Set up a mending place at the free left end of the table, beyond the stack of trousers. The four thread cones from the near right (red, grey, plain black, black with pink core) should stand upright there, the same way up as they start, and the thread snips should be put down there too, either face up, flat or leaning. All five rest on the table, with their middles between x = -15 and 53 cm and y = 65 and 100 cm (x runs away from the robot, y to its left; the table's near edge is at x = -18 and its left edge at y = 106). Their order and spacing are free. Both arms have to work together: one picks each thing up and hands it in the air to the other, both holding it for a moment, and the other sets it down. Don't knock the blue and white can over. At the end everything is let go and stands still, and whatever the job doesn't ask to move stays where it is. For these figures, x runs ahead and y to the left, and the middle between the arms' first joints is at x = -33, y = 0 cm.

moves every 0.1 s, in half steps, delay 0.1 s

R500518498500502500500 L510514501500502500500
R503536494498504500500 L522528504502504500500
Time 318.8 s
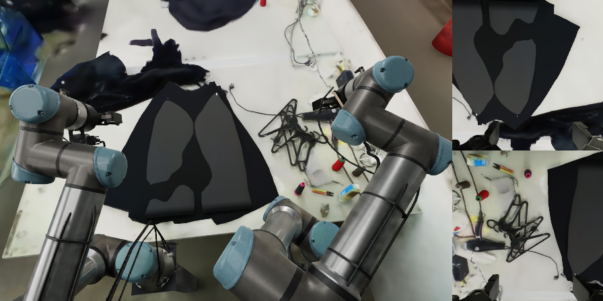C559 R585667386494588546401501486088 L405663368493586550401500487088

R505572490494512499500 L544554507504510500500
R506600485492518499500 L561578510508516501500
R508642479486532499500 L585608515512528501500
R509674473480544500500 L605634519518538500500
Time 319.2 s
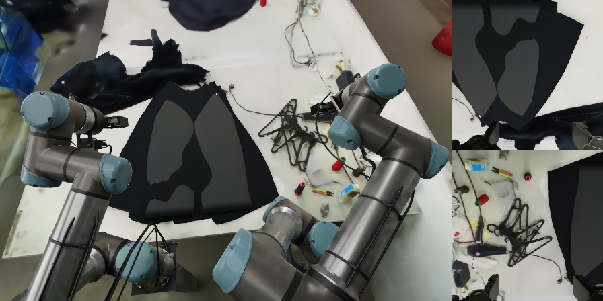C559 R586676385497590544400501492088 L411670369496585552400500491088

R511700469474560501500 L622654523522552498500
R512718465467572505500 L634666524528562499500
R512728463463582508500 L642674525531572495493
R512732463461588510500 L646676525535580494493
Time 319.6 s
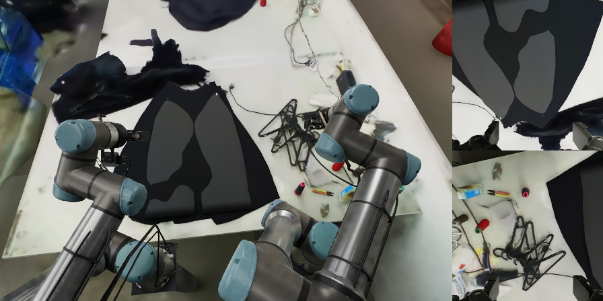C559 R587701381505594533401500517088 L425688372508580559401500513088

R510734461462592514500 L648678526535584490490
R510736461462594516500 L650678528536586486490
R508736461466590519500 L650676528534584483493
R508736461470586521500 L648674528532582481493
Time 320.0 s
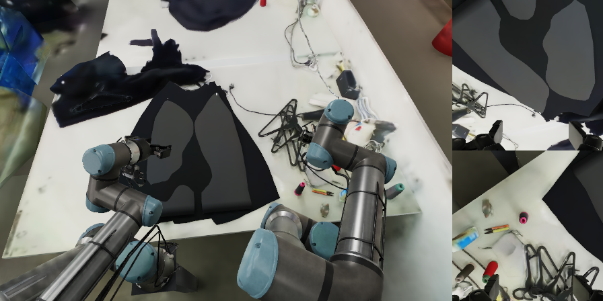C559 R589729377508599515415499553088 L444710377534570563411501546078

R508730461474574519500 L648672530528576481492
R508722463480564518500 L650674532526572481493
R508704465486546515500 L653676538522562482500
R505686468491532511500 L652676542518552484500
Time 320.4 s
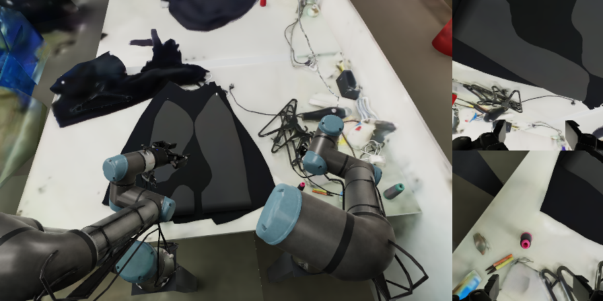C559 R590756373503600503435500576088 L461729381556560557429500570070

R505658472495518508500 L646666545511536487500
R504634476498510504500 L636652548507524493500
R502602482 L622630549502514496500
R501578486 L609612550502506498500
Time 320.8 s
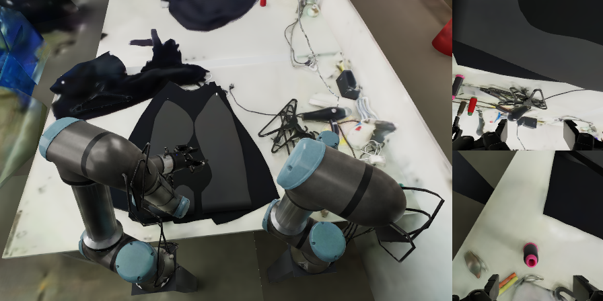C559 R591775370500600500441500581088 L478748387567555550440500580070

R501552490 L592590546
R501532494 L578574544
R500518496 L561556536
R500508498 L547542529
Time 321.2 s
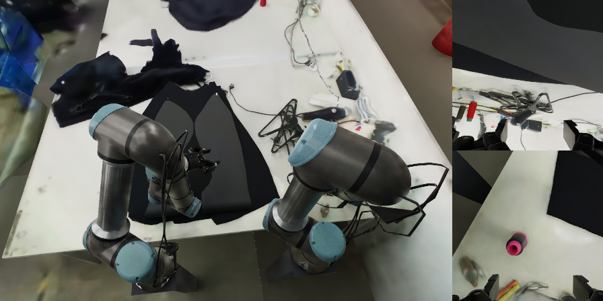C559 R591781369500600500441500581088 L489758393568554550441500581070

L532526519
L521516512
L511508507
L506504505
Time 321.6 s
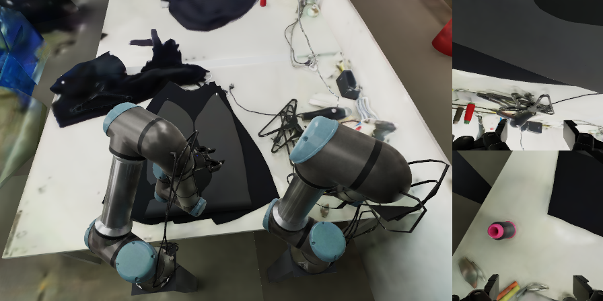C559 R591781369500600500441500581088 L492761395568554550441500581070

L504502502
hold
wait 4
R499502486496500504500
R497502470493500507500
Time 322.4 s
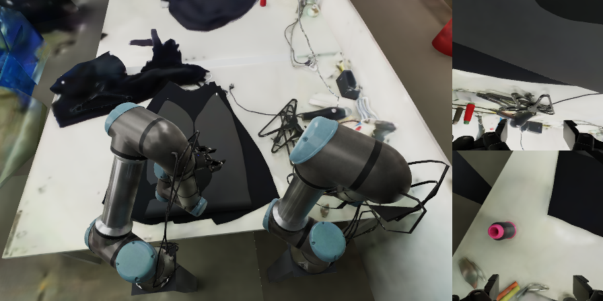C559 R591781369500600500441500581088 L493762395568554550441500581070

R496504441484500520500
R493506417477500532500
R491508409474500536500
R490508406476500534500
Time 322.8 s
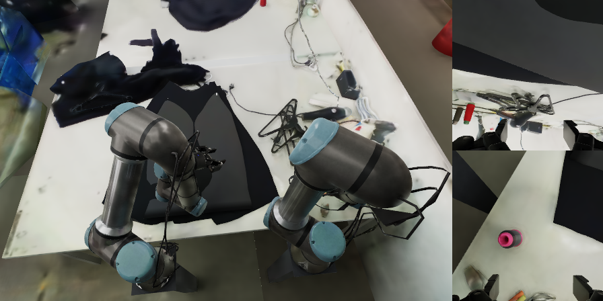C559 R591782362491599493441501581088 L493762395568554550441500581070

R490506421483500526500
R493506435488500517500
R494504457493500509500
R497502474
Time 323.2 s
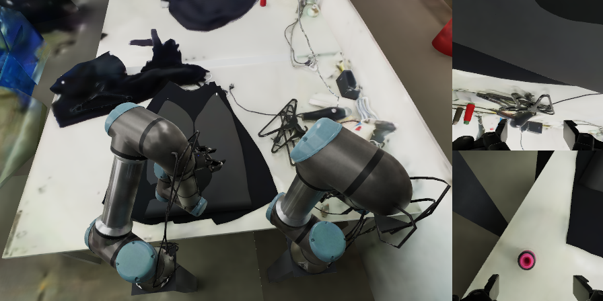C559 R590782353481597486441500581088 L493762395568554550441500581070

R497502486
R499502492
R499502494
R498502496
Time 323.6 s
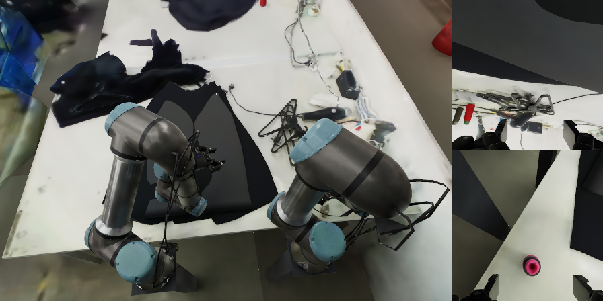C559 R589783351481597485441500581088 L493762395568554550441500581070

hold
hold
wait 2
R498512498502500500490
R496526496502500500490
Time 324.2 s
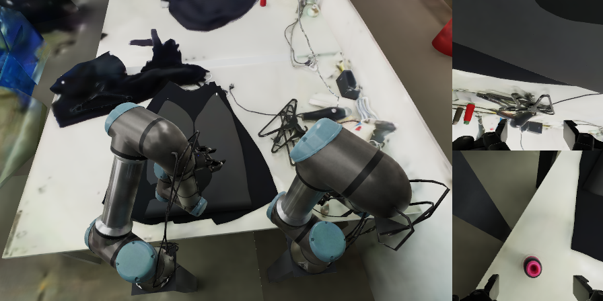C559 R589783351481597485441500581088 L493762395568554550441500581070

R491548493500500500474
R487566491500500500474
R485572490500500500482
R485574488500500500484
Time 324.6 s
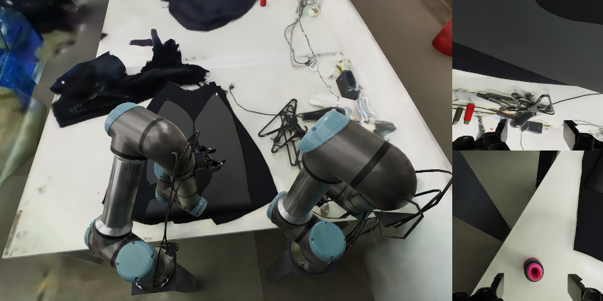C559 R588789350481597486441500581065 L493762395568554550441500581070

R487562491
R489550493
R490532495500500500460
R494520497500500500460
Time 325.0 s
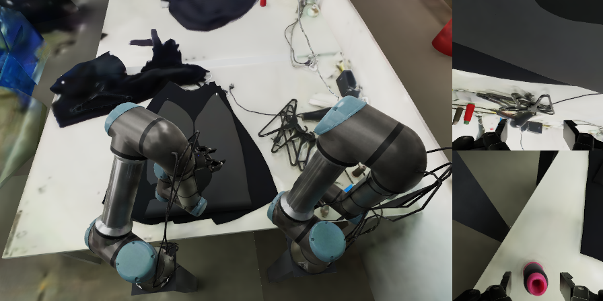C559 R587796349481597486441500581061 L493762395568554550441500581070

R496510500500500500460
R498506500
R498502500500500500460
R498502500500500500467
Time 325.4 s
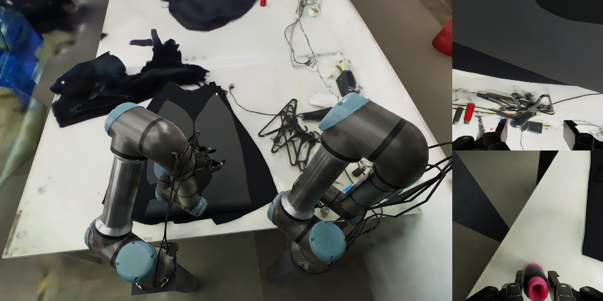C559 R587797349481597486441500581029 L493762395568554550441500581070

R498494500500500500471
R498496500500500500471
R498496500500500500471
hold
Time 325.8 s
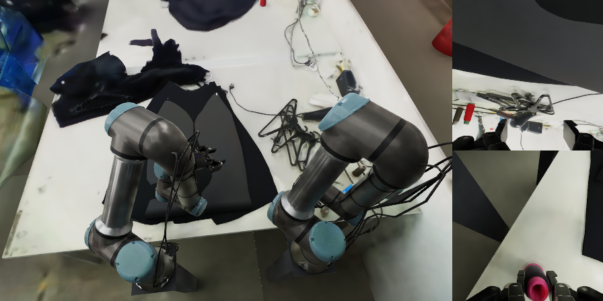C559 R587797348481597486441500581029 L493762395568554550441500581070

hold
hold
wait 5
R504484502
R506468503
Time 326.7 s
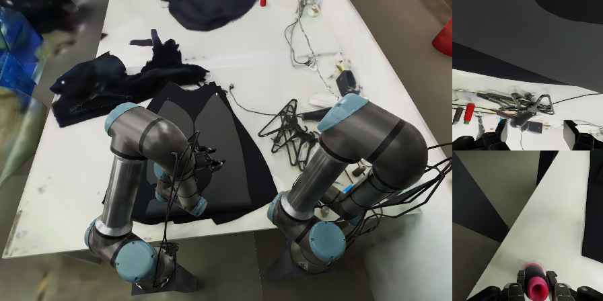C559 R586796348481597486441500581029 L493762395568554550441500581070

R507434507
R509408511
R485378529
R461358544
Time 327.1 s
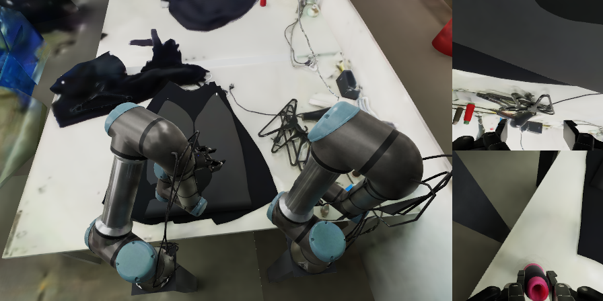C559 R587788349481597486441500581029 L493762395568554550441500581070

R419360566
R385368582
R355390595
R334410603
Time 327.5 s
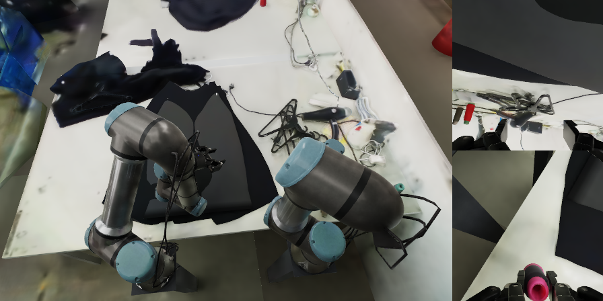C559 R577772358481597486441500581029 L493762395568554550441500581070

R320432608
R312448609
R305464610
R303472610
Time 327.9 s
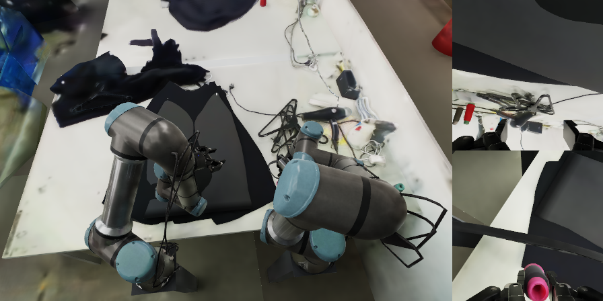C559 R556764371481597486441500581029 L493762395568554550441500581070

R302478610
R301482612
R308484607
R314486603
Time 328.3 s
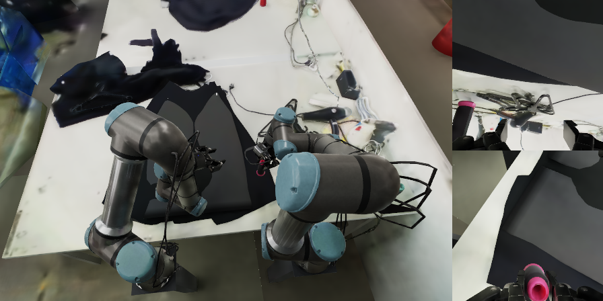C559 R533762384481597486441500581029 L493762395568554550441500581070

R331488593
R346490585
R372492571 L511508507
R391494561 L520516516
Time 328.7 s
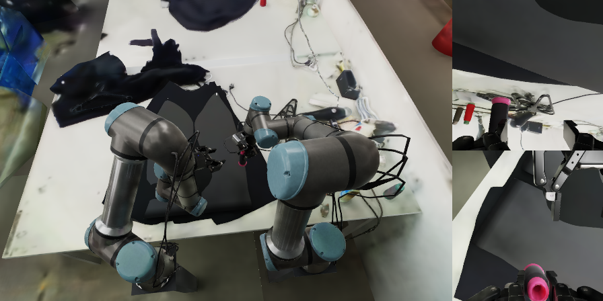C559 R513760396481597486441500581029 L493762395568554550441500581070

R415496547 L539530528
R434496537 L556542538
R457498524 L560546542
R474498515 L562546543
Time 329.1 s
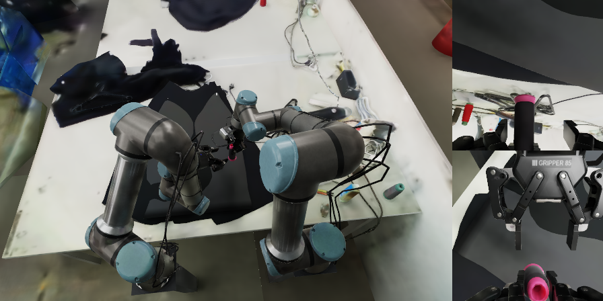C559 R504759401481597486441500581029 L498765399568554550441500581070

R487500509 L551540535
R493500505 L541532528
R498502502 L528522519
L519516512
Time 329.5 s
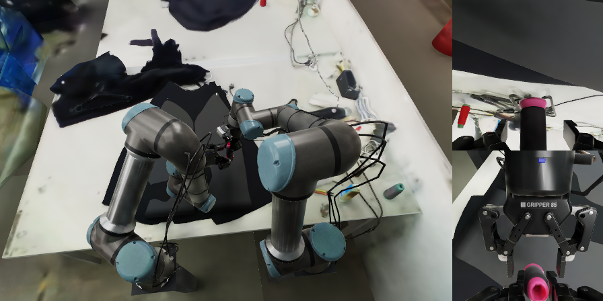C559 R502759402481597486441500581030 L503769403568554550441500581070

L512510505
L506506503
L504504500
hold
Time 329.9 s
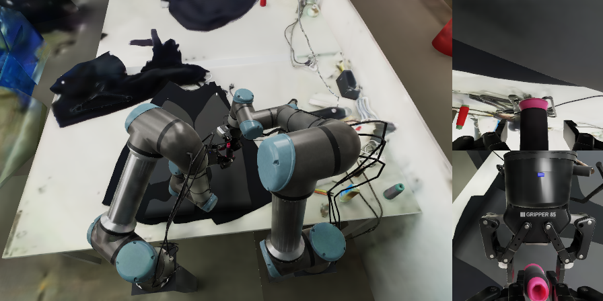C559 R502759402481597486441500581030 L505770404568554550441500581070

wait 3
L500500500500500500460
L500500500500500500460
L500500500500500500460
hold
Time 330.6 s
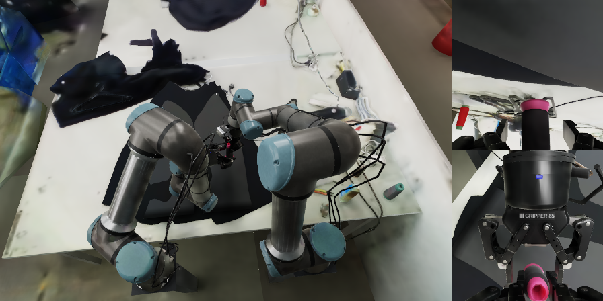C559 R502759402481597486441500581030 L505771404568554550441500581055

L500500500500500500460
L500500500500500500460
L498500500500500500465
L498500500500500500465
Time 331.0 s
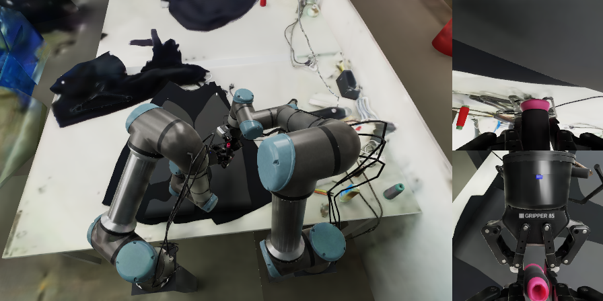C559 R502759402481597486441500581030 L505771404568554550441500581035

L498500500500500500465
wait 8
R500500500500500500526
R500500500500500500526
R500500500500500500526
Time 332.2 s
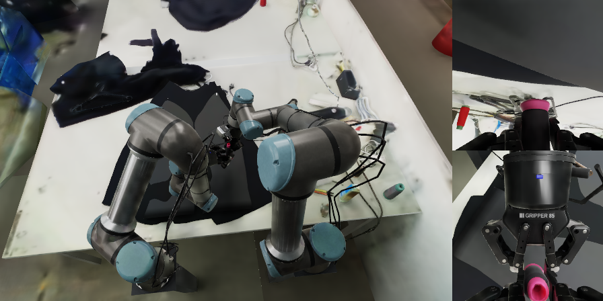C559 R502759402481597486441500581029 L505771404568554550441500581035

R500500500500500500526
R500500502500500500520
R500500502500500500505
hold
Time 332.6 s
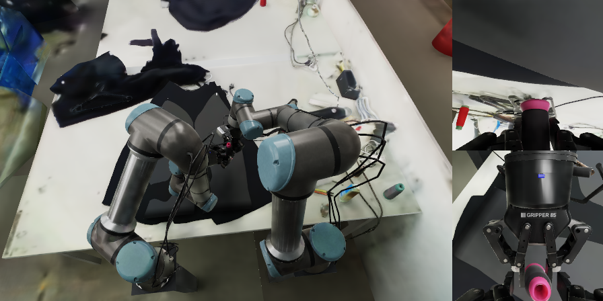C559 R502759402481597485441501581055 L504771404567554550441500581035

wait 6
R511490507 L487500491
R522480516 L472500483
R554470526 L436500473
R581462535 L405500468
R625468533 L364500472
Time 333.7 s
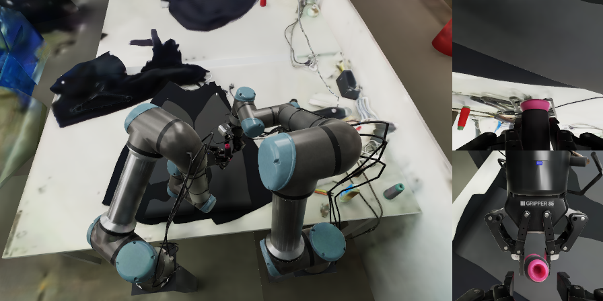C559 R506757404481597485441501581055 L500771402568554550441500581035

R660476531 L332500476
R691492520504500498500 L304502486500498500490
R710508508505500494500 L285502496500494500490
R721520501507500493508 L274502505500490500490
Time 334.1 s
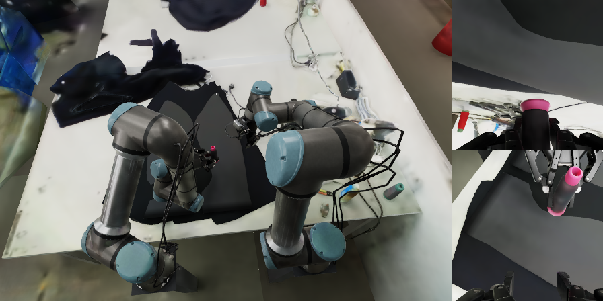C559 R525755408481597486441500581055 L480771399567555550441500581035

R726526495507500491508 L269500512500486500490
R728530492509500489514 L267500518500482500490
R730532490509500487514 L266500522500480500490
R730534490509500487514 L266498526500478498490
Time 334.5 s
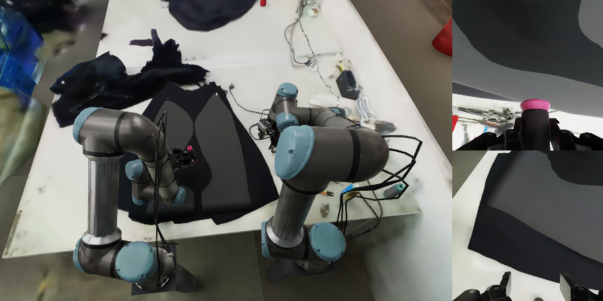C559 R553758408485598489441500581063 L453772401564555553436500577035

R730534490512500485512 L264498528502476498490
R730534490512500485514 L264498528502474498490
R730534490512500485513 L264500528502472500490
R731534488510500485513 L264500528500470500490
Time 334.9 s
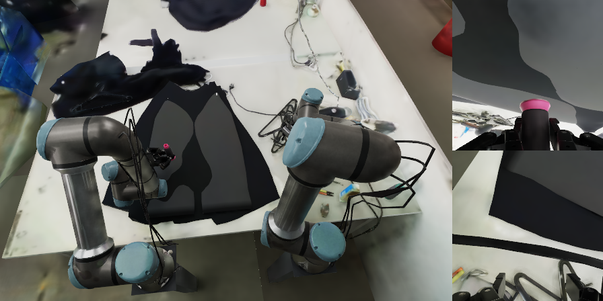C559 R580762407491599494441500581076 L425772405559555560429501570035

R731534488510500485512 L262500527500470500490
R731538488507500487506 L262500527500470500490
R731540488507500489505 L262500527500470500490
R720544489507500491500 L262502525502470500490
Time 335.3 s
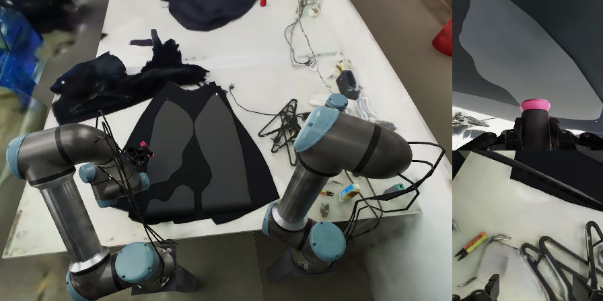C559 R608767406497600497441500581087 L397772408551555566421501561035

R714546490505500492500 L262504525500470500490
R692550492505500494500 L264512524500472500490
R672554492 L264516526500474500490
R640560492 L264524524500476500490
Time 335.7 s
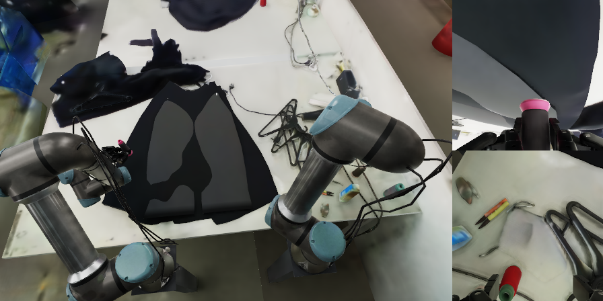C559 R633772405499600500441500581087 L369773412543555572414501551035

R613562494 L266532524500478500490
R579558496 L270546522500482500490
R553552497 L276556523500484500490
R530538499 L295572521500490500490
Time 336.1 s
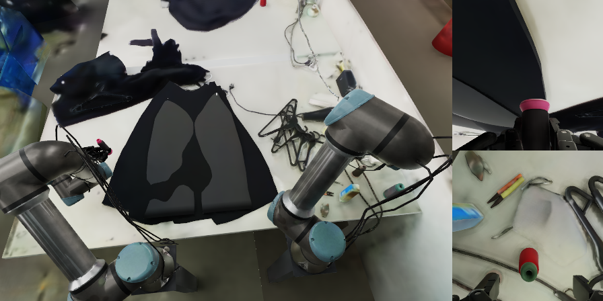C559 R645780405500600500441500581087 L341777415537555575410501543035

R516524500 L311584518500492500490
R508512499 L340596513
R504506500 L364604512
L397606507
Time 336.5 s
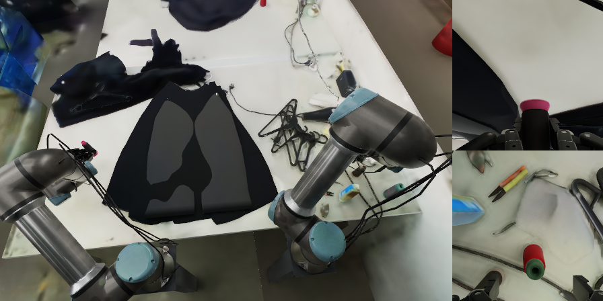C559 R647783404500600500441500581087 L320788418534555576409501541035

L421606506
L445596502
L464586500
L478570500
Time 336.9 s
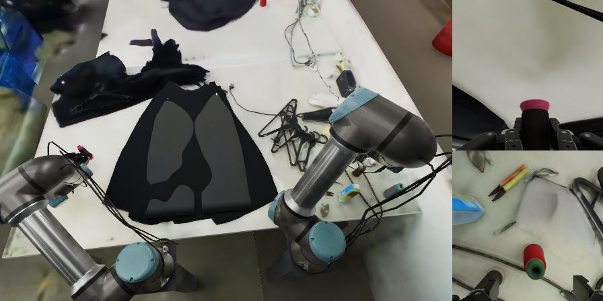C559 R647783405500600500441500581087 L311800419534555576408501540035

L486556499
L492538497
L494524497
L496512498
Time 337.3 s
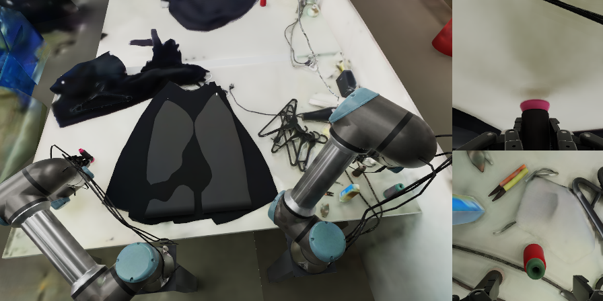C559 R647783405500600500441500581087 L310806419534555576408501540035

L496506498
L496502498
L496502498
hold
hold
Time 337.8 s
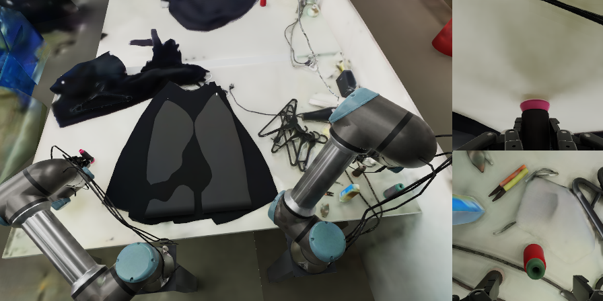C559 R647783405500600500441500581087 L310807419534555576408501540035

hold
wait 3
R498512500500500500493
R494526499500500500493
R494550501500500500481
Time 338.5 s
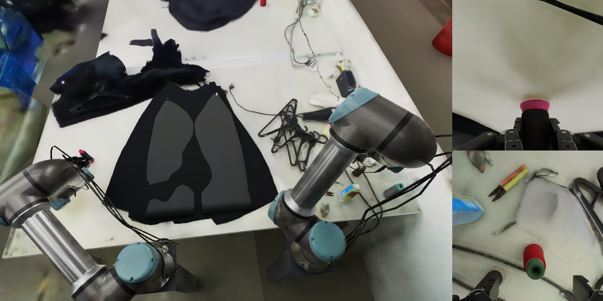C559 R647783405500600500441500581087 L309807418534555577408501540035

R492570499500500500481
R494578499500500500487
R494578497500500500488
R496566498
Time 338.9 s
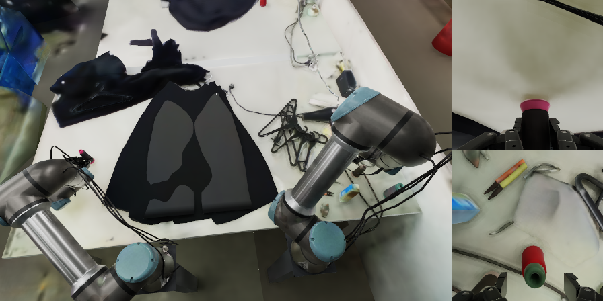C559 R647791405500600500441500581068 L309807418534555577408501540035

R496554498
R498538498498500502460 L500500500500500500534
R498524498498500502460 L500500500500500500534
R498514498498500502460 L500500500500500500534
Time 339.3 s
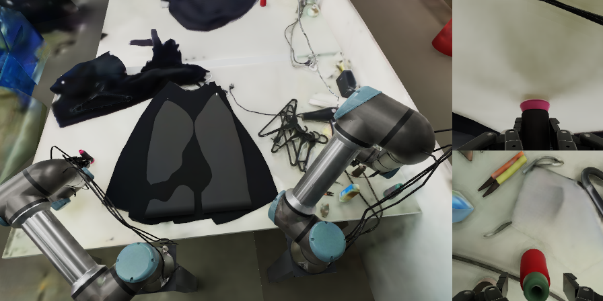C559 R646796405500600500441500581068 L309807418534555577408501540035

R500508500 L500500500500500500534
R500504500500500500460 L500500500500500500526
R498504498500500500460 L500500500500500500511
R498504498500500500464
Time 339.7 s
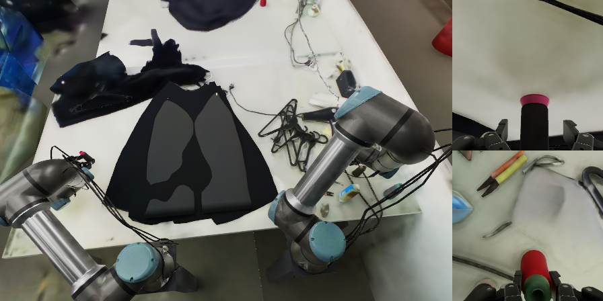C559 R646797405500600500441500581036 L309807418534555577408501540069

R498504498500500500464
R498504498500500500464
R498504498
R498504498
R498504498
R498504498
R498504498
R498504498
R496504498
R496504498
R496504498
R496504496
R498504496
R496504496
R496504496
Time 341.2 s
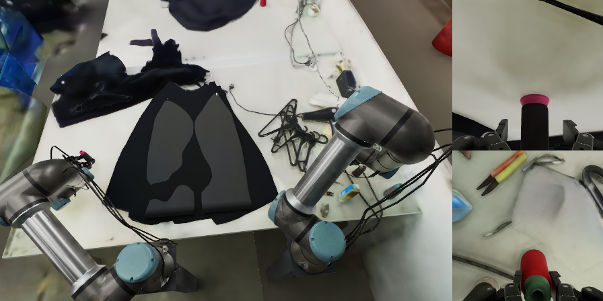C559 R647797405500600500441500581036 L309807418534555577408501540069

R496504496
R496504498
R496504496
R496504496
R496484496 L498482496
R496466496 L495466489
R492428497 L490434479
R490394499 L485404468
R450368499 L485366454
R414352499 L486338444
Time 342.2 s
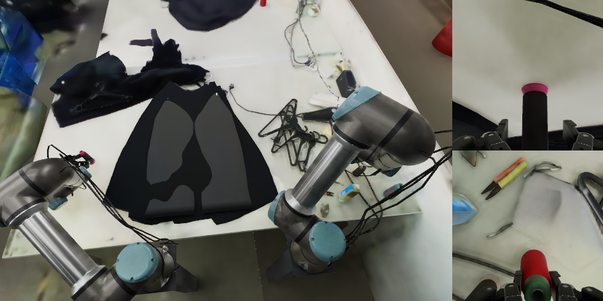C559 R646788405500600500441500581036 L308799416534555576408501540069

R364362496 L525326438
R325378496 L563324434502502502500
R296404493 L617350440502506502500
R278426493 L658378446500508500500
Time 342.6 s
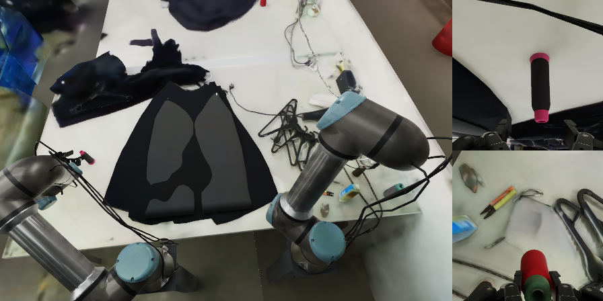C559 R629772405500600500441500581036 L312778409534555576409501540069

R268448492 L693412458500512500500
R262462491 L713438466500516500500
R260474491 L724458471500518500500
R258480491 L728470474500522500500
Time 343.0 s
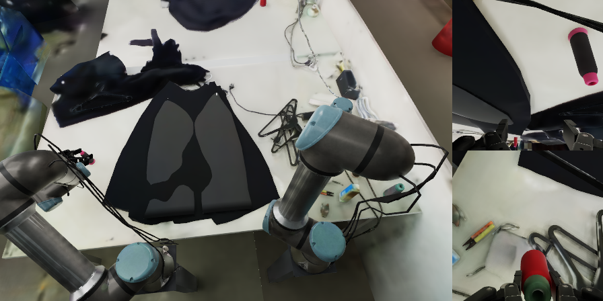C559 R601766405500600500441500581036 L335768404538555575411501545069

R258484491 L732476476500524500500
R256486491 L732478476500526500500
R256486491 L732478476500528500505
R256486491 L732480476500528502505
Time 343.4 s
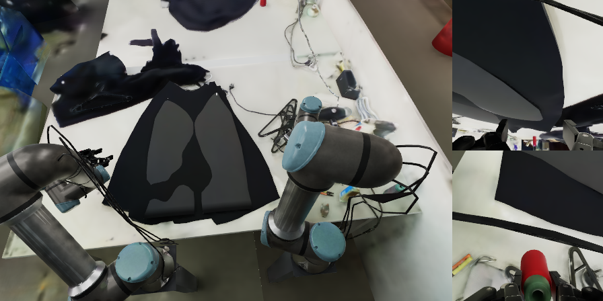C559 R572764404500600500441500581036 L363765401546555570416501554069

R255486493 L732480476502530502506
R255488493 L734480476502530502506
R262488491 L734480478502530500500
R266488492 L734480478500530500500
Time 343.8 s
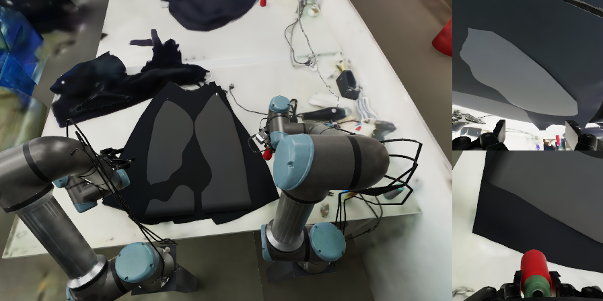C559 R543762404500600500441500581036 L391763399554555564423500564075

R286490492 L732480478500528500500
R302490491 L732480476500528500500
R332492492 L732480476500526500500
R356494495 L732480476500524500500
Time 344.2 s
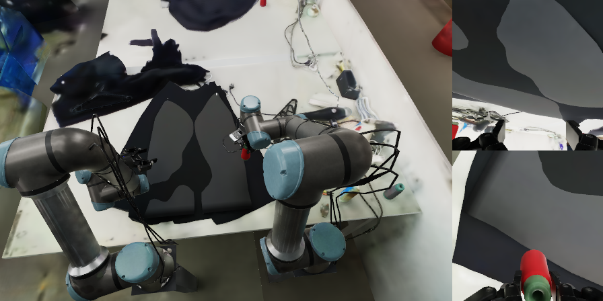C559 R518761403500600500441500581036 L419761396561555557432500573075

R388496496 L732480476500522500500
R414496497 L732480478500520500500
R444498498 L731482480500516500500
R466498498 L731484482502512500500
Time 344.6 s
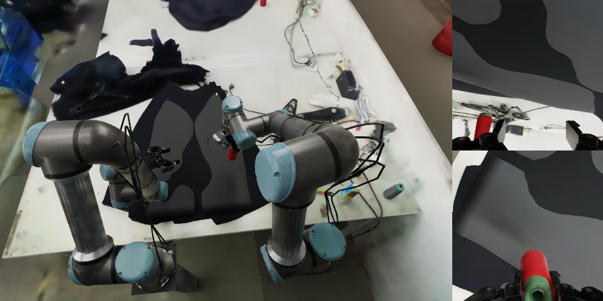C559 R505760403500600500441500581036 L447759394566555551439500579075

R482500498 L730492490502506500500
R492500499 L730500496
R496500500 L716518510
L705530521
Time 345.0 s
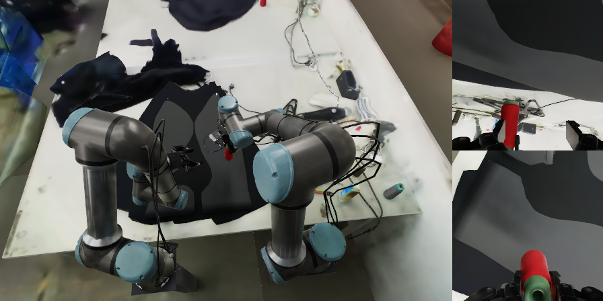C559 R503760402500600500441500581036 L475758393567555550441500581075

L673546538
L648558550
L617560552
L593558552
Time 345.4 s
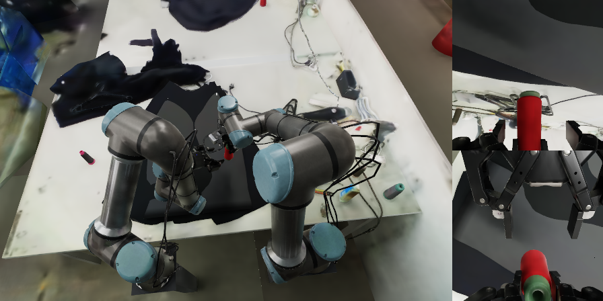C559 R502760402500600500441500581036 L495764398567555550441500581075

L570550543
L553540536
L534528524
L521518514
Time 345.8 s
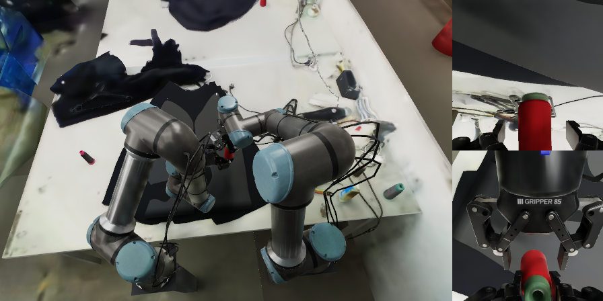C559 R502760402500600500441500581036 L503769403567555550441500581075

L511510507
L506506505
L502502502
hold
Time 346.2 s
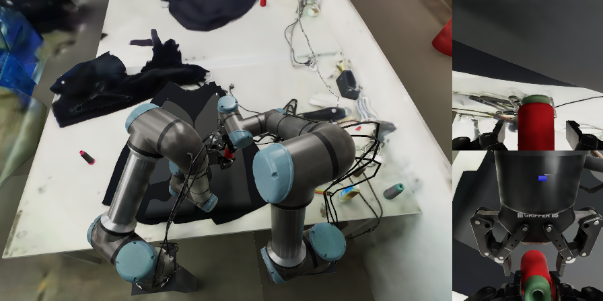C559 R502760402500600500441500581036 L505771404567555550441500581075

hold
hold
hold
L498498498500500500460
L498498498500500500460
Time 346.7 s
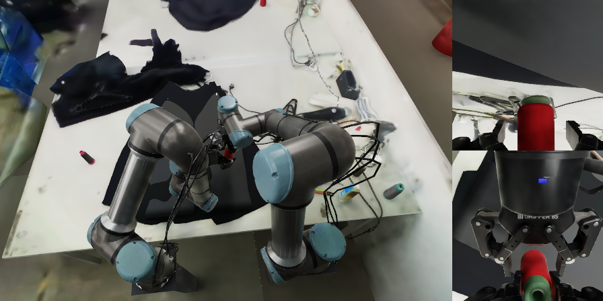C559 R502760402500600500441500581036 L505771404567555550441500581075

L500498500500500498460
hold
L500498502500500498460
L500500500500500500460
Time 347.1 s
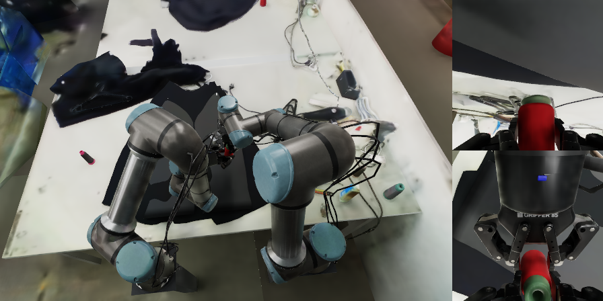C559 R502760402500600500441500581036 L505771404567555550441500581042

L500500500500500500460
L502500500500500500460
L502500500500500500460
L500500500
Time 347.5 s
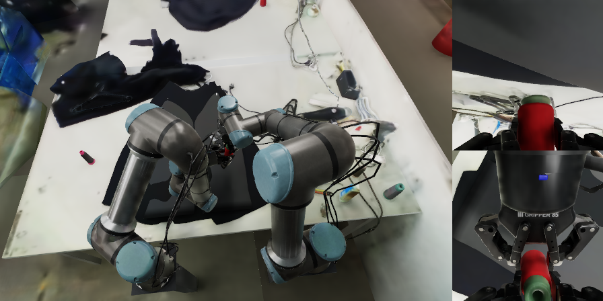C559 R502760402500600500441500581036 L505771404568554550441500581042

L500500500
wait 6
R500500500500500500526
R500500500500500500526
R500500500500500500526
R500500500500500500526
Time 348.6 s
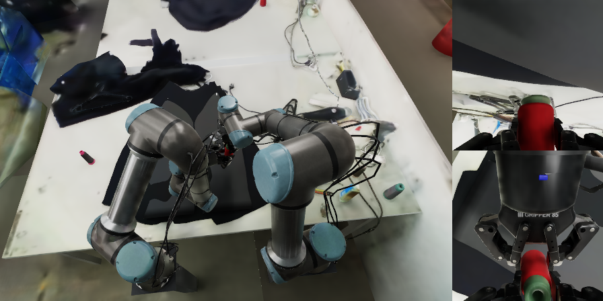C559 R502760402500600500441500581041 L505771404568554550441500581042

R500500500500500500521
R500500500500500500506
hold
hold
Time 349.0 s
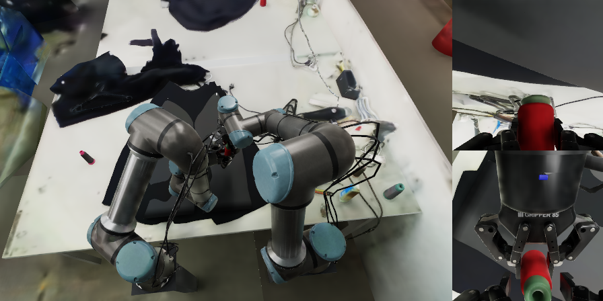C559 R502760403500600500441500581062 L504771404568555550441500581042

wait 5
R511490509 L485500490
R524480517 L470500481
R560470526 L433500471
R591462536 L401500464
R636470530 L357502461
R673480522 L323502461
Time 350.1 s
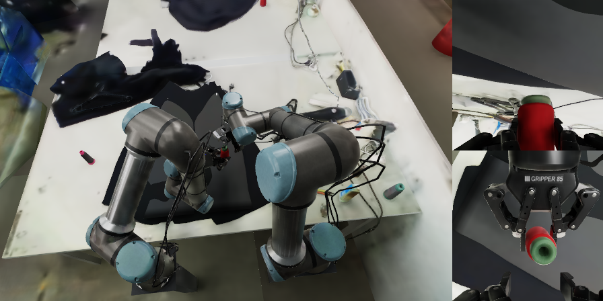C559 R510756406500600500441500581062 L496771400568554550441500581042

R702498507 L296504469500496500490
R722512497 L278502473500494500490
R731522488 L267502482500488500490
R735528482 L262504487500484500490
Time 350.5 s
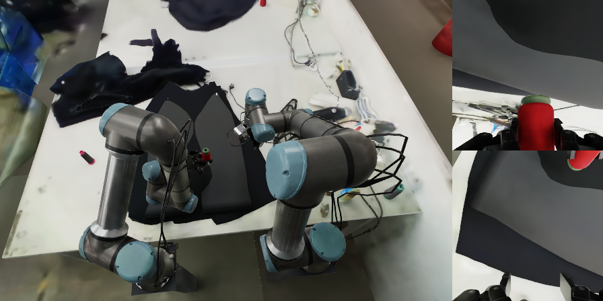C559 R535756407500600500441500581062 L471771397567555551440500580042

R738532479500500500509 L260502491500480500490
R738534477500500500509 L257500495500478500490
R738534475500500500513 L257500497500476500490
R738534475500500500513 L255500499500474500490
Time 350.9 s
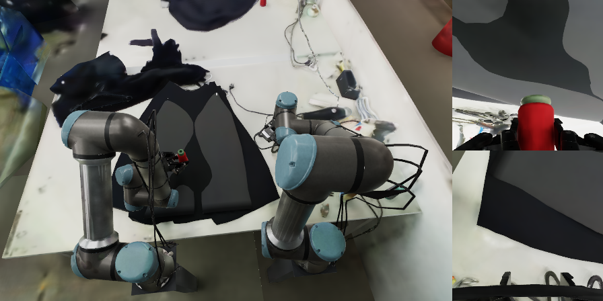C559 R563760405500600500441500581070 L442772396562555556433500574042

R738534475500500500510 L255500499502470500490
R740534475500500500509 L255500499502470500490
R740534475500500500510 L253500498502468500490
R740536475500500500509 L253502498502468500490
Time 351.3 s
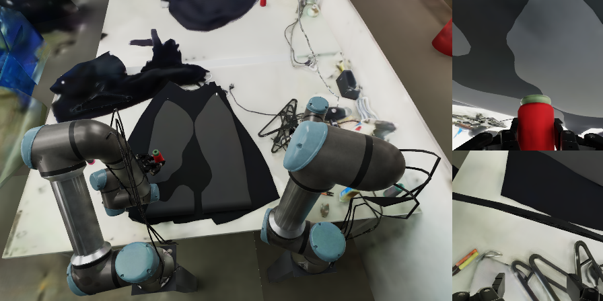C559 R592764402500600500441500581079 L413772396555555563425500566042

R740536475500500500508 L253502498500468500490
R740538475500500500507 L253502498500468500490
R740536477 L253506498500470500490
R740538477 L253510498500472500490
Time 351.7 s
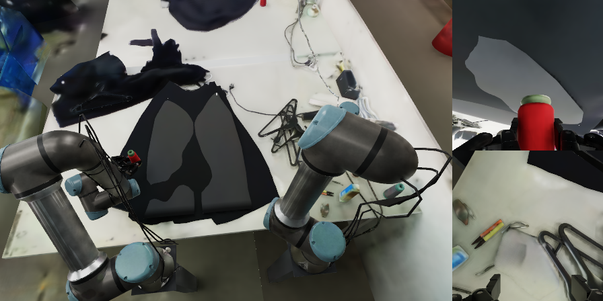C559 R621768400500600500441500581087 L384773397546555570417500555042

R736542476 L253518498500474500490
R730546478 L255528497500476500490
R707552477 L259542497500478500490
R689558480 L263552495500482500490
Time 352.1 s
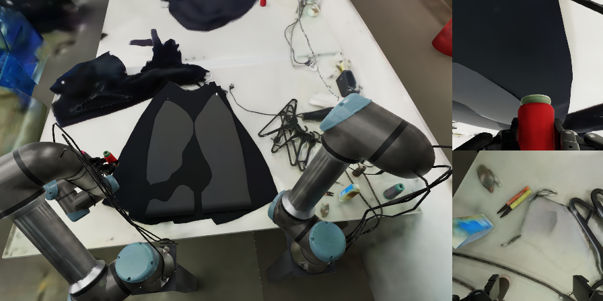C559 R648773397500600500441500581087 L355775397539555574411500546042

R655562484 L279568495500486500490
R626566487 L293580495500490500490
R587562491 L323594496
R559556494 L348604496
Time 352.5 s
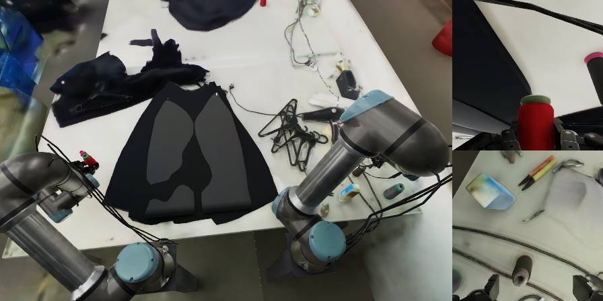C559 R666781395500600500441500581087 L328783397534555576409500541042

R534540498 L384608498
R518526498 L410610497
R510516499 L438602498
R506508501 L458594498
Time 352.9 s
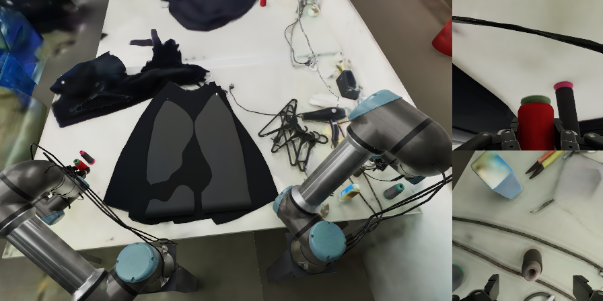C559 R670785395500600500441500581087 L315796396534555576408500540042

R504504500 L476576498
L486562499
L492542499
L496526500
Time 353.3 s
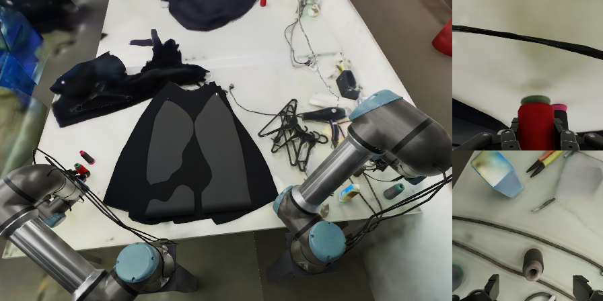C559 R670786395500600500441500581087 L312804396534555576408500540042

L498516500
L498508500
L498504500
hold
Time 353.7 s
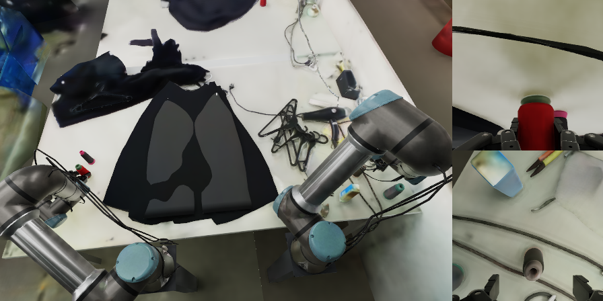C559 R671786395500600500441500581087 L312806396534555576408500540042

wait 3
R496510496500500500492
R493520491500500500492
R493540489500500500478
R491556489500500500478
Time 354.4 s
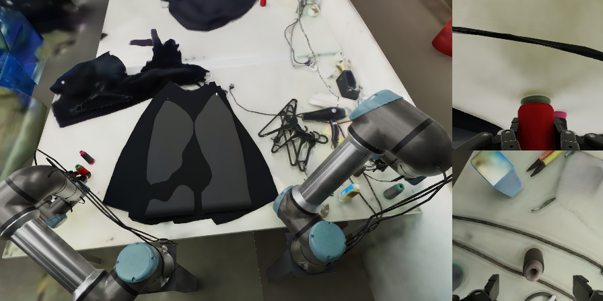C559 R670787394500600500441500581080 L312806396534555577408500540042

R493562491500500500485
R495564493500500500487
R496554496
R498544496
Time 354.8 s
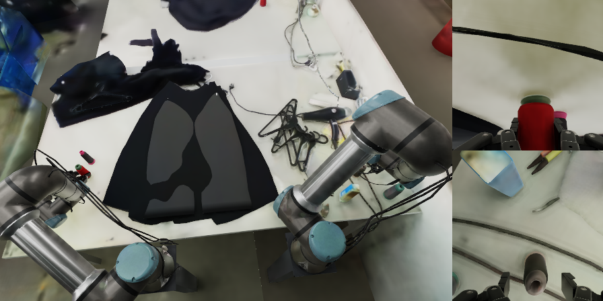C559 R670794393500600500441500581065 L312806396534555577408500540042

R498530498500500502460 L500500500500500500534
R498520498500500502460 L500500500500500500534
R498512498500500502460 L500500500500500500534
R500506500 L500500500500500500534
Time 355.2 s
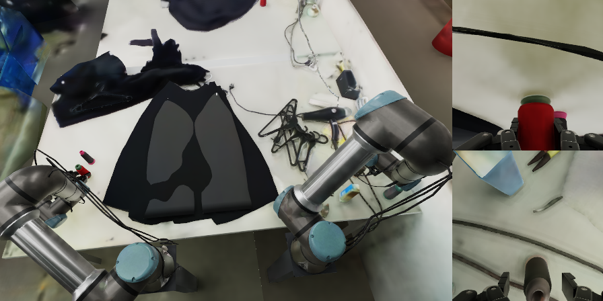C559 R669797393500600500441500581052 L312806396534555577408500540051

R500502500500500500460 L500500500500500500525
R500502500500500500462 L500500500500500500511
R500502500500500500466
R500502500500500500466
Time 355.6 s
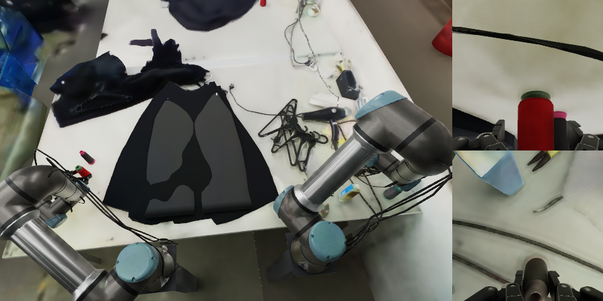C559 R669798393500600500441500581034 L312806396534555577408500540076

R500500500500500500466
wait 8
R498484500 L499484494
R498466500 L495466487
R494430499 L491430475
R492396501 L483398466
R455370503 L489358453
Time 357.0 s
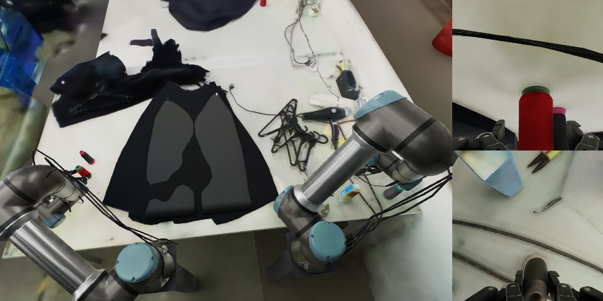C559 R669793393499600500441500581034 L311801394534555576408500540076

R421352504 L494328443
R371360507 L542322444500502500500
R334374507 L588324447
R304400510 L643356461500506500500
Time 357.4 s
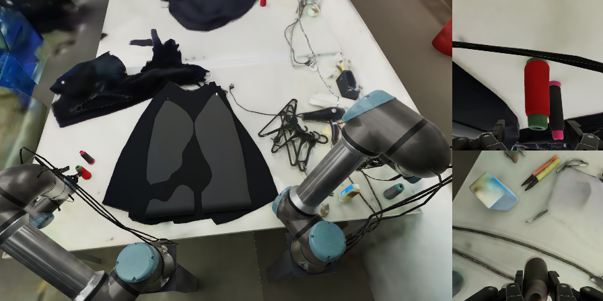C559 R659776394500600500441500581034 L312782388534555576409500540076

R284424510 L684388473502510500500
R272446508 L712422488502516500500
R266460508 L728448496500518500500
R264472508 L737462503500522500500
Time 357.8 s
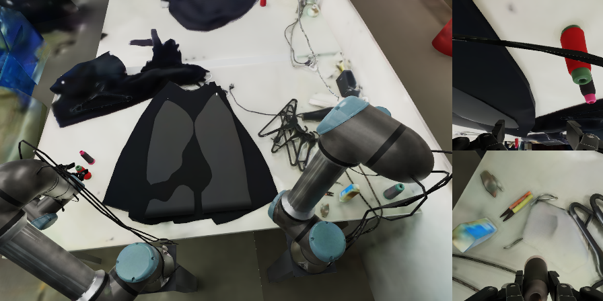C559 R634767396500600500441500581034 L334769385537555575410500545076

R262480507 L741472505500524500500
R262484509 L743476505500528500500
R262486509 L743478505500528500500
R260488507 L745478505500530500500
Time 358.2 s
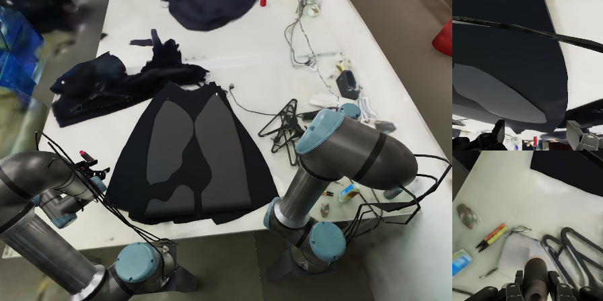C559 R605765397500600500441500581034 L363765386545555571416500554076

R260488507 L745480505500532500500
R260488507 L745480505500532500500
R260488507 L743480505500532500500
R260488507 L743480505500532500500
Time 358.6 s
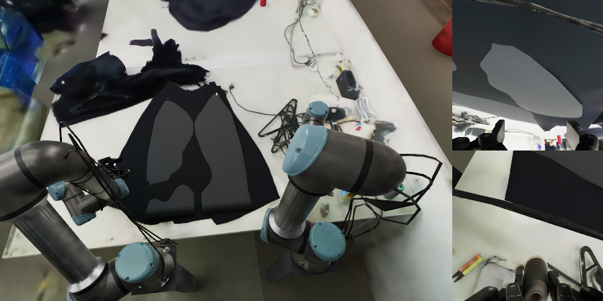C559 R577764399500600500441500581034 L393763387554555564423500564076

R262486509 L743480505500530500500
R262488509 L743478505500528500500
R262488509 L745478505500528500500
R266488508 L745478505500524500500
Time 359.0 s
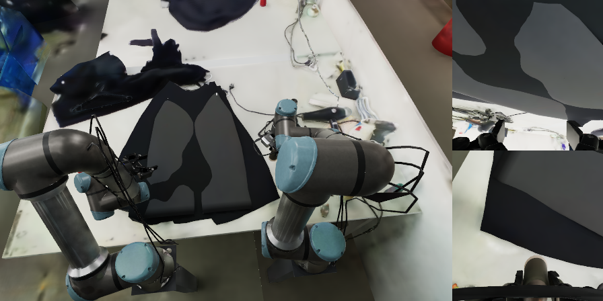C559 R549762400500600500441500581034 L422761388561555557432500573076

R272488506 L745480505500522500500
R290490506 L745482507500518500500
R308490506 L742486509500516500500
R337492503 L742492513500510500500
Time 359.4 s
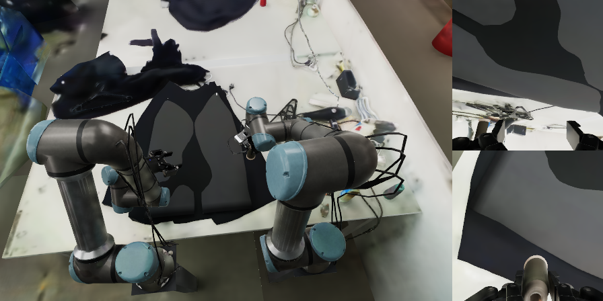C559 R522761402500600500441500581034 L451759390566555551439500579076

R361494504 L741498519500506498500
R391494501 L730512528
R415496501 L719524539
R444496500 L688542550
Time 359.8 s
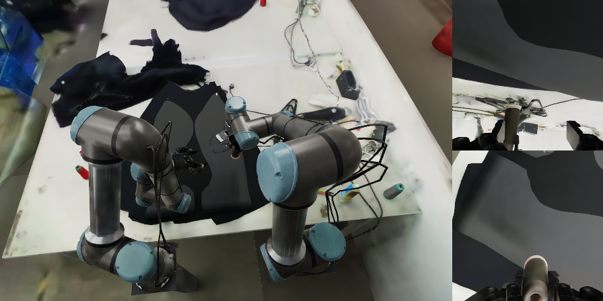C559 R507760402500600500441500581034 L479759393567555549441500581076

R466498500 L661558559
R482498498 L629562558
R490498499 L605562555
R496500498 L578552546
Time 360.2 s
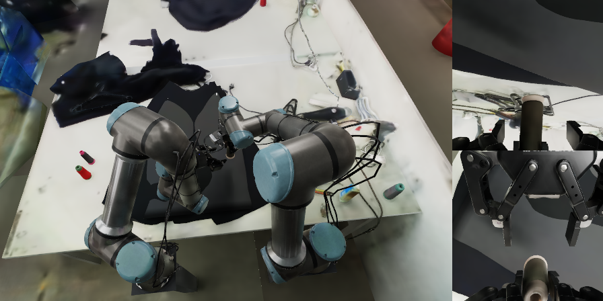C559 R503760402500600500441500581034 L497765399568554549441501581076

R498500498 L559542536
L538530524
L525520515
L513512507
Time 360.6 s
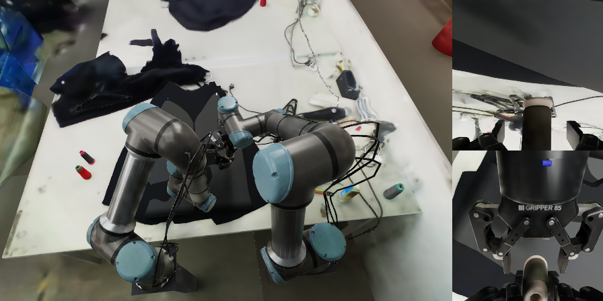C559 R502760402500600500441500581034 L504770404568554550441500581076

L508506505
L504504502
hold
hold
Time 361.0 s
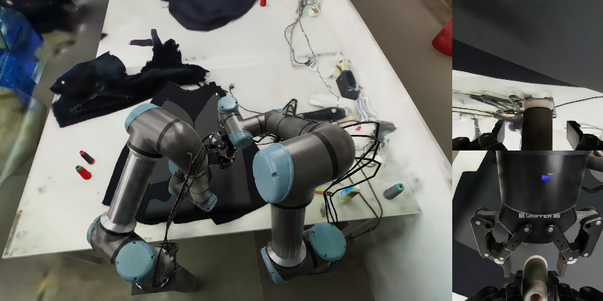C559 R502760402500600500441500581034 L505771404568554549441501581076

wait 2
L500500500500500500460
L500500500500500500460
L500500500500500500460
hold
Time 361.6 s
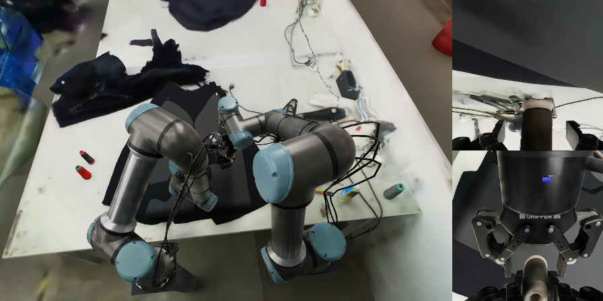C559 R502760402500600500441500581034 L505771404568554549441501581061

L500500500500500500460
L500500500500500500460
L500498498500502500463
L500498498500502500463
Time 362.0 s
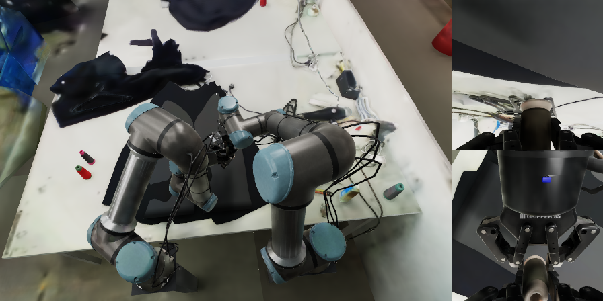C559 R502760402500600500441500581033 L505771404568555550441500580038

L500498498500502500463
hold
hold
hold
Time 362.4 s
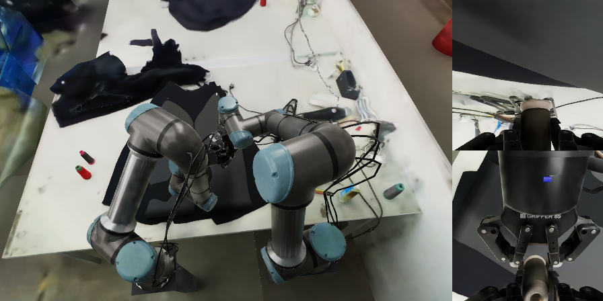C559 R502760402500600500441500581033 L505771404568555549441500581038

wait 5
R498500502500500500526
R498500502500500500526
R498498502500500500526
R498498502500500500526
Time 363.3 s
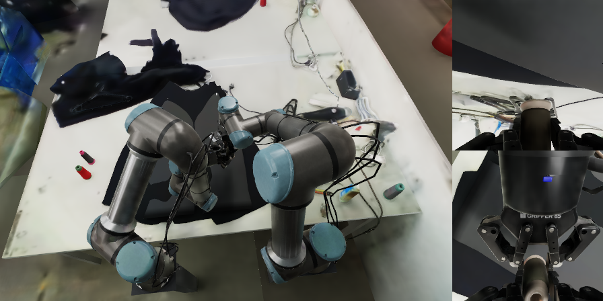C559 R502760402500600500441500581039 L505771404568555549441501581038

R500500500500500500520
R500502500500500500506
hold
hold
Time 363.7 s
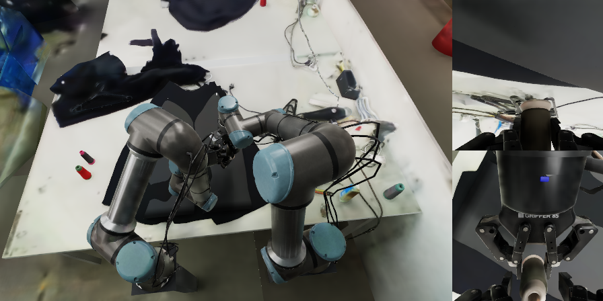C559 R502760402500600500441500581059 L505771404568555549441500581038

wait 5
R511490507 L485502490
R524480517 L470502481
R558468524 L435500467
R587458531 L404502456
R632462522 L361502449
R668470508 L327502446500498500490
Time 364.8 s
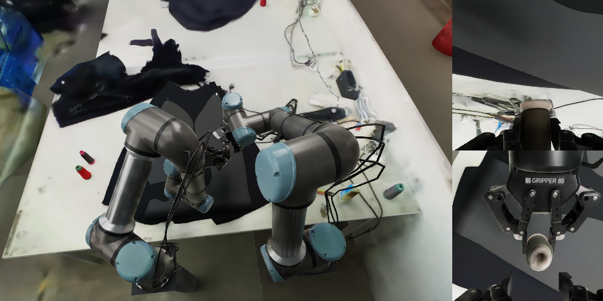C559 R510757405500600500441500581059 L496771400568554549441500581038

R696486488 L298504447500494500490
R714498472 L282504449500492500490
R723510461 L272504454500488500490
R728516455 L265504457500484500490
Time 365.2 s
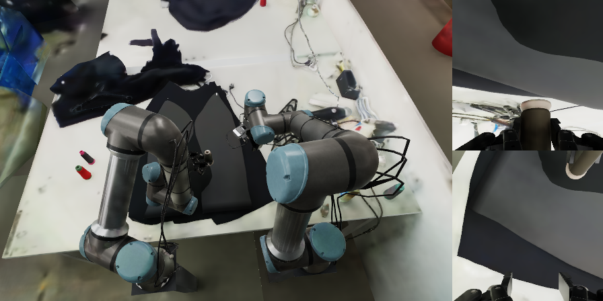C559 R533755404500600500441500581059 L472771394567555551439500580038

R728520449500500500505 L263504461500480500490
R729522447500500500505 L261504463500478500490
R729522447500500500509 L260502465500476500490
R729522447500500500509 L258500467500474500490
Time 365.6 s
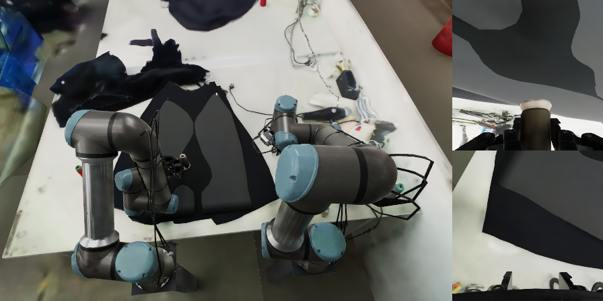C559 R561758398500600500441500581063 L443772390562555556433500574038

R731522448500500500509 L258500467500472500490
R731522446500500500508 L258500469500470498490
R731522446500500500509 L258500469502468498490
R731522446500500500508 L258502469502468498490
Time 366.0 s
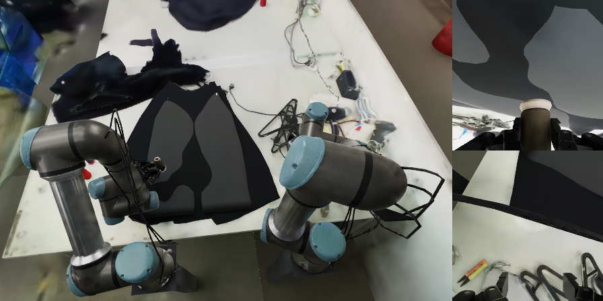C559 R588761392499600500441500581072 L414772387555555563425500566038

R731522446500500498509 L256502466502468500490
R731522446500500498508 L256504466500468500490
R731524444500500500509 L256508466500470500490
R731524444500500500509 L256512466500470500490
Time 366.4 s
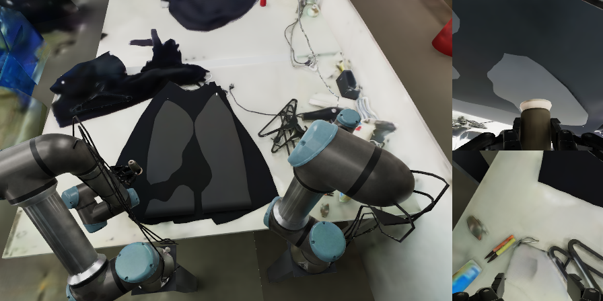C559 R616764386500600500441500581080 L385773383546555570417500555038

R735522446500500500507 L256520466500474500490
R735522446500500500507 L258526467500476500490
R735522446 L262540467500480500490
R735524446 L266552468500482500490
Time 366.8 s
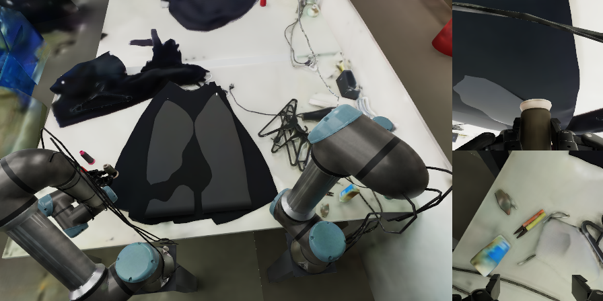C559 R643767380499600499441500581087 L356775380538555574411500546038

R735524446 L282568469500486500490
R733526446 L298582471500490498490
R727532447 L328596474500494498490
R719536446 L353606479
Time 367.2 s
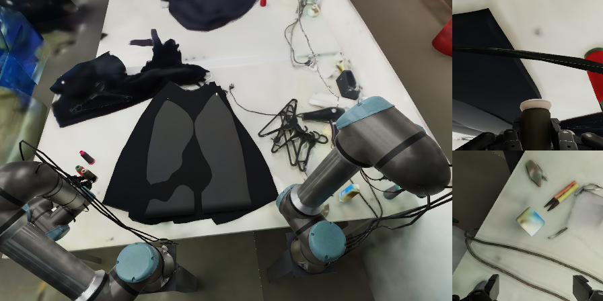C559 R671770374499600500441500581087 L330783376534555576409500541038

R698542452 L387610482
R679548456 L413612487
R649552463 L441604490
R622558470 L460594494
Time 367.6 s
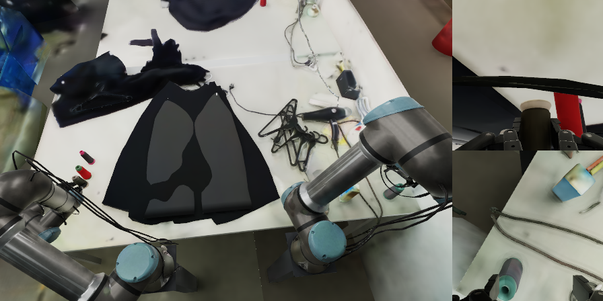C559 R694775369499600500441500581087 L317796374534555576409500541038

R585554479 L478576496
R558550486 L488562497
R535536492 L494542497
R521524494 L496526498
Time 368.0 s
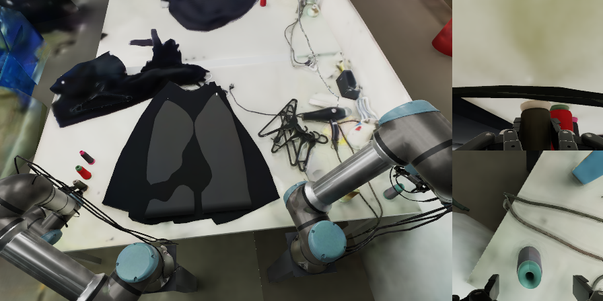C559 R704782366499600500441500581087 L314805374534555576409501541038

R513512495 L498514500
R508506497 L498508500
R506502499 L500504500
R504500498
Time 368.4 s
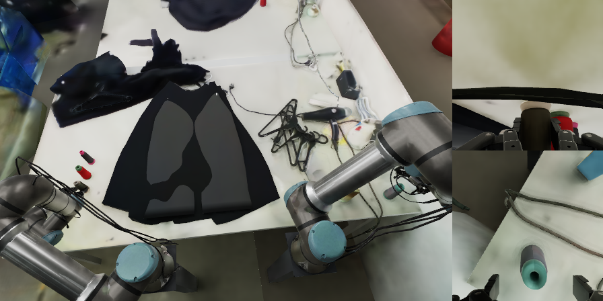C559 R705784366499600500441500581087 L314807374534555576409501541038

R504498498
hold
hold
hold
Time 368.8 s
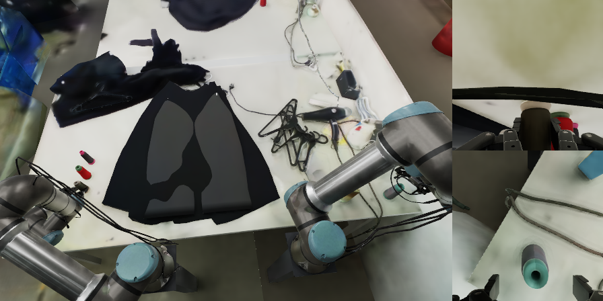C559 R705783366500600500441500581087 L314807374534555576409501541038

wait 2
R498512502
R497524506
R497546506500500500492
R497568506500500500492
R497574506500500500492
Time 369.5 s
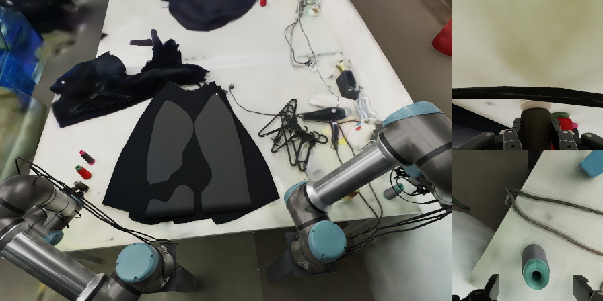C559 R705786366500600500441500581087 L314807374534555576409501541038

R496576504
R496564502
R496552502
R496536502500500500460 L500500500500500500534
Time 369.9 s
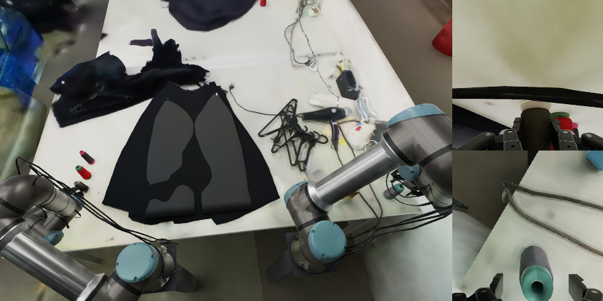C559 R705795366500600500441500581079 L314807374534555576409501540038

R496522502500500500460 L500500500500500500534
R496514502500500500460 L500500500500500500534
R496508502 L500500500500500500534
R496506502500500500460 L500500500500500500525
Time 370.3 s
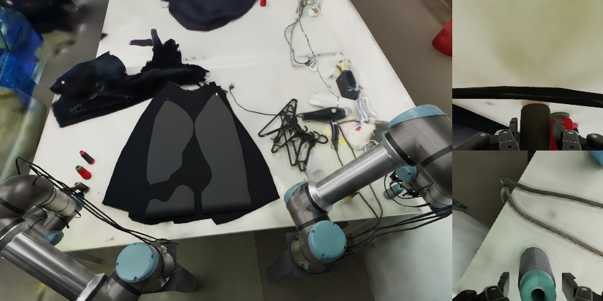C559 R705797366500600500441500581052 L314807374534555576409501541061

R496504500500500500460 L500500500500500500511
R496504500500500500460
R496504500500500500460
R496504500500500502460
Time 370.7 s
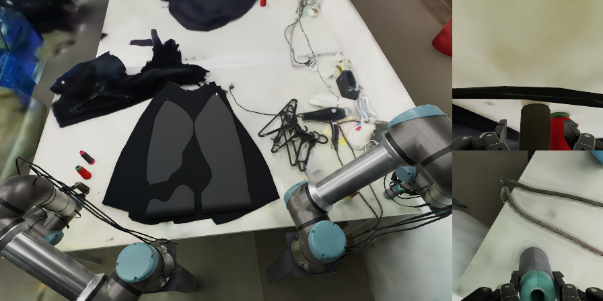C559 R705797367501600500441500581043 L314807374534555576409501541071

R496504500
R496504500
R496504500
R496504500
R496504500
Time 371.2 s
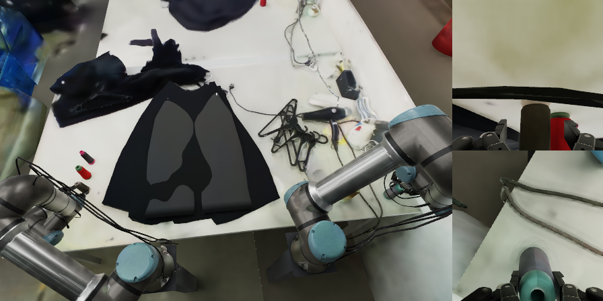C559 R705797367500600500441500581043 L314807374534555576409501540071

R496504500
R496504500
R496504500
R496504500
R496504500
R496504500
R496504500
R496504500
R496504500
R496504500
R496504500
R496504500
R496486504
R495468508
R495432514 L497484494
R498396522 L495468489
R481358530 L490436479
R462332538 L485408468
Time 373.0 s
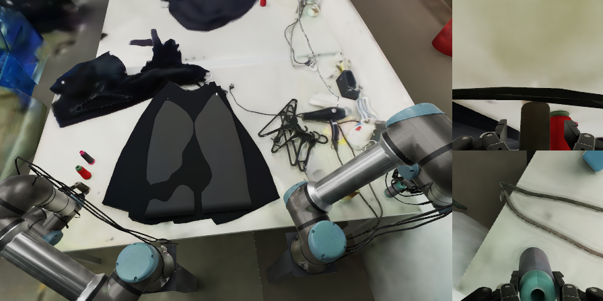C559 R704789368499600499441500581043 L314805373534555576409501541071

R417334546 L484370458
R376342549 L487340448
R334372549 L525326450
R306398546 L563322456
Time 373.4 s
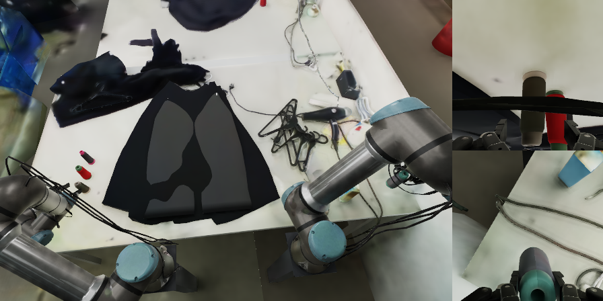C559 R694770374499600499441500581043 L312789368534555576409501541071

R286428542 L617348474502504500500
R275450539 L660376491502508500500
R269468536 L692412510502512500500
R265482534 L711438522500516500500
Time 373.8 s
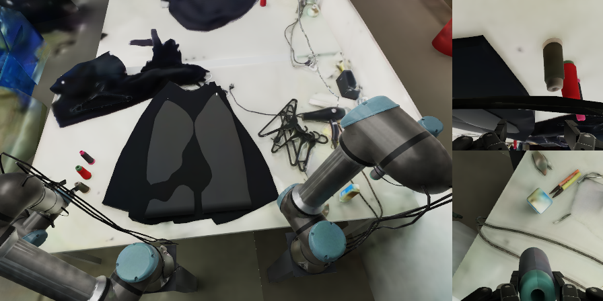C559 R668761379499600499441500581043 L326771365536554576409500542071

R265490532 L720458529500520500500
R263494532 L726470532500522502500
R264496530 L728476534500524502505
R264498530 L730480534500526500505
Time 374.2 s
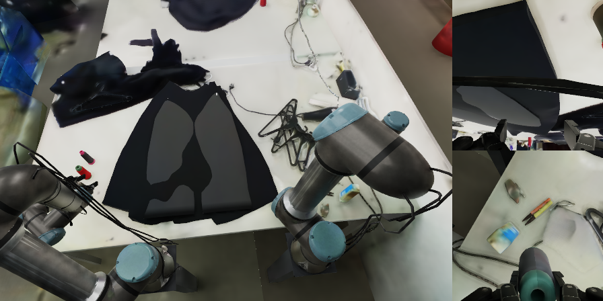C559 R640760383499600499441500581043 L353766369542555573413500549071

R264498530 L730480534500528500508
R264498530 L730480534500530500508
R264498530 L730480534500530500506
R264498530 L730480534500530500506
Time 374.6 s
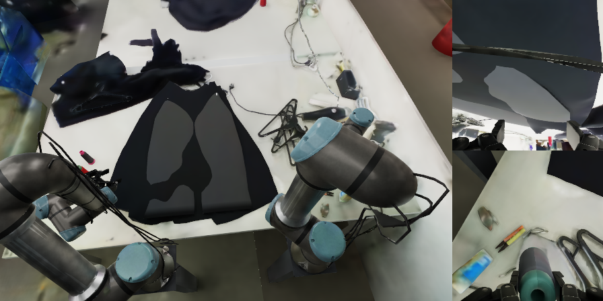C559 R612760387500600499441500581043 L380764374550555567419500559079

R264498530 L730482534500530500506
R264498530 L730482534500530500506
R264498530 L730482532500530500500
R263498532 L730482532500528500500
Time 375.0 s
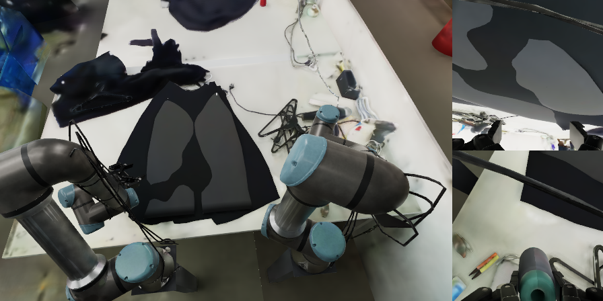C559 R584760391500600499441500581043 L408762378558555561427500569085

R263498532 L730482532500526500500
R263498532 L730482532500524500500
R261498531 L730482534500522500500
R261498531 L730484534500520498500
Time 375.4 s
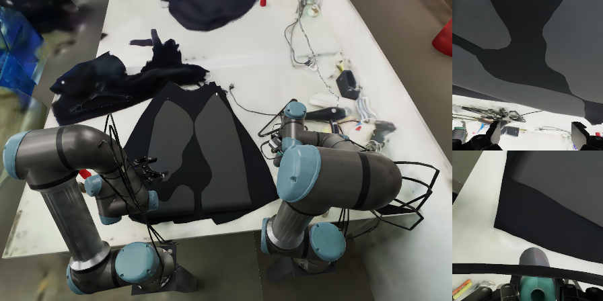C559 R556760395500600499441500581043 L435759383564555554435500576085

R266498530 L729486536500516498500
R272498528 L731488538500512498500
R292498527 L729496544500506498500
R309500522 L726502548
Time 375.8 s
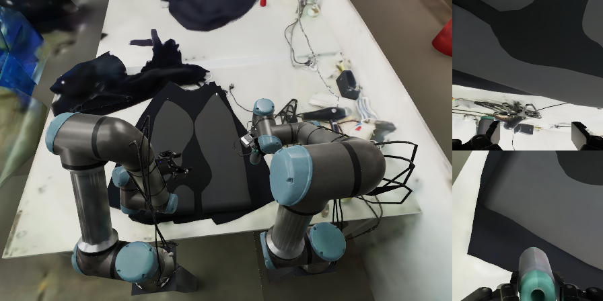C559 R528760399500600500441500581043 L462758387567555550440500580085

R337500519 L712518554
R359500517 L697532559
R390498513 L668548562
R414498511 L642560563
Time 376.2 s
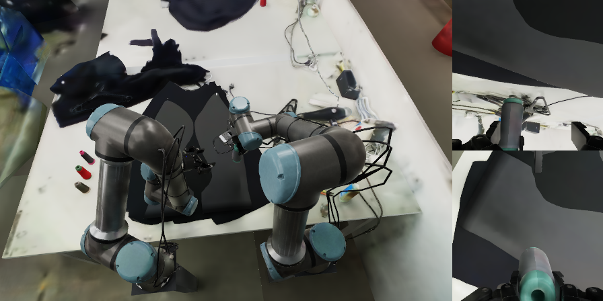C559 R509760402500600500441500581043 L487760394568554550441500580085

R445498506 L615560558
R465498504 L593560554
R482498502 L570550543
R490498501 L553542534
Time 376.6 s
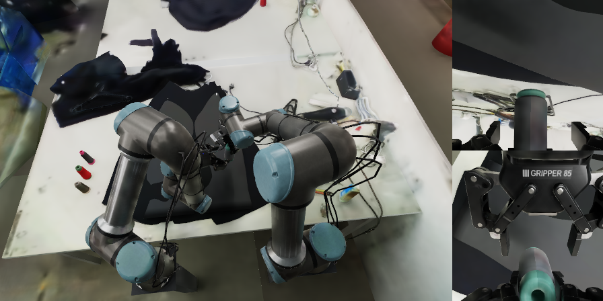C559 R503760402500600500441500581043 L500767401568554550441500580085

R496498502 L536528524
L523518514
L513510507
L506506503
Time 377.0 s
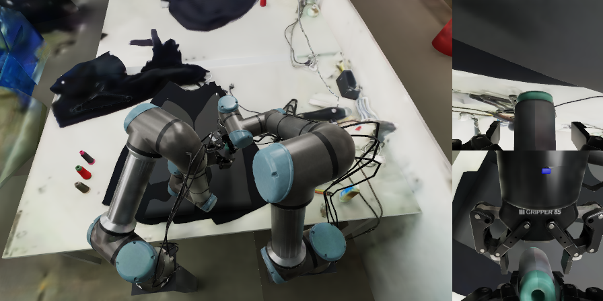C559 R502760402500600500441500581043 L504770404568554550441500580085

L504504500
hold
hold
hold
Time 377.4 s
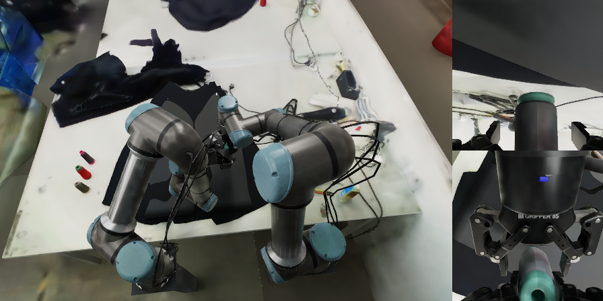C559 R502760402500600499441500581043 L505771404568554550441500580085

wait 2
L498500500500500500460
L498500500500500500460
L498500500500500500460
hold
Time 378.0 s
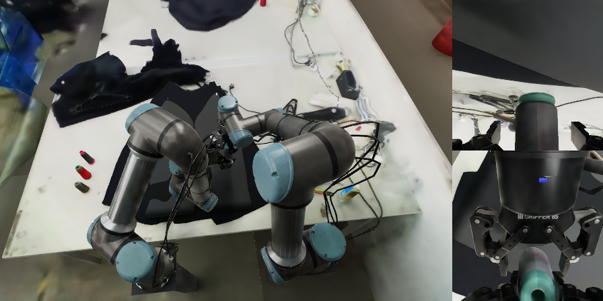C559 R502760402500600499441500581043 L505771404568554550441500580070

L498500500500500500460
L500500500500500500460
L500500500500502500460
L500500500500502500460
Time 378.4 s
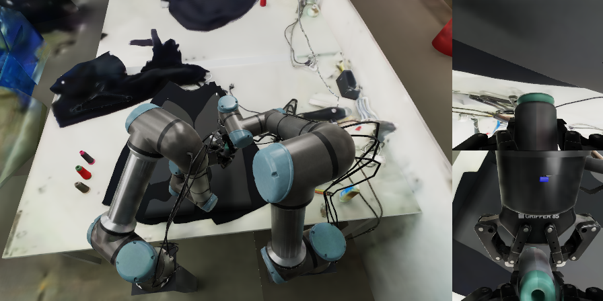C559 R502760402500600499441500581043 L505771404568554550441500580050

L500500500500502500460
hold
hold
hold
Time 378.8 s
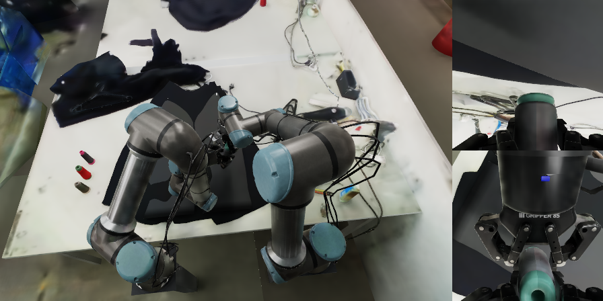C559 R502760402500600499441500581043 L504771404568554549441500581050

hold
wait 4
R498500500500500500526
R498500500500500500526
R498500500500500500526
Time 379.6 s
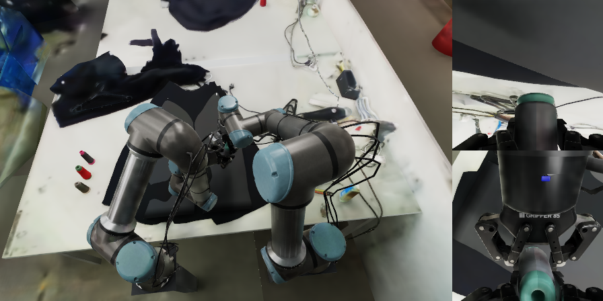C559 R502760402500600499441500581043 L505771404568554549441500581050

R498500500500500500526
R500500500500500500522
R500500500500500500507
hold
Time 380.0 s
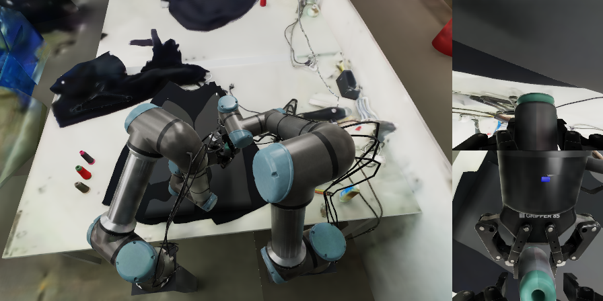C559 R502760402500600500441500581069 L504771404568555549441500581050

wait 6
R511490507 L487500491
R524482517 L472500481
R558472522 L441500466
R590464525 L412500455
R634472508500504500500 L373500445
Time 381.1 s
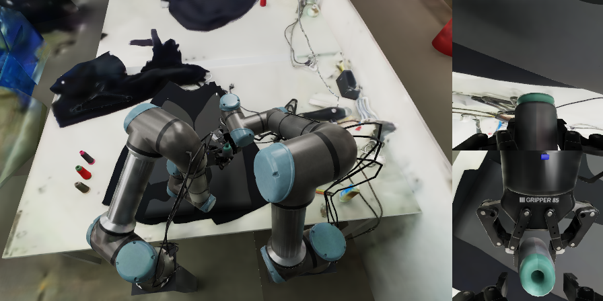C559 R506758405500600500441500581069 L500771401568554549441500581050

R670482490500506500500 L342500437
R695500466500516500500 L314502432500496502490
R711514448500522500500 L298504431500492502490
R716526434500534500495 L286504431500488500490
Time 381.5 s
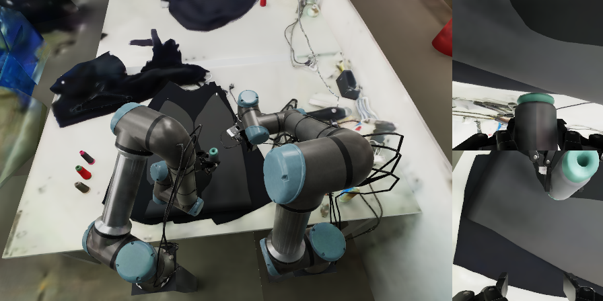C559 R527756403500600500444500583069 L481770394568554550441500581050

R721532427500540500495 L282506435500486500490
R721536423500548500492 L277506437500482500490
R721538421500554500490 L277506439500480500490
R720538418500560500492 L275504438500478500490
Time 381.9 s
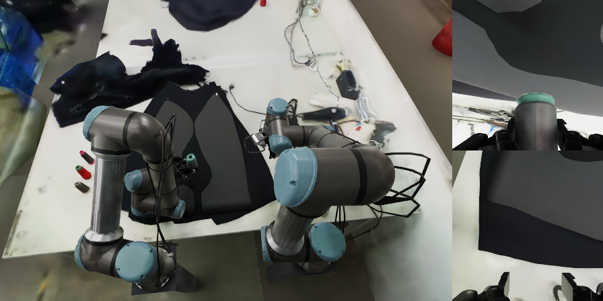C559 R553759395500600500459500591064 L455771387564554554436500577050

R720538418500562500493 L275504438500476500490
R720538418500564500491 L275504438500474500490
R720538418500564500493 L275502440500472500490
R720540418500562500493 L275502440500470500490
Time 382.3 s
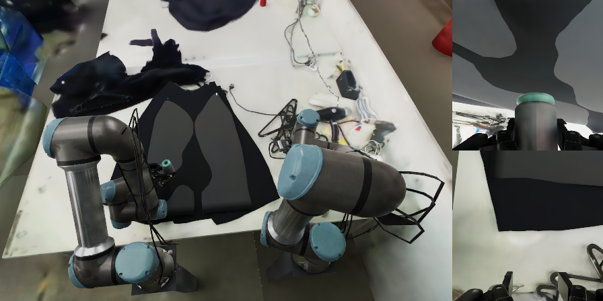C559 R580764386500600500484500599057 L428771380559555560429500570050

R720540416500560500493 L273504440500470500490
R713560420500554500500 L273502440500468500490
R707578421500550500500 L273502440500468500490
R678612432500542500500 L273504440500470498490
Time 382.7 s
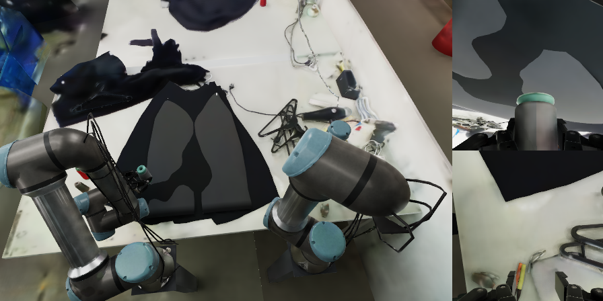C559 R607770377500600500509500600050 L401772373551555567420500561050

R651638441498534500500 L273506440500470498490
R609652455498522500500 L273512438500472498490
R578658466498514500500 L273516438500474500490
R549646475500508500500 L273524438500476500490
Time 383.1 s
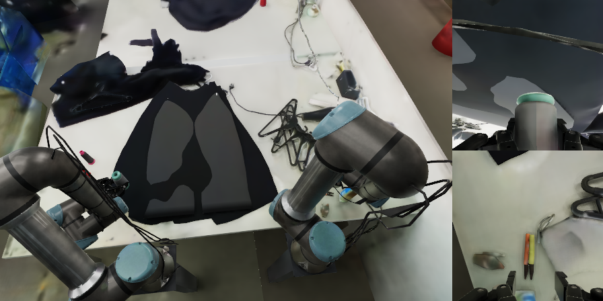C559 R624786371500600500522500598050 L374773367543555572414500551050

R528630483 L275532438500478500490
R515604490 L279544441500482500490
R507582493 L285556441500484500490
R502554496 L305572445500490500490
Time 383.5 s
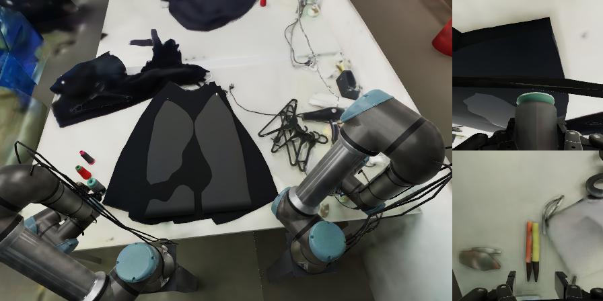C559 R628801369500600500523500597050 L347777360536555576410500543050

R500534498 L320584449500494500490
R500518500 L350596456
R500510500 L373604463
R500504500 L403606470
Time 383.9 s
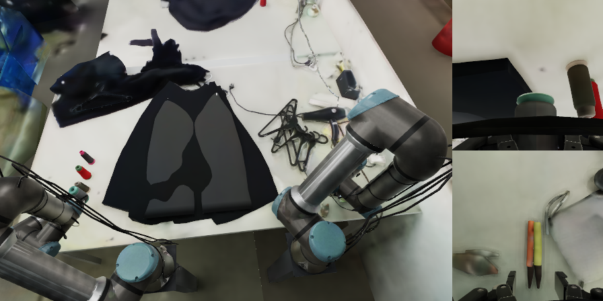C559 R628804369500600500523500597050 L326787354534555576409499541050

L426606478
L450598483
L467590489
L481574492
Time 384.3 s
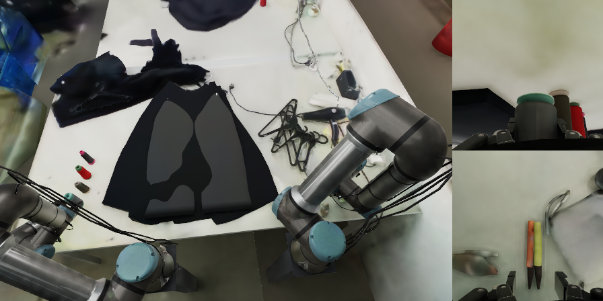C559 R628805369500600500523500597050 L318799352534555577409499541050

L490558495
L494540495
L496526498
L498516498
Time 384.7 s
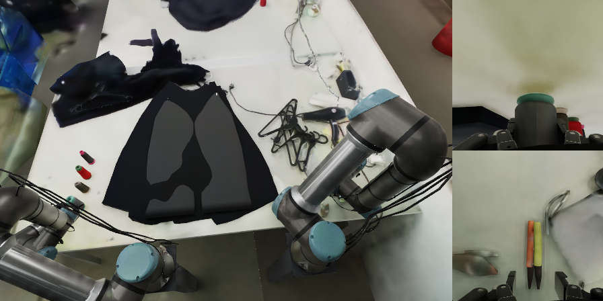C559 R628805369500600500523500597050 L317805352534555576409500541050

L498510498
L500506498
L500504498
hold
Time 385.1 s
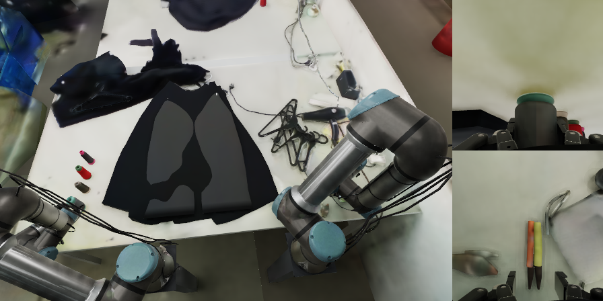C559 R628805369500600500523500597050 L316806352534555577409500541050

hold
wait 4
R490502503500500500495
R479502506500502500495
R473516507500502500488
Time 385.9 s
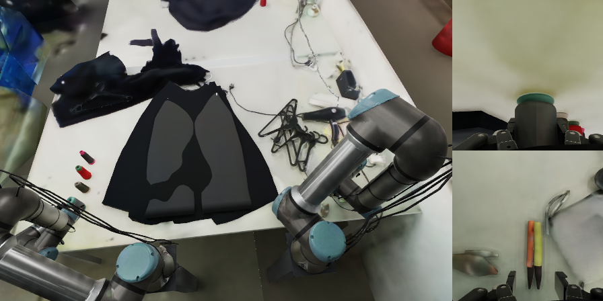C559 R627805369500600500524500597050 L317806351534555577409500541050

R471530507500504500488
R477540504500502500491
R484546502500502500492
R490544501
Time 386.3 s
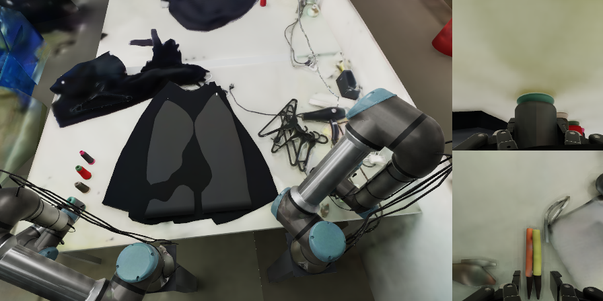C559 R625808370500600500525500597038 L317806351534555577409500541050

R494542501
R498534502
R498528500
R498520500
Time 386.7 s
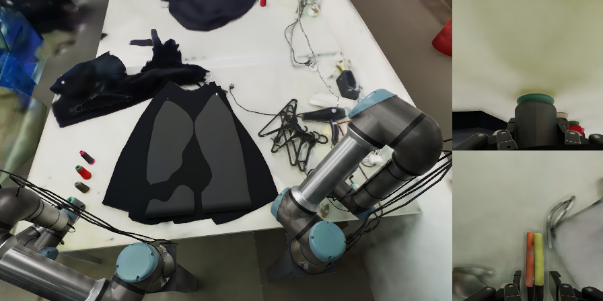C559 R624813370500600500525500597037 L317806351534555577409500541050

R498512500
R498508500500500500463 L500500500500500500534
R500504500500500500463 L500500500500500500534
R500502500500500500463 L500500500500500500534
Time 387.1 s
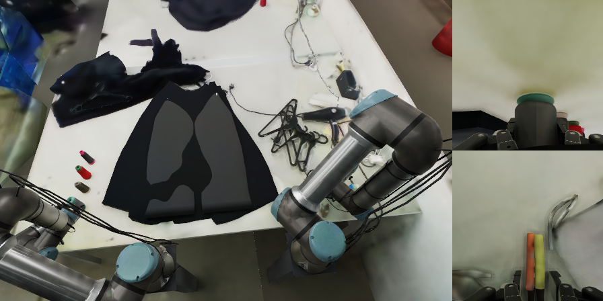C559 R624814370500600500525500597037 L316806351534555577409500541050

L500500500500500500534
R500502500500500500476 L500500500500500500525
R500502500500500500478 L500500500500500500511
R500502500500500500478
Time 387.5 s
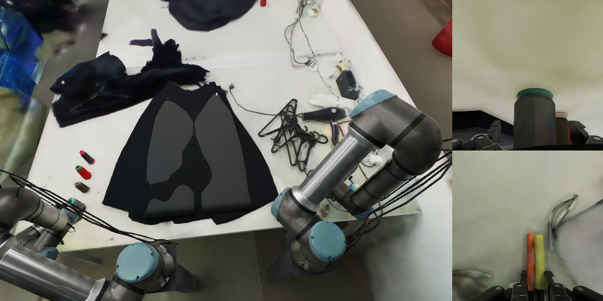C559 R624814370500600500525500597022 L316806351534555577409500541083

R498500500498500500478
hold
hold
hold
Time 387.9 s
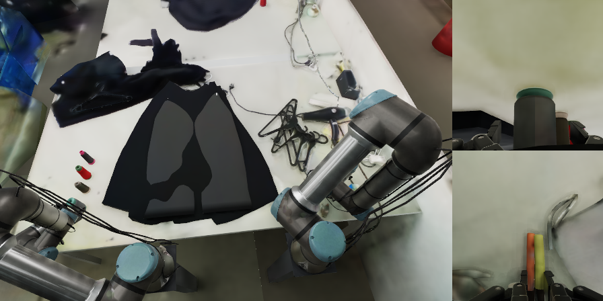C559 R624814370501600500525500597022 L316806351534555577409500541083

hold
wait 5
R498482500 L497484494
R498464500 L495466487
R498426500 L489430475
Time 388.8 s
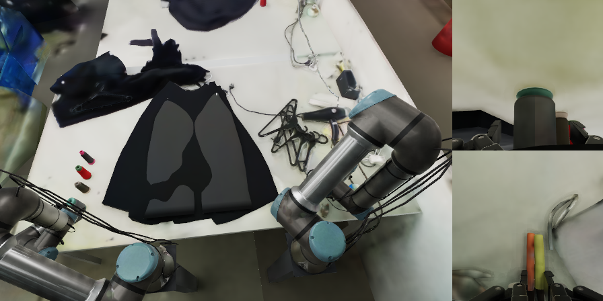C559 R624813370500600500525500597022 L316805351534555576409500541083

R498394500 L484400464
R473358507502498502490 L489360455
R450334513502496502490 L493330447
R403336528500486502490 L541322458
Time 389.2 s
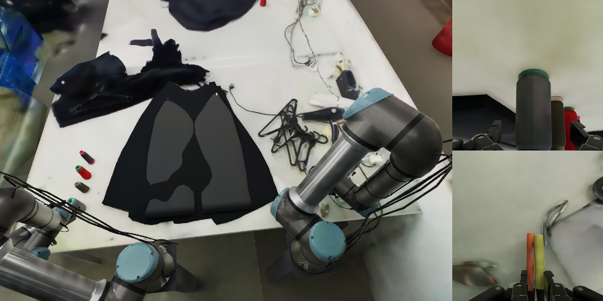C559 R623800370500600500525500597022 L315792347534555577409500541083

R361348538500478500490 L585324473
R324376548500464500490 L637354498498506500500
R299400553500454500490 L677386518498510500500
R285424560500444500490 L705420540496514502500
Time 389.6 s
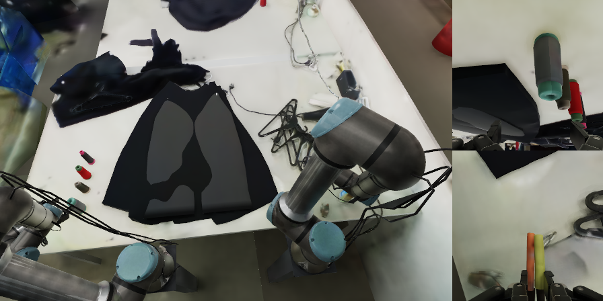C559 R606783376500600500514500599022 L326772345535555576409500542083

R276440563500438500490 L720444551496518502500
R272456565500432500490 L727460558496522504495
R268466564500430500490 L731470560496524504495
R268472564500428500490 L733474563496526504490
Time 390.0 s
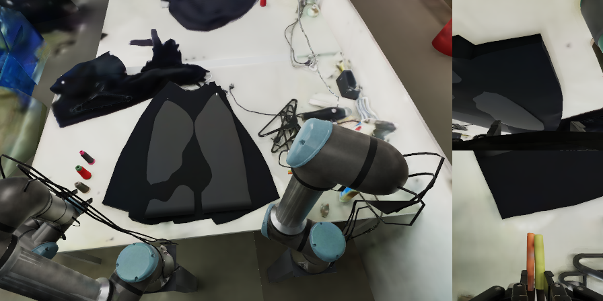C559 R580776384500600500488500599022 L352766351540556572413500549083

R266476564500428500490 L733476563496528504490
R266478564500432500490 L733476563494530503490
R264478564500436500490 L733476563494532503491
R270480564500446500490 L733476561493532505491
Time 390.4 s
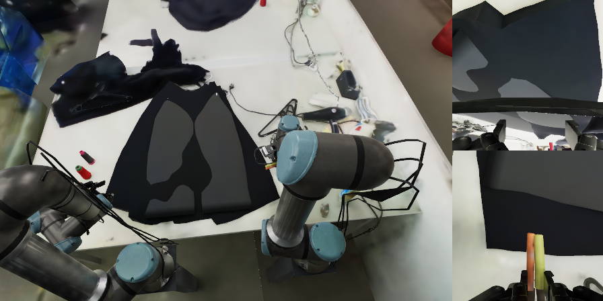C559 R552773392500600500460500591022 L380763359548559565419500559073

R274480563500454500490 L733476561495532506491
R293482557500466500490 L733476561495530506492
R310484551500476500490 L733476563495530506492
R339486543500486500490 L733474563496528504500
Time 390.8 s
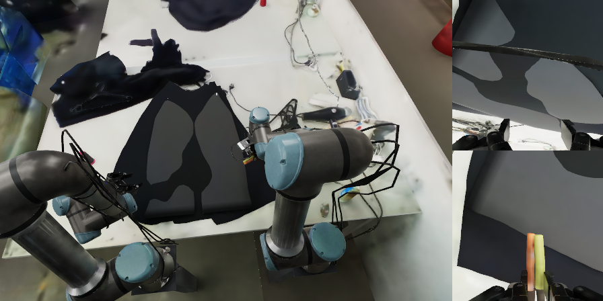C559 R526771400500600500444500583022 L408760367554561557428500569064

R362488536500492500490 L735474563496528504500
R392492529 L735474563498524504500
R417494522 L735476563498522504500
R446496514 L735478565498518502500
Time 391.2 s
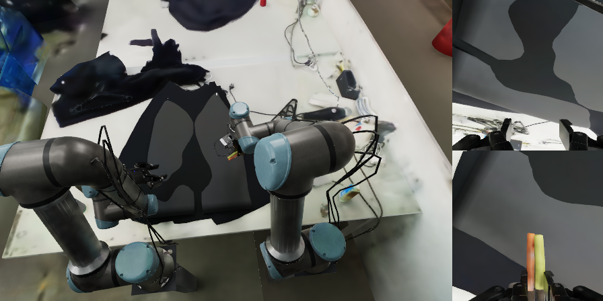C559 R510770404500600500441500581022 L436757375559564549436500577061

R467498509 L735480565498514502500
R483498504 L734486571500510500500
R492498501 L734494573500506500500
L721512575
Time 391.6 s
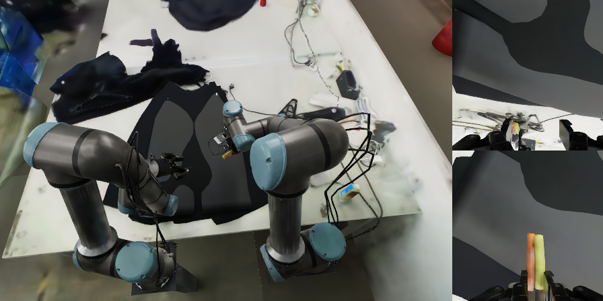C559 R506769405500600500441500581022 L463755384561564546440500580061

L709530576
L677552575
L649568572
L618574565
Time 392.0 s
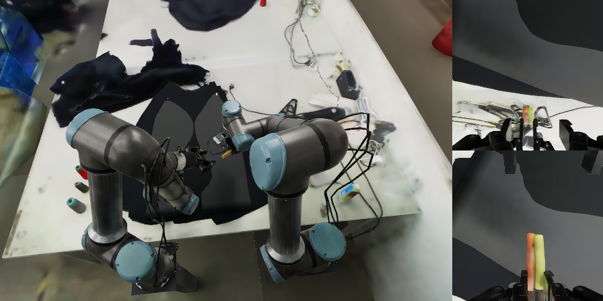C559 R506769405500600500441500581022 L487759393562564545441500581061

L595574556
L570564545
L553552536
L534536524
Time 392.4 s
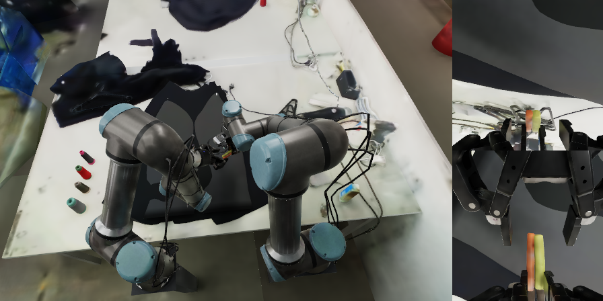C559 R506769405500600500441500581022 L498767399562564545441500581061

L521522514
L511512507
L506508505
L504504502
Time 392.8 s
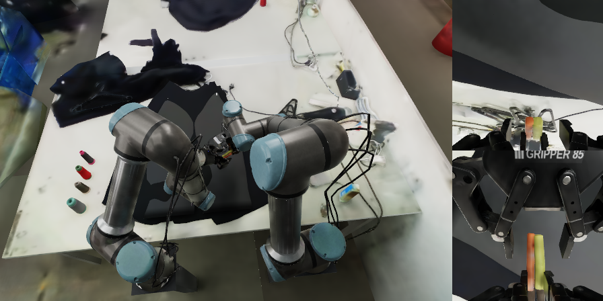C559 R506769405500600500441500581022 L500769401562564545441500581061

L502504502
hold
hold
hold
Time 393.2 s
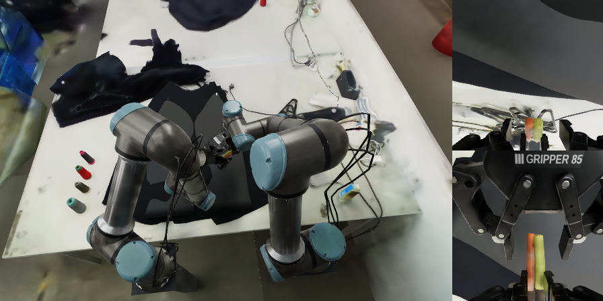C559 R506769405500600500441500581022 L500770401562564545441500581061

hold
hold
L500498498500500500460
L500498498500500500460
L500498498500500500460
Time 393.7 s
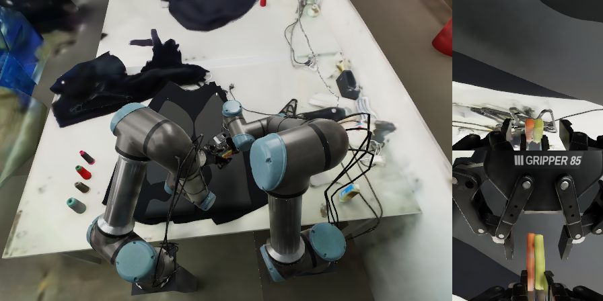C559 R506769405500600500441500581022 L500770401562564545441500581060

hold
L500498500500500500460
L500498500500500500469
L500500502500500500479
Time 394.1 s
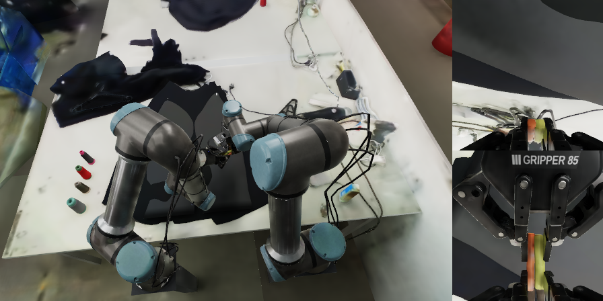C559 R506769405500600500441500581022 L500770401562564545441500581021

L500500502500500500480
L500500502500500500480
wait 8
R500502498500500500530
R500502498500500500530
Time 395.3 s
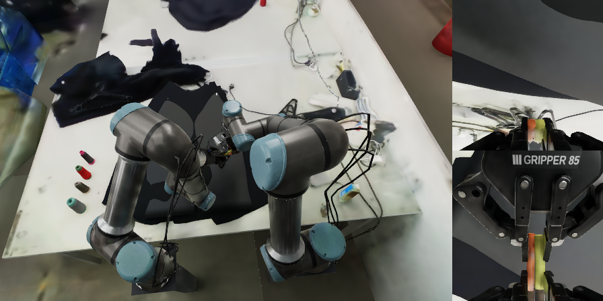C559 R506769405500600500441500581022 L500770401562565545441501581021

R500502498500500500530
R500502498500500500530
R500500500500500500522
R500498502500500500508
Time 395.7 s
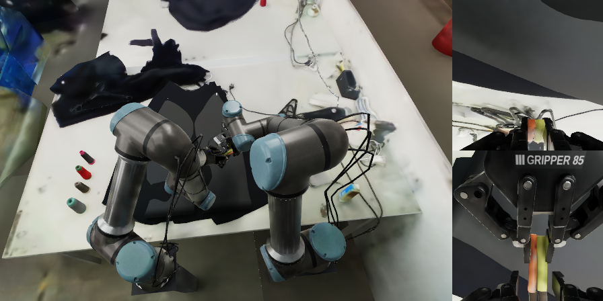C559 R506769405500600500441500581052 L500770401562564545441500581021

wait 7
R511490507 L485500488
R523480514 L472500479
R550460523 L440500462
R575440532 L413498449
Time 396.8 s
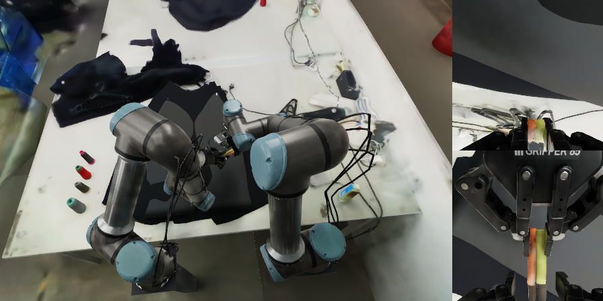C559 R508768406500600500441500581052 L498770399562565545441500581021

R611424534500500500510 L374498433
R639414533500500500510 L343500421
R656414524500500500521 L318500413500498500490
R666420513500500500521 L303500407500494500490
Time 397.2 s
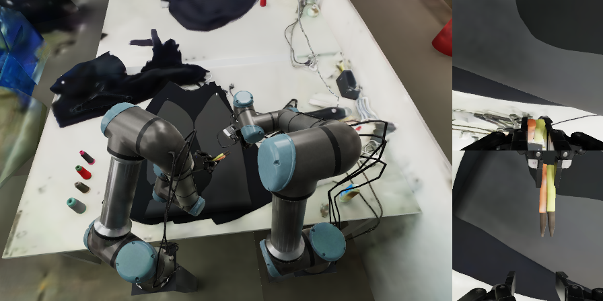C559 R521759411500600500441500581060 L482770392562565545441500581021

R656432504500500500520 L293502406500490500490
R647440497500500500518 L287502405500488502490
R625452493500500500514 L284502407498484502490
R610462489500500500513 L282502407498480502490
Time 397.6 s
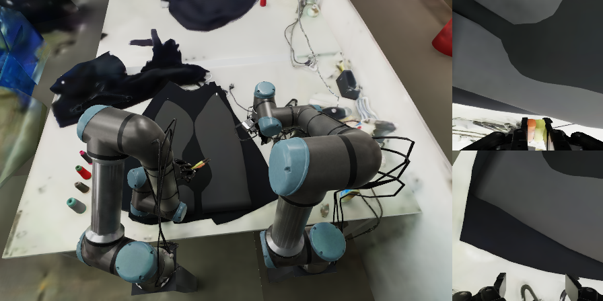C559 R540751412500600500441500581079 L457770381559565547437500578021

R585472491500500500508 L282502407498478502490
R565480491500500500507 L282502407498476502490
R543486492 L282502409498474502490
R527492495 L282502409496472502490
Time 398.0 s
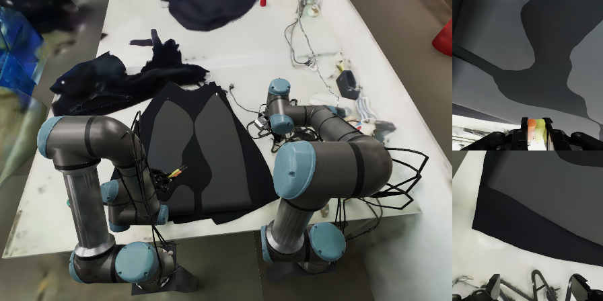C559 R550747411500600500441500581087 L430771370554566552430500572021

R515496495 L282502409496472502490
R506498497 L280502409496470502490
R504500498 L280502409498470502490
L280500409498470504490
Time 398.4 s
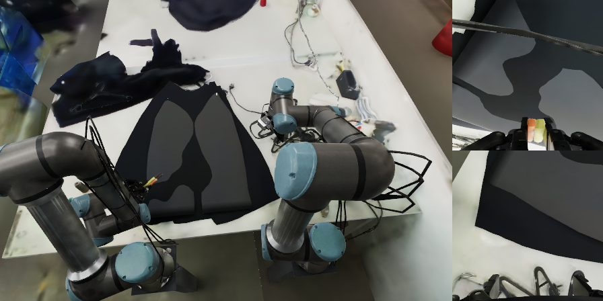C559 R551747410500600500441500581087 L404772360547568557422501563021

L280502409498470504490
L280506409498472504490
L280512409498474502490
L281518407498474502490
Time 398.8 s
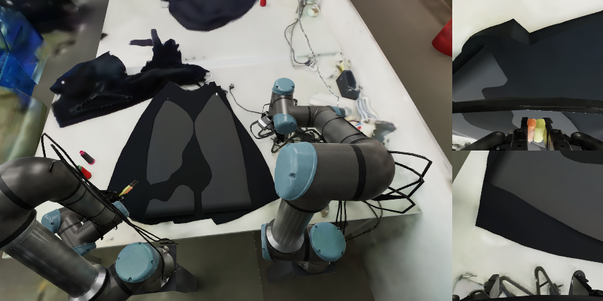C559 R552747410500600500441500581087 L378773349538569561415500553021

L281528407498476502490
L282538409498478502490
L288556410498482502490
L294570412498484502490
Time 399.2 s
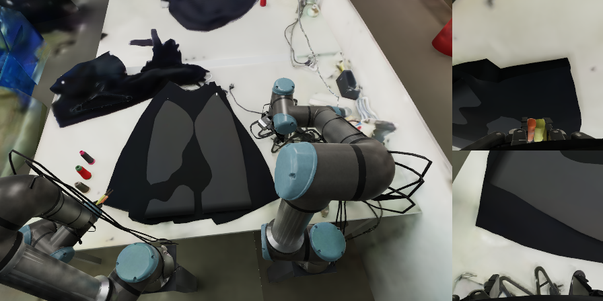C559 R552747410500600500441500581087 L351776339532570564410500545021

L313590420498490502490
L333604428500494500490
L363618441
L390626452
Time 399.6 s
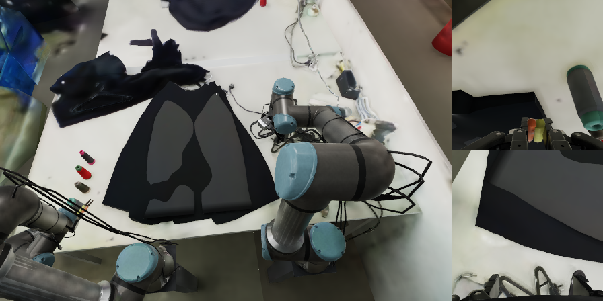C559 R552747410500600500441500581087 L329787330529571564409500541021

L423626466
L446622476
L467610485
L481596490
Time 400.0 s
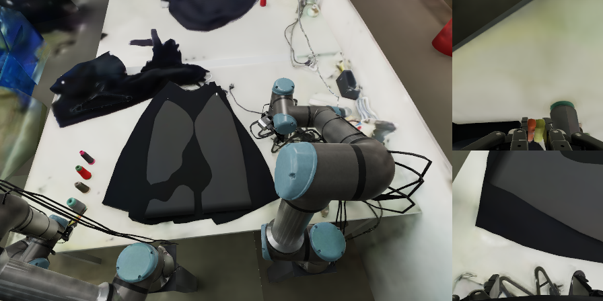C559 R552747410500600500441500581087 L320802326529571565409500541021

L490576495
L496560498
L498540498
L498526498
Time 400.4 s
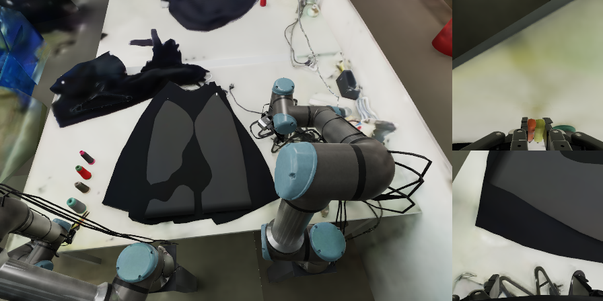C559 R552747410500600500441500581087 L319810325529570565409500541021

L498514498
L498508500
L498504500
hold
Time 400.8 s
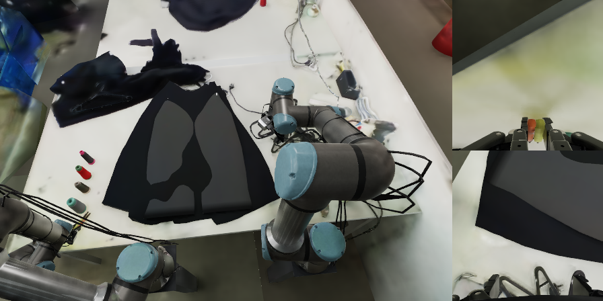C559 R552747410500600500441500581087 L319812325529570565409500541021

L500502500500500500534
L500500500500500500534
L500500500500500500534
L500500500500500500534
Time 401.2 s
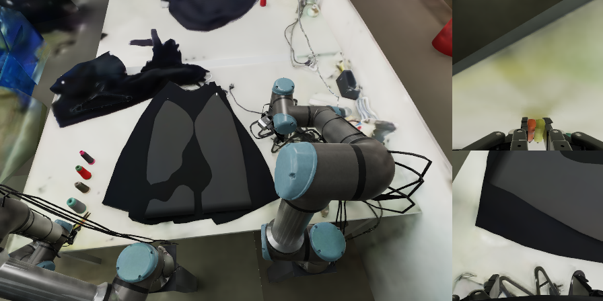C559 R552747410500600500441500581087 L319812325529570565409500541031

L500500500500500500523
L500500500500500500509
hold
hold
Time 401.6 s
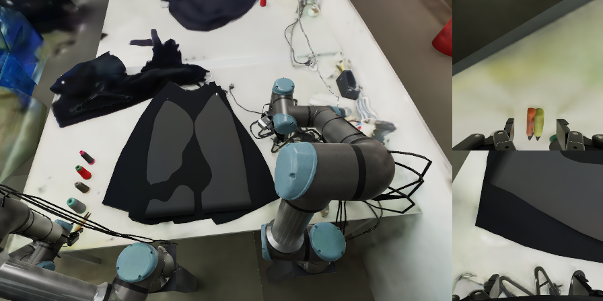C559 R552747410500600500441500581087 L319812325529570565409500541054

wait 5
L497486492
L493470485
L489440471
L482412462
L479386452500500500508
L477368447500500500508
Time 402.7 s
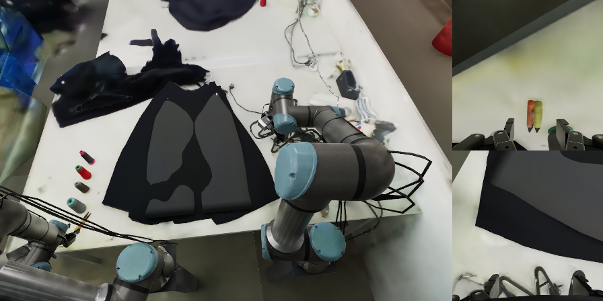C559 R552747410500600500441500581087 L318805322529570565409500541054

L479364450500500500521
L481366452500500500521
L484382460500500500522
L485396466500500502521
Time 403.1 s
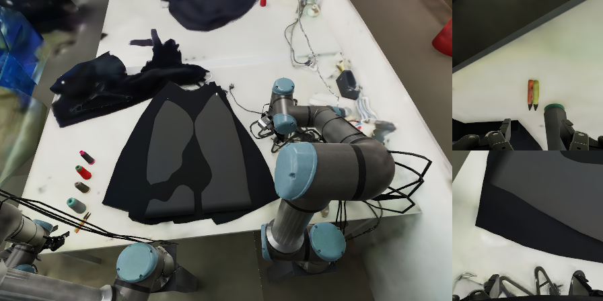C559 R552747410500600500441500581087 L315789316529570565409501541075

L489418475500500502513
L492436481500500502512
L493458487
L497472492
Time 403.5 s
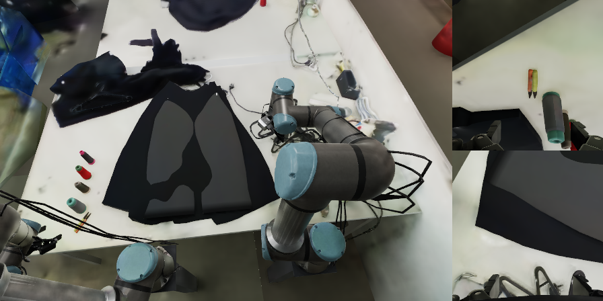C559 R552747410500600500441500581087 L314780313529571565409500541088

L496484496
L498490498
L498494500
hold
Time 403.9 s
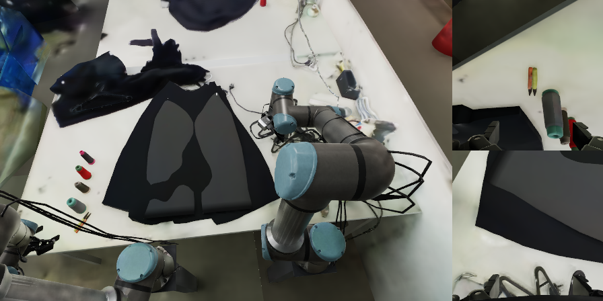C559 R552747410500600500441500581087 L314778312529571565409500541088

hold
hold
hold
hold
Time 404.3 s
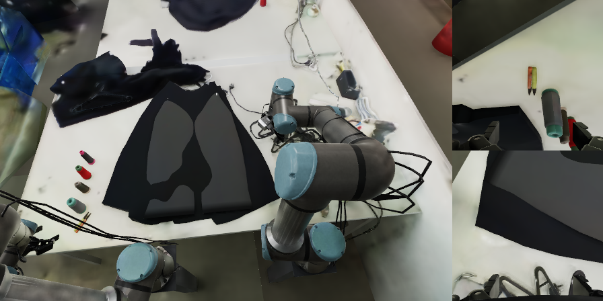C559 R552747410500600500441500581087 L313778312529571565409500541088

hold
hold
hold
hold
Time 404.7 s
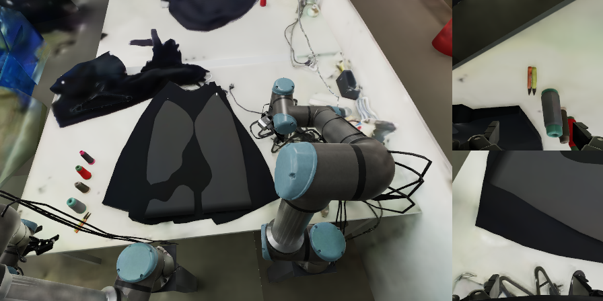C559 R552747410500600500441500581087 L313778312529571565409500541088

hold
hold
hold
hold
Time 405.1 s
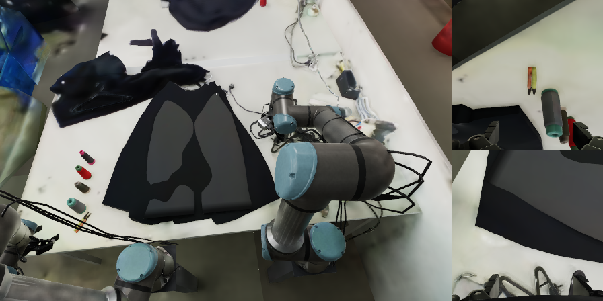C559 R552747410500600500441500581087 L313778312529571565409500541088

hold
hold
hold
hold
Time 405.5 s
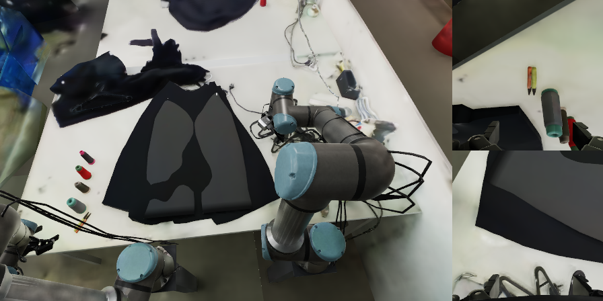C559 R552747410500600500441500581087 L313778312528571565409500541088

done
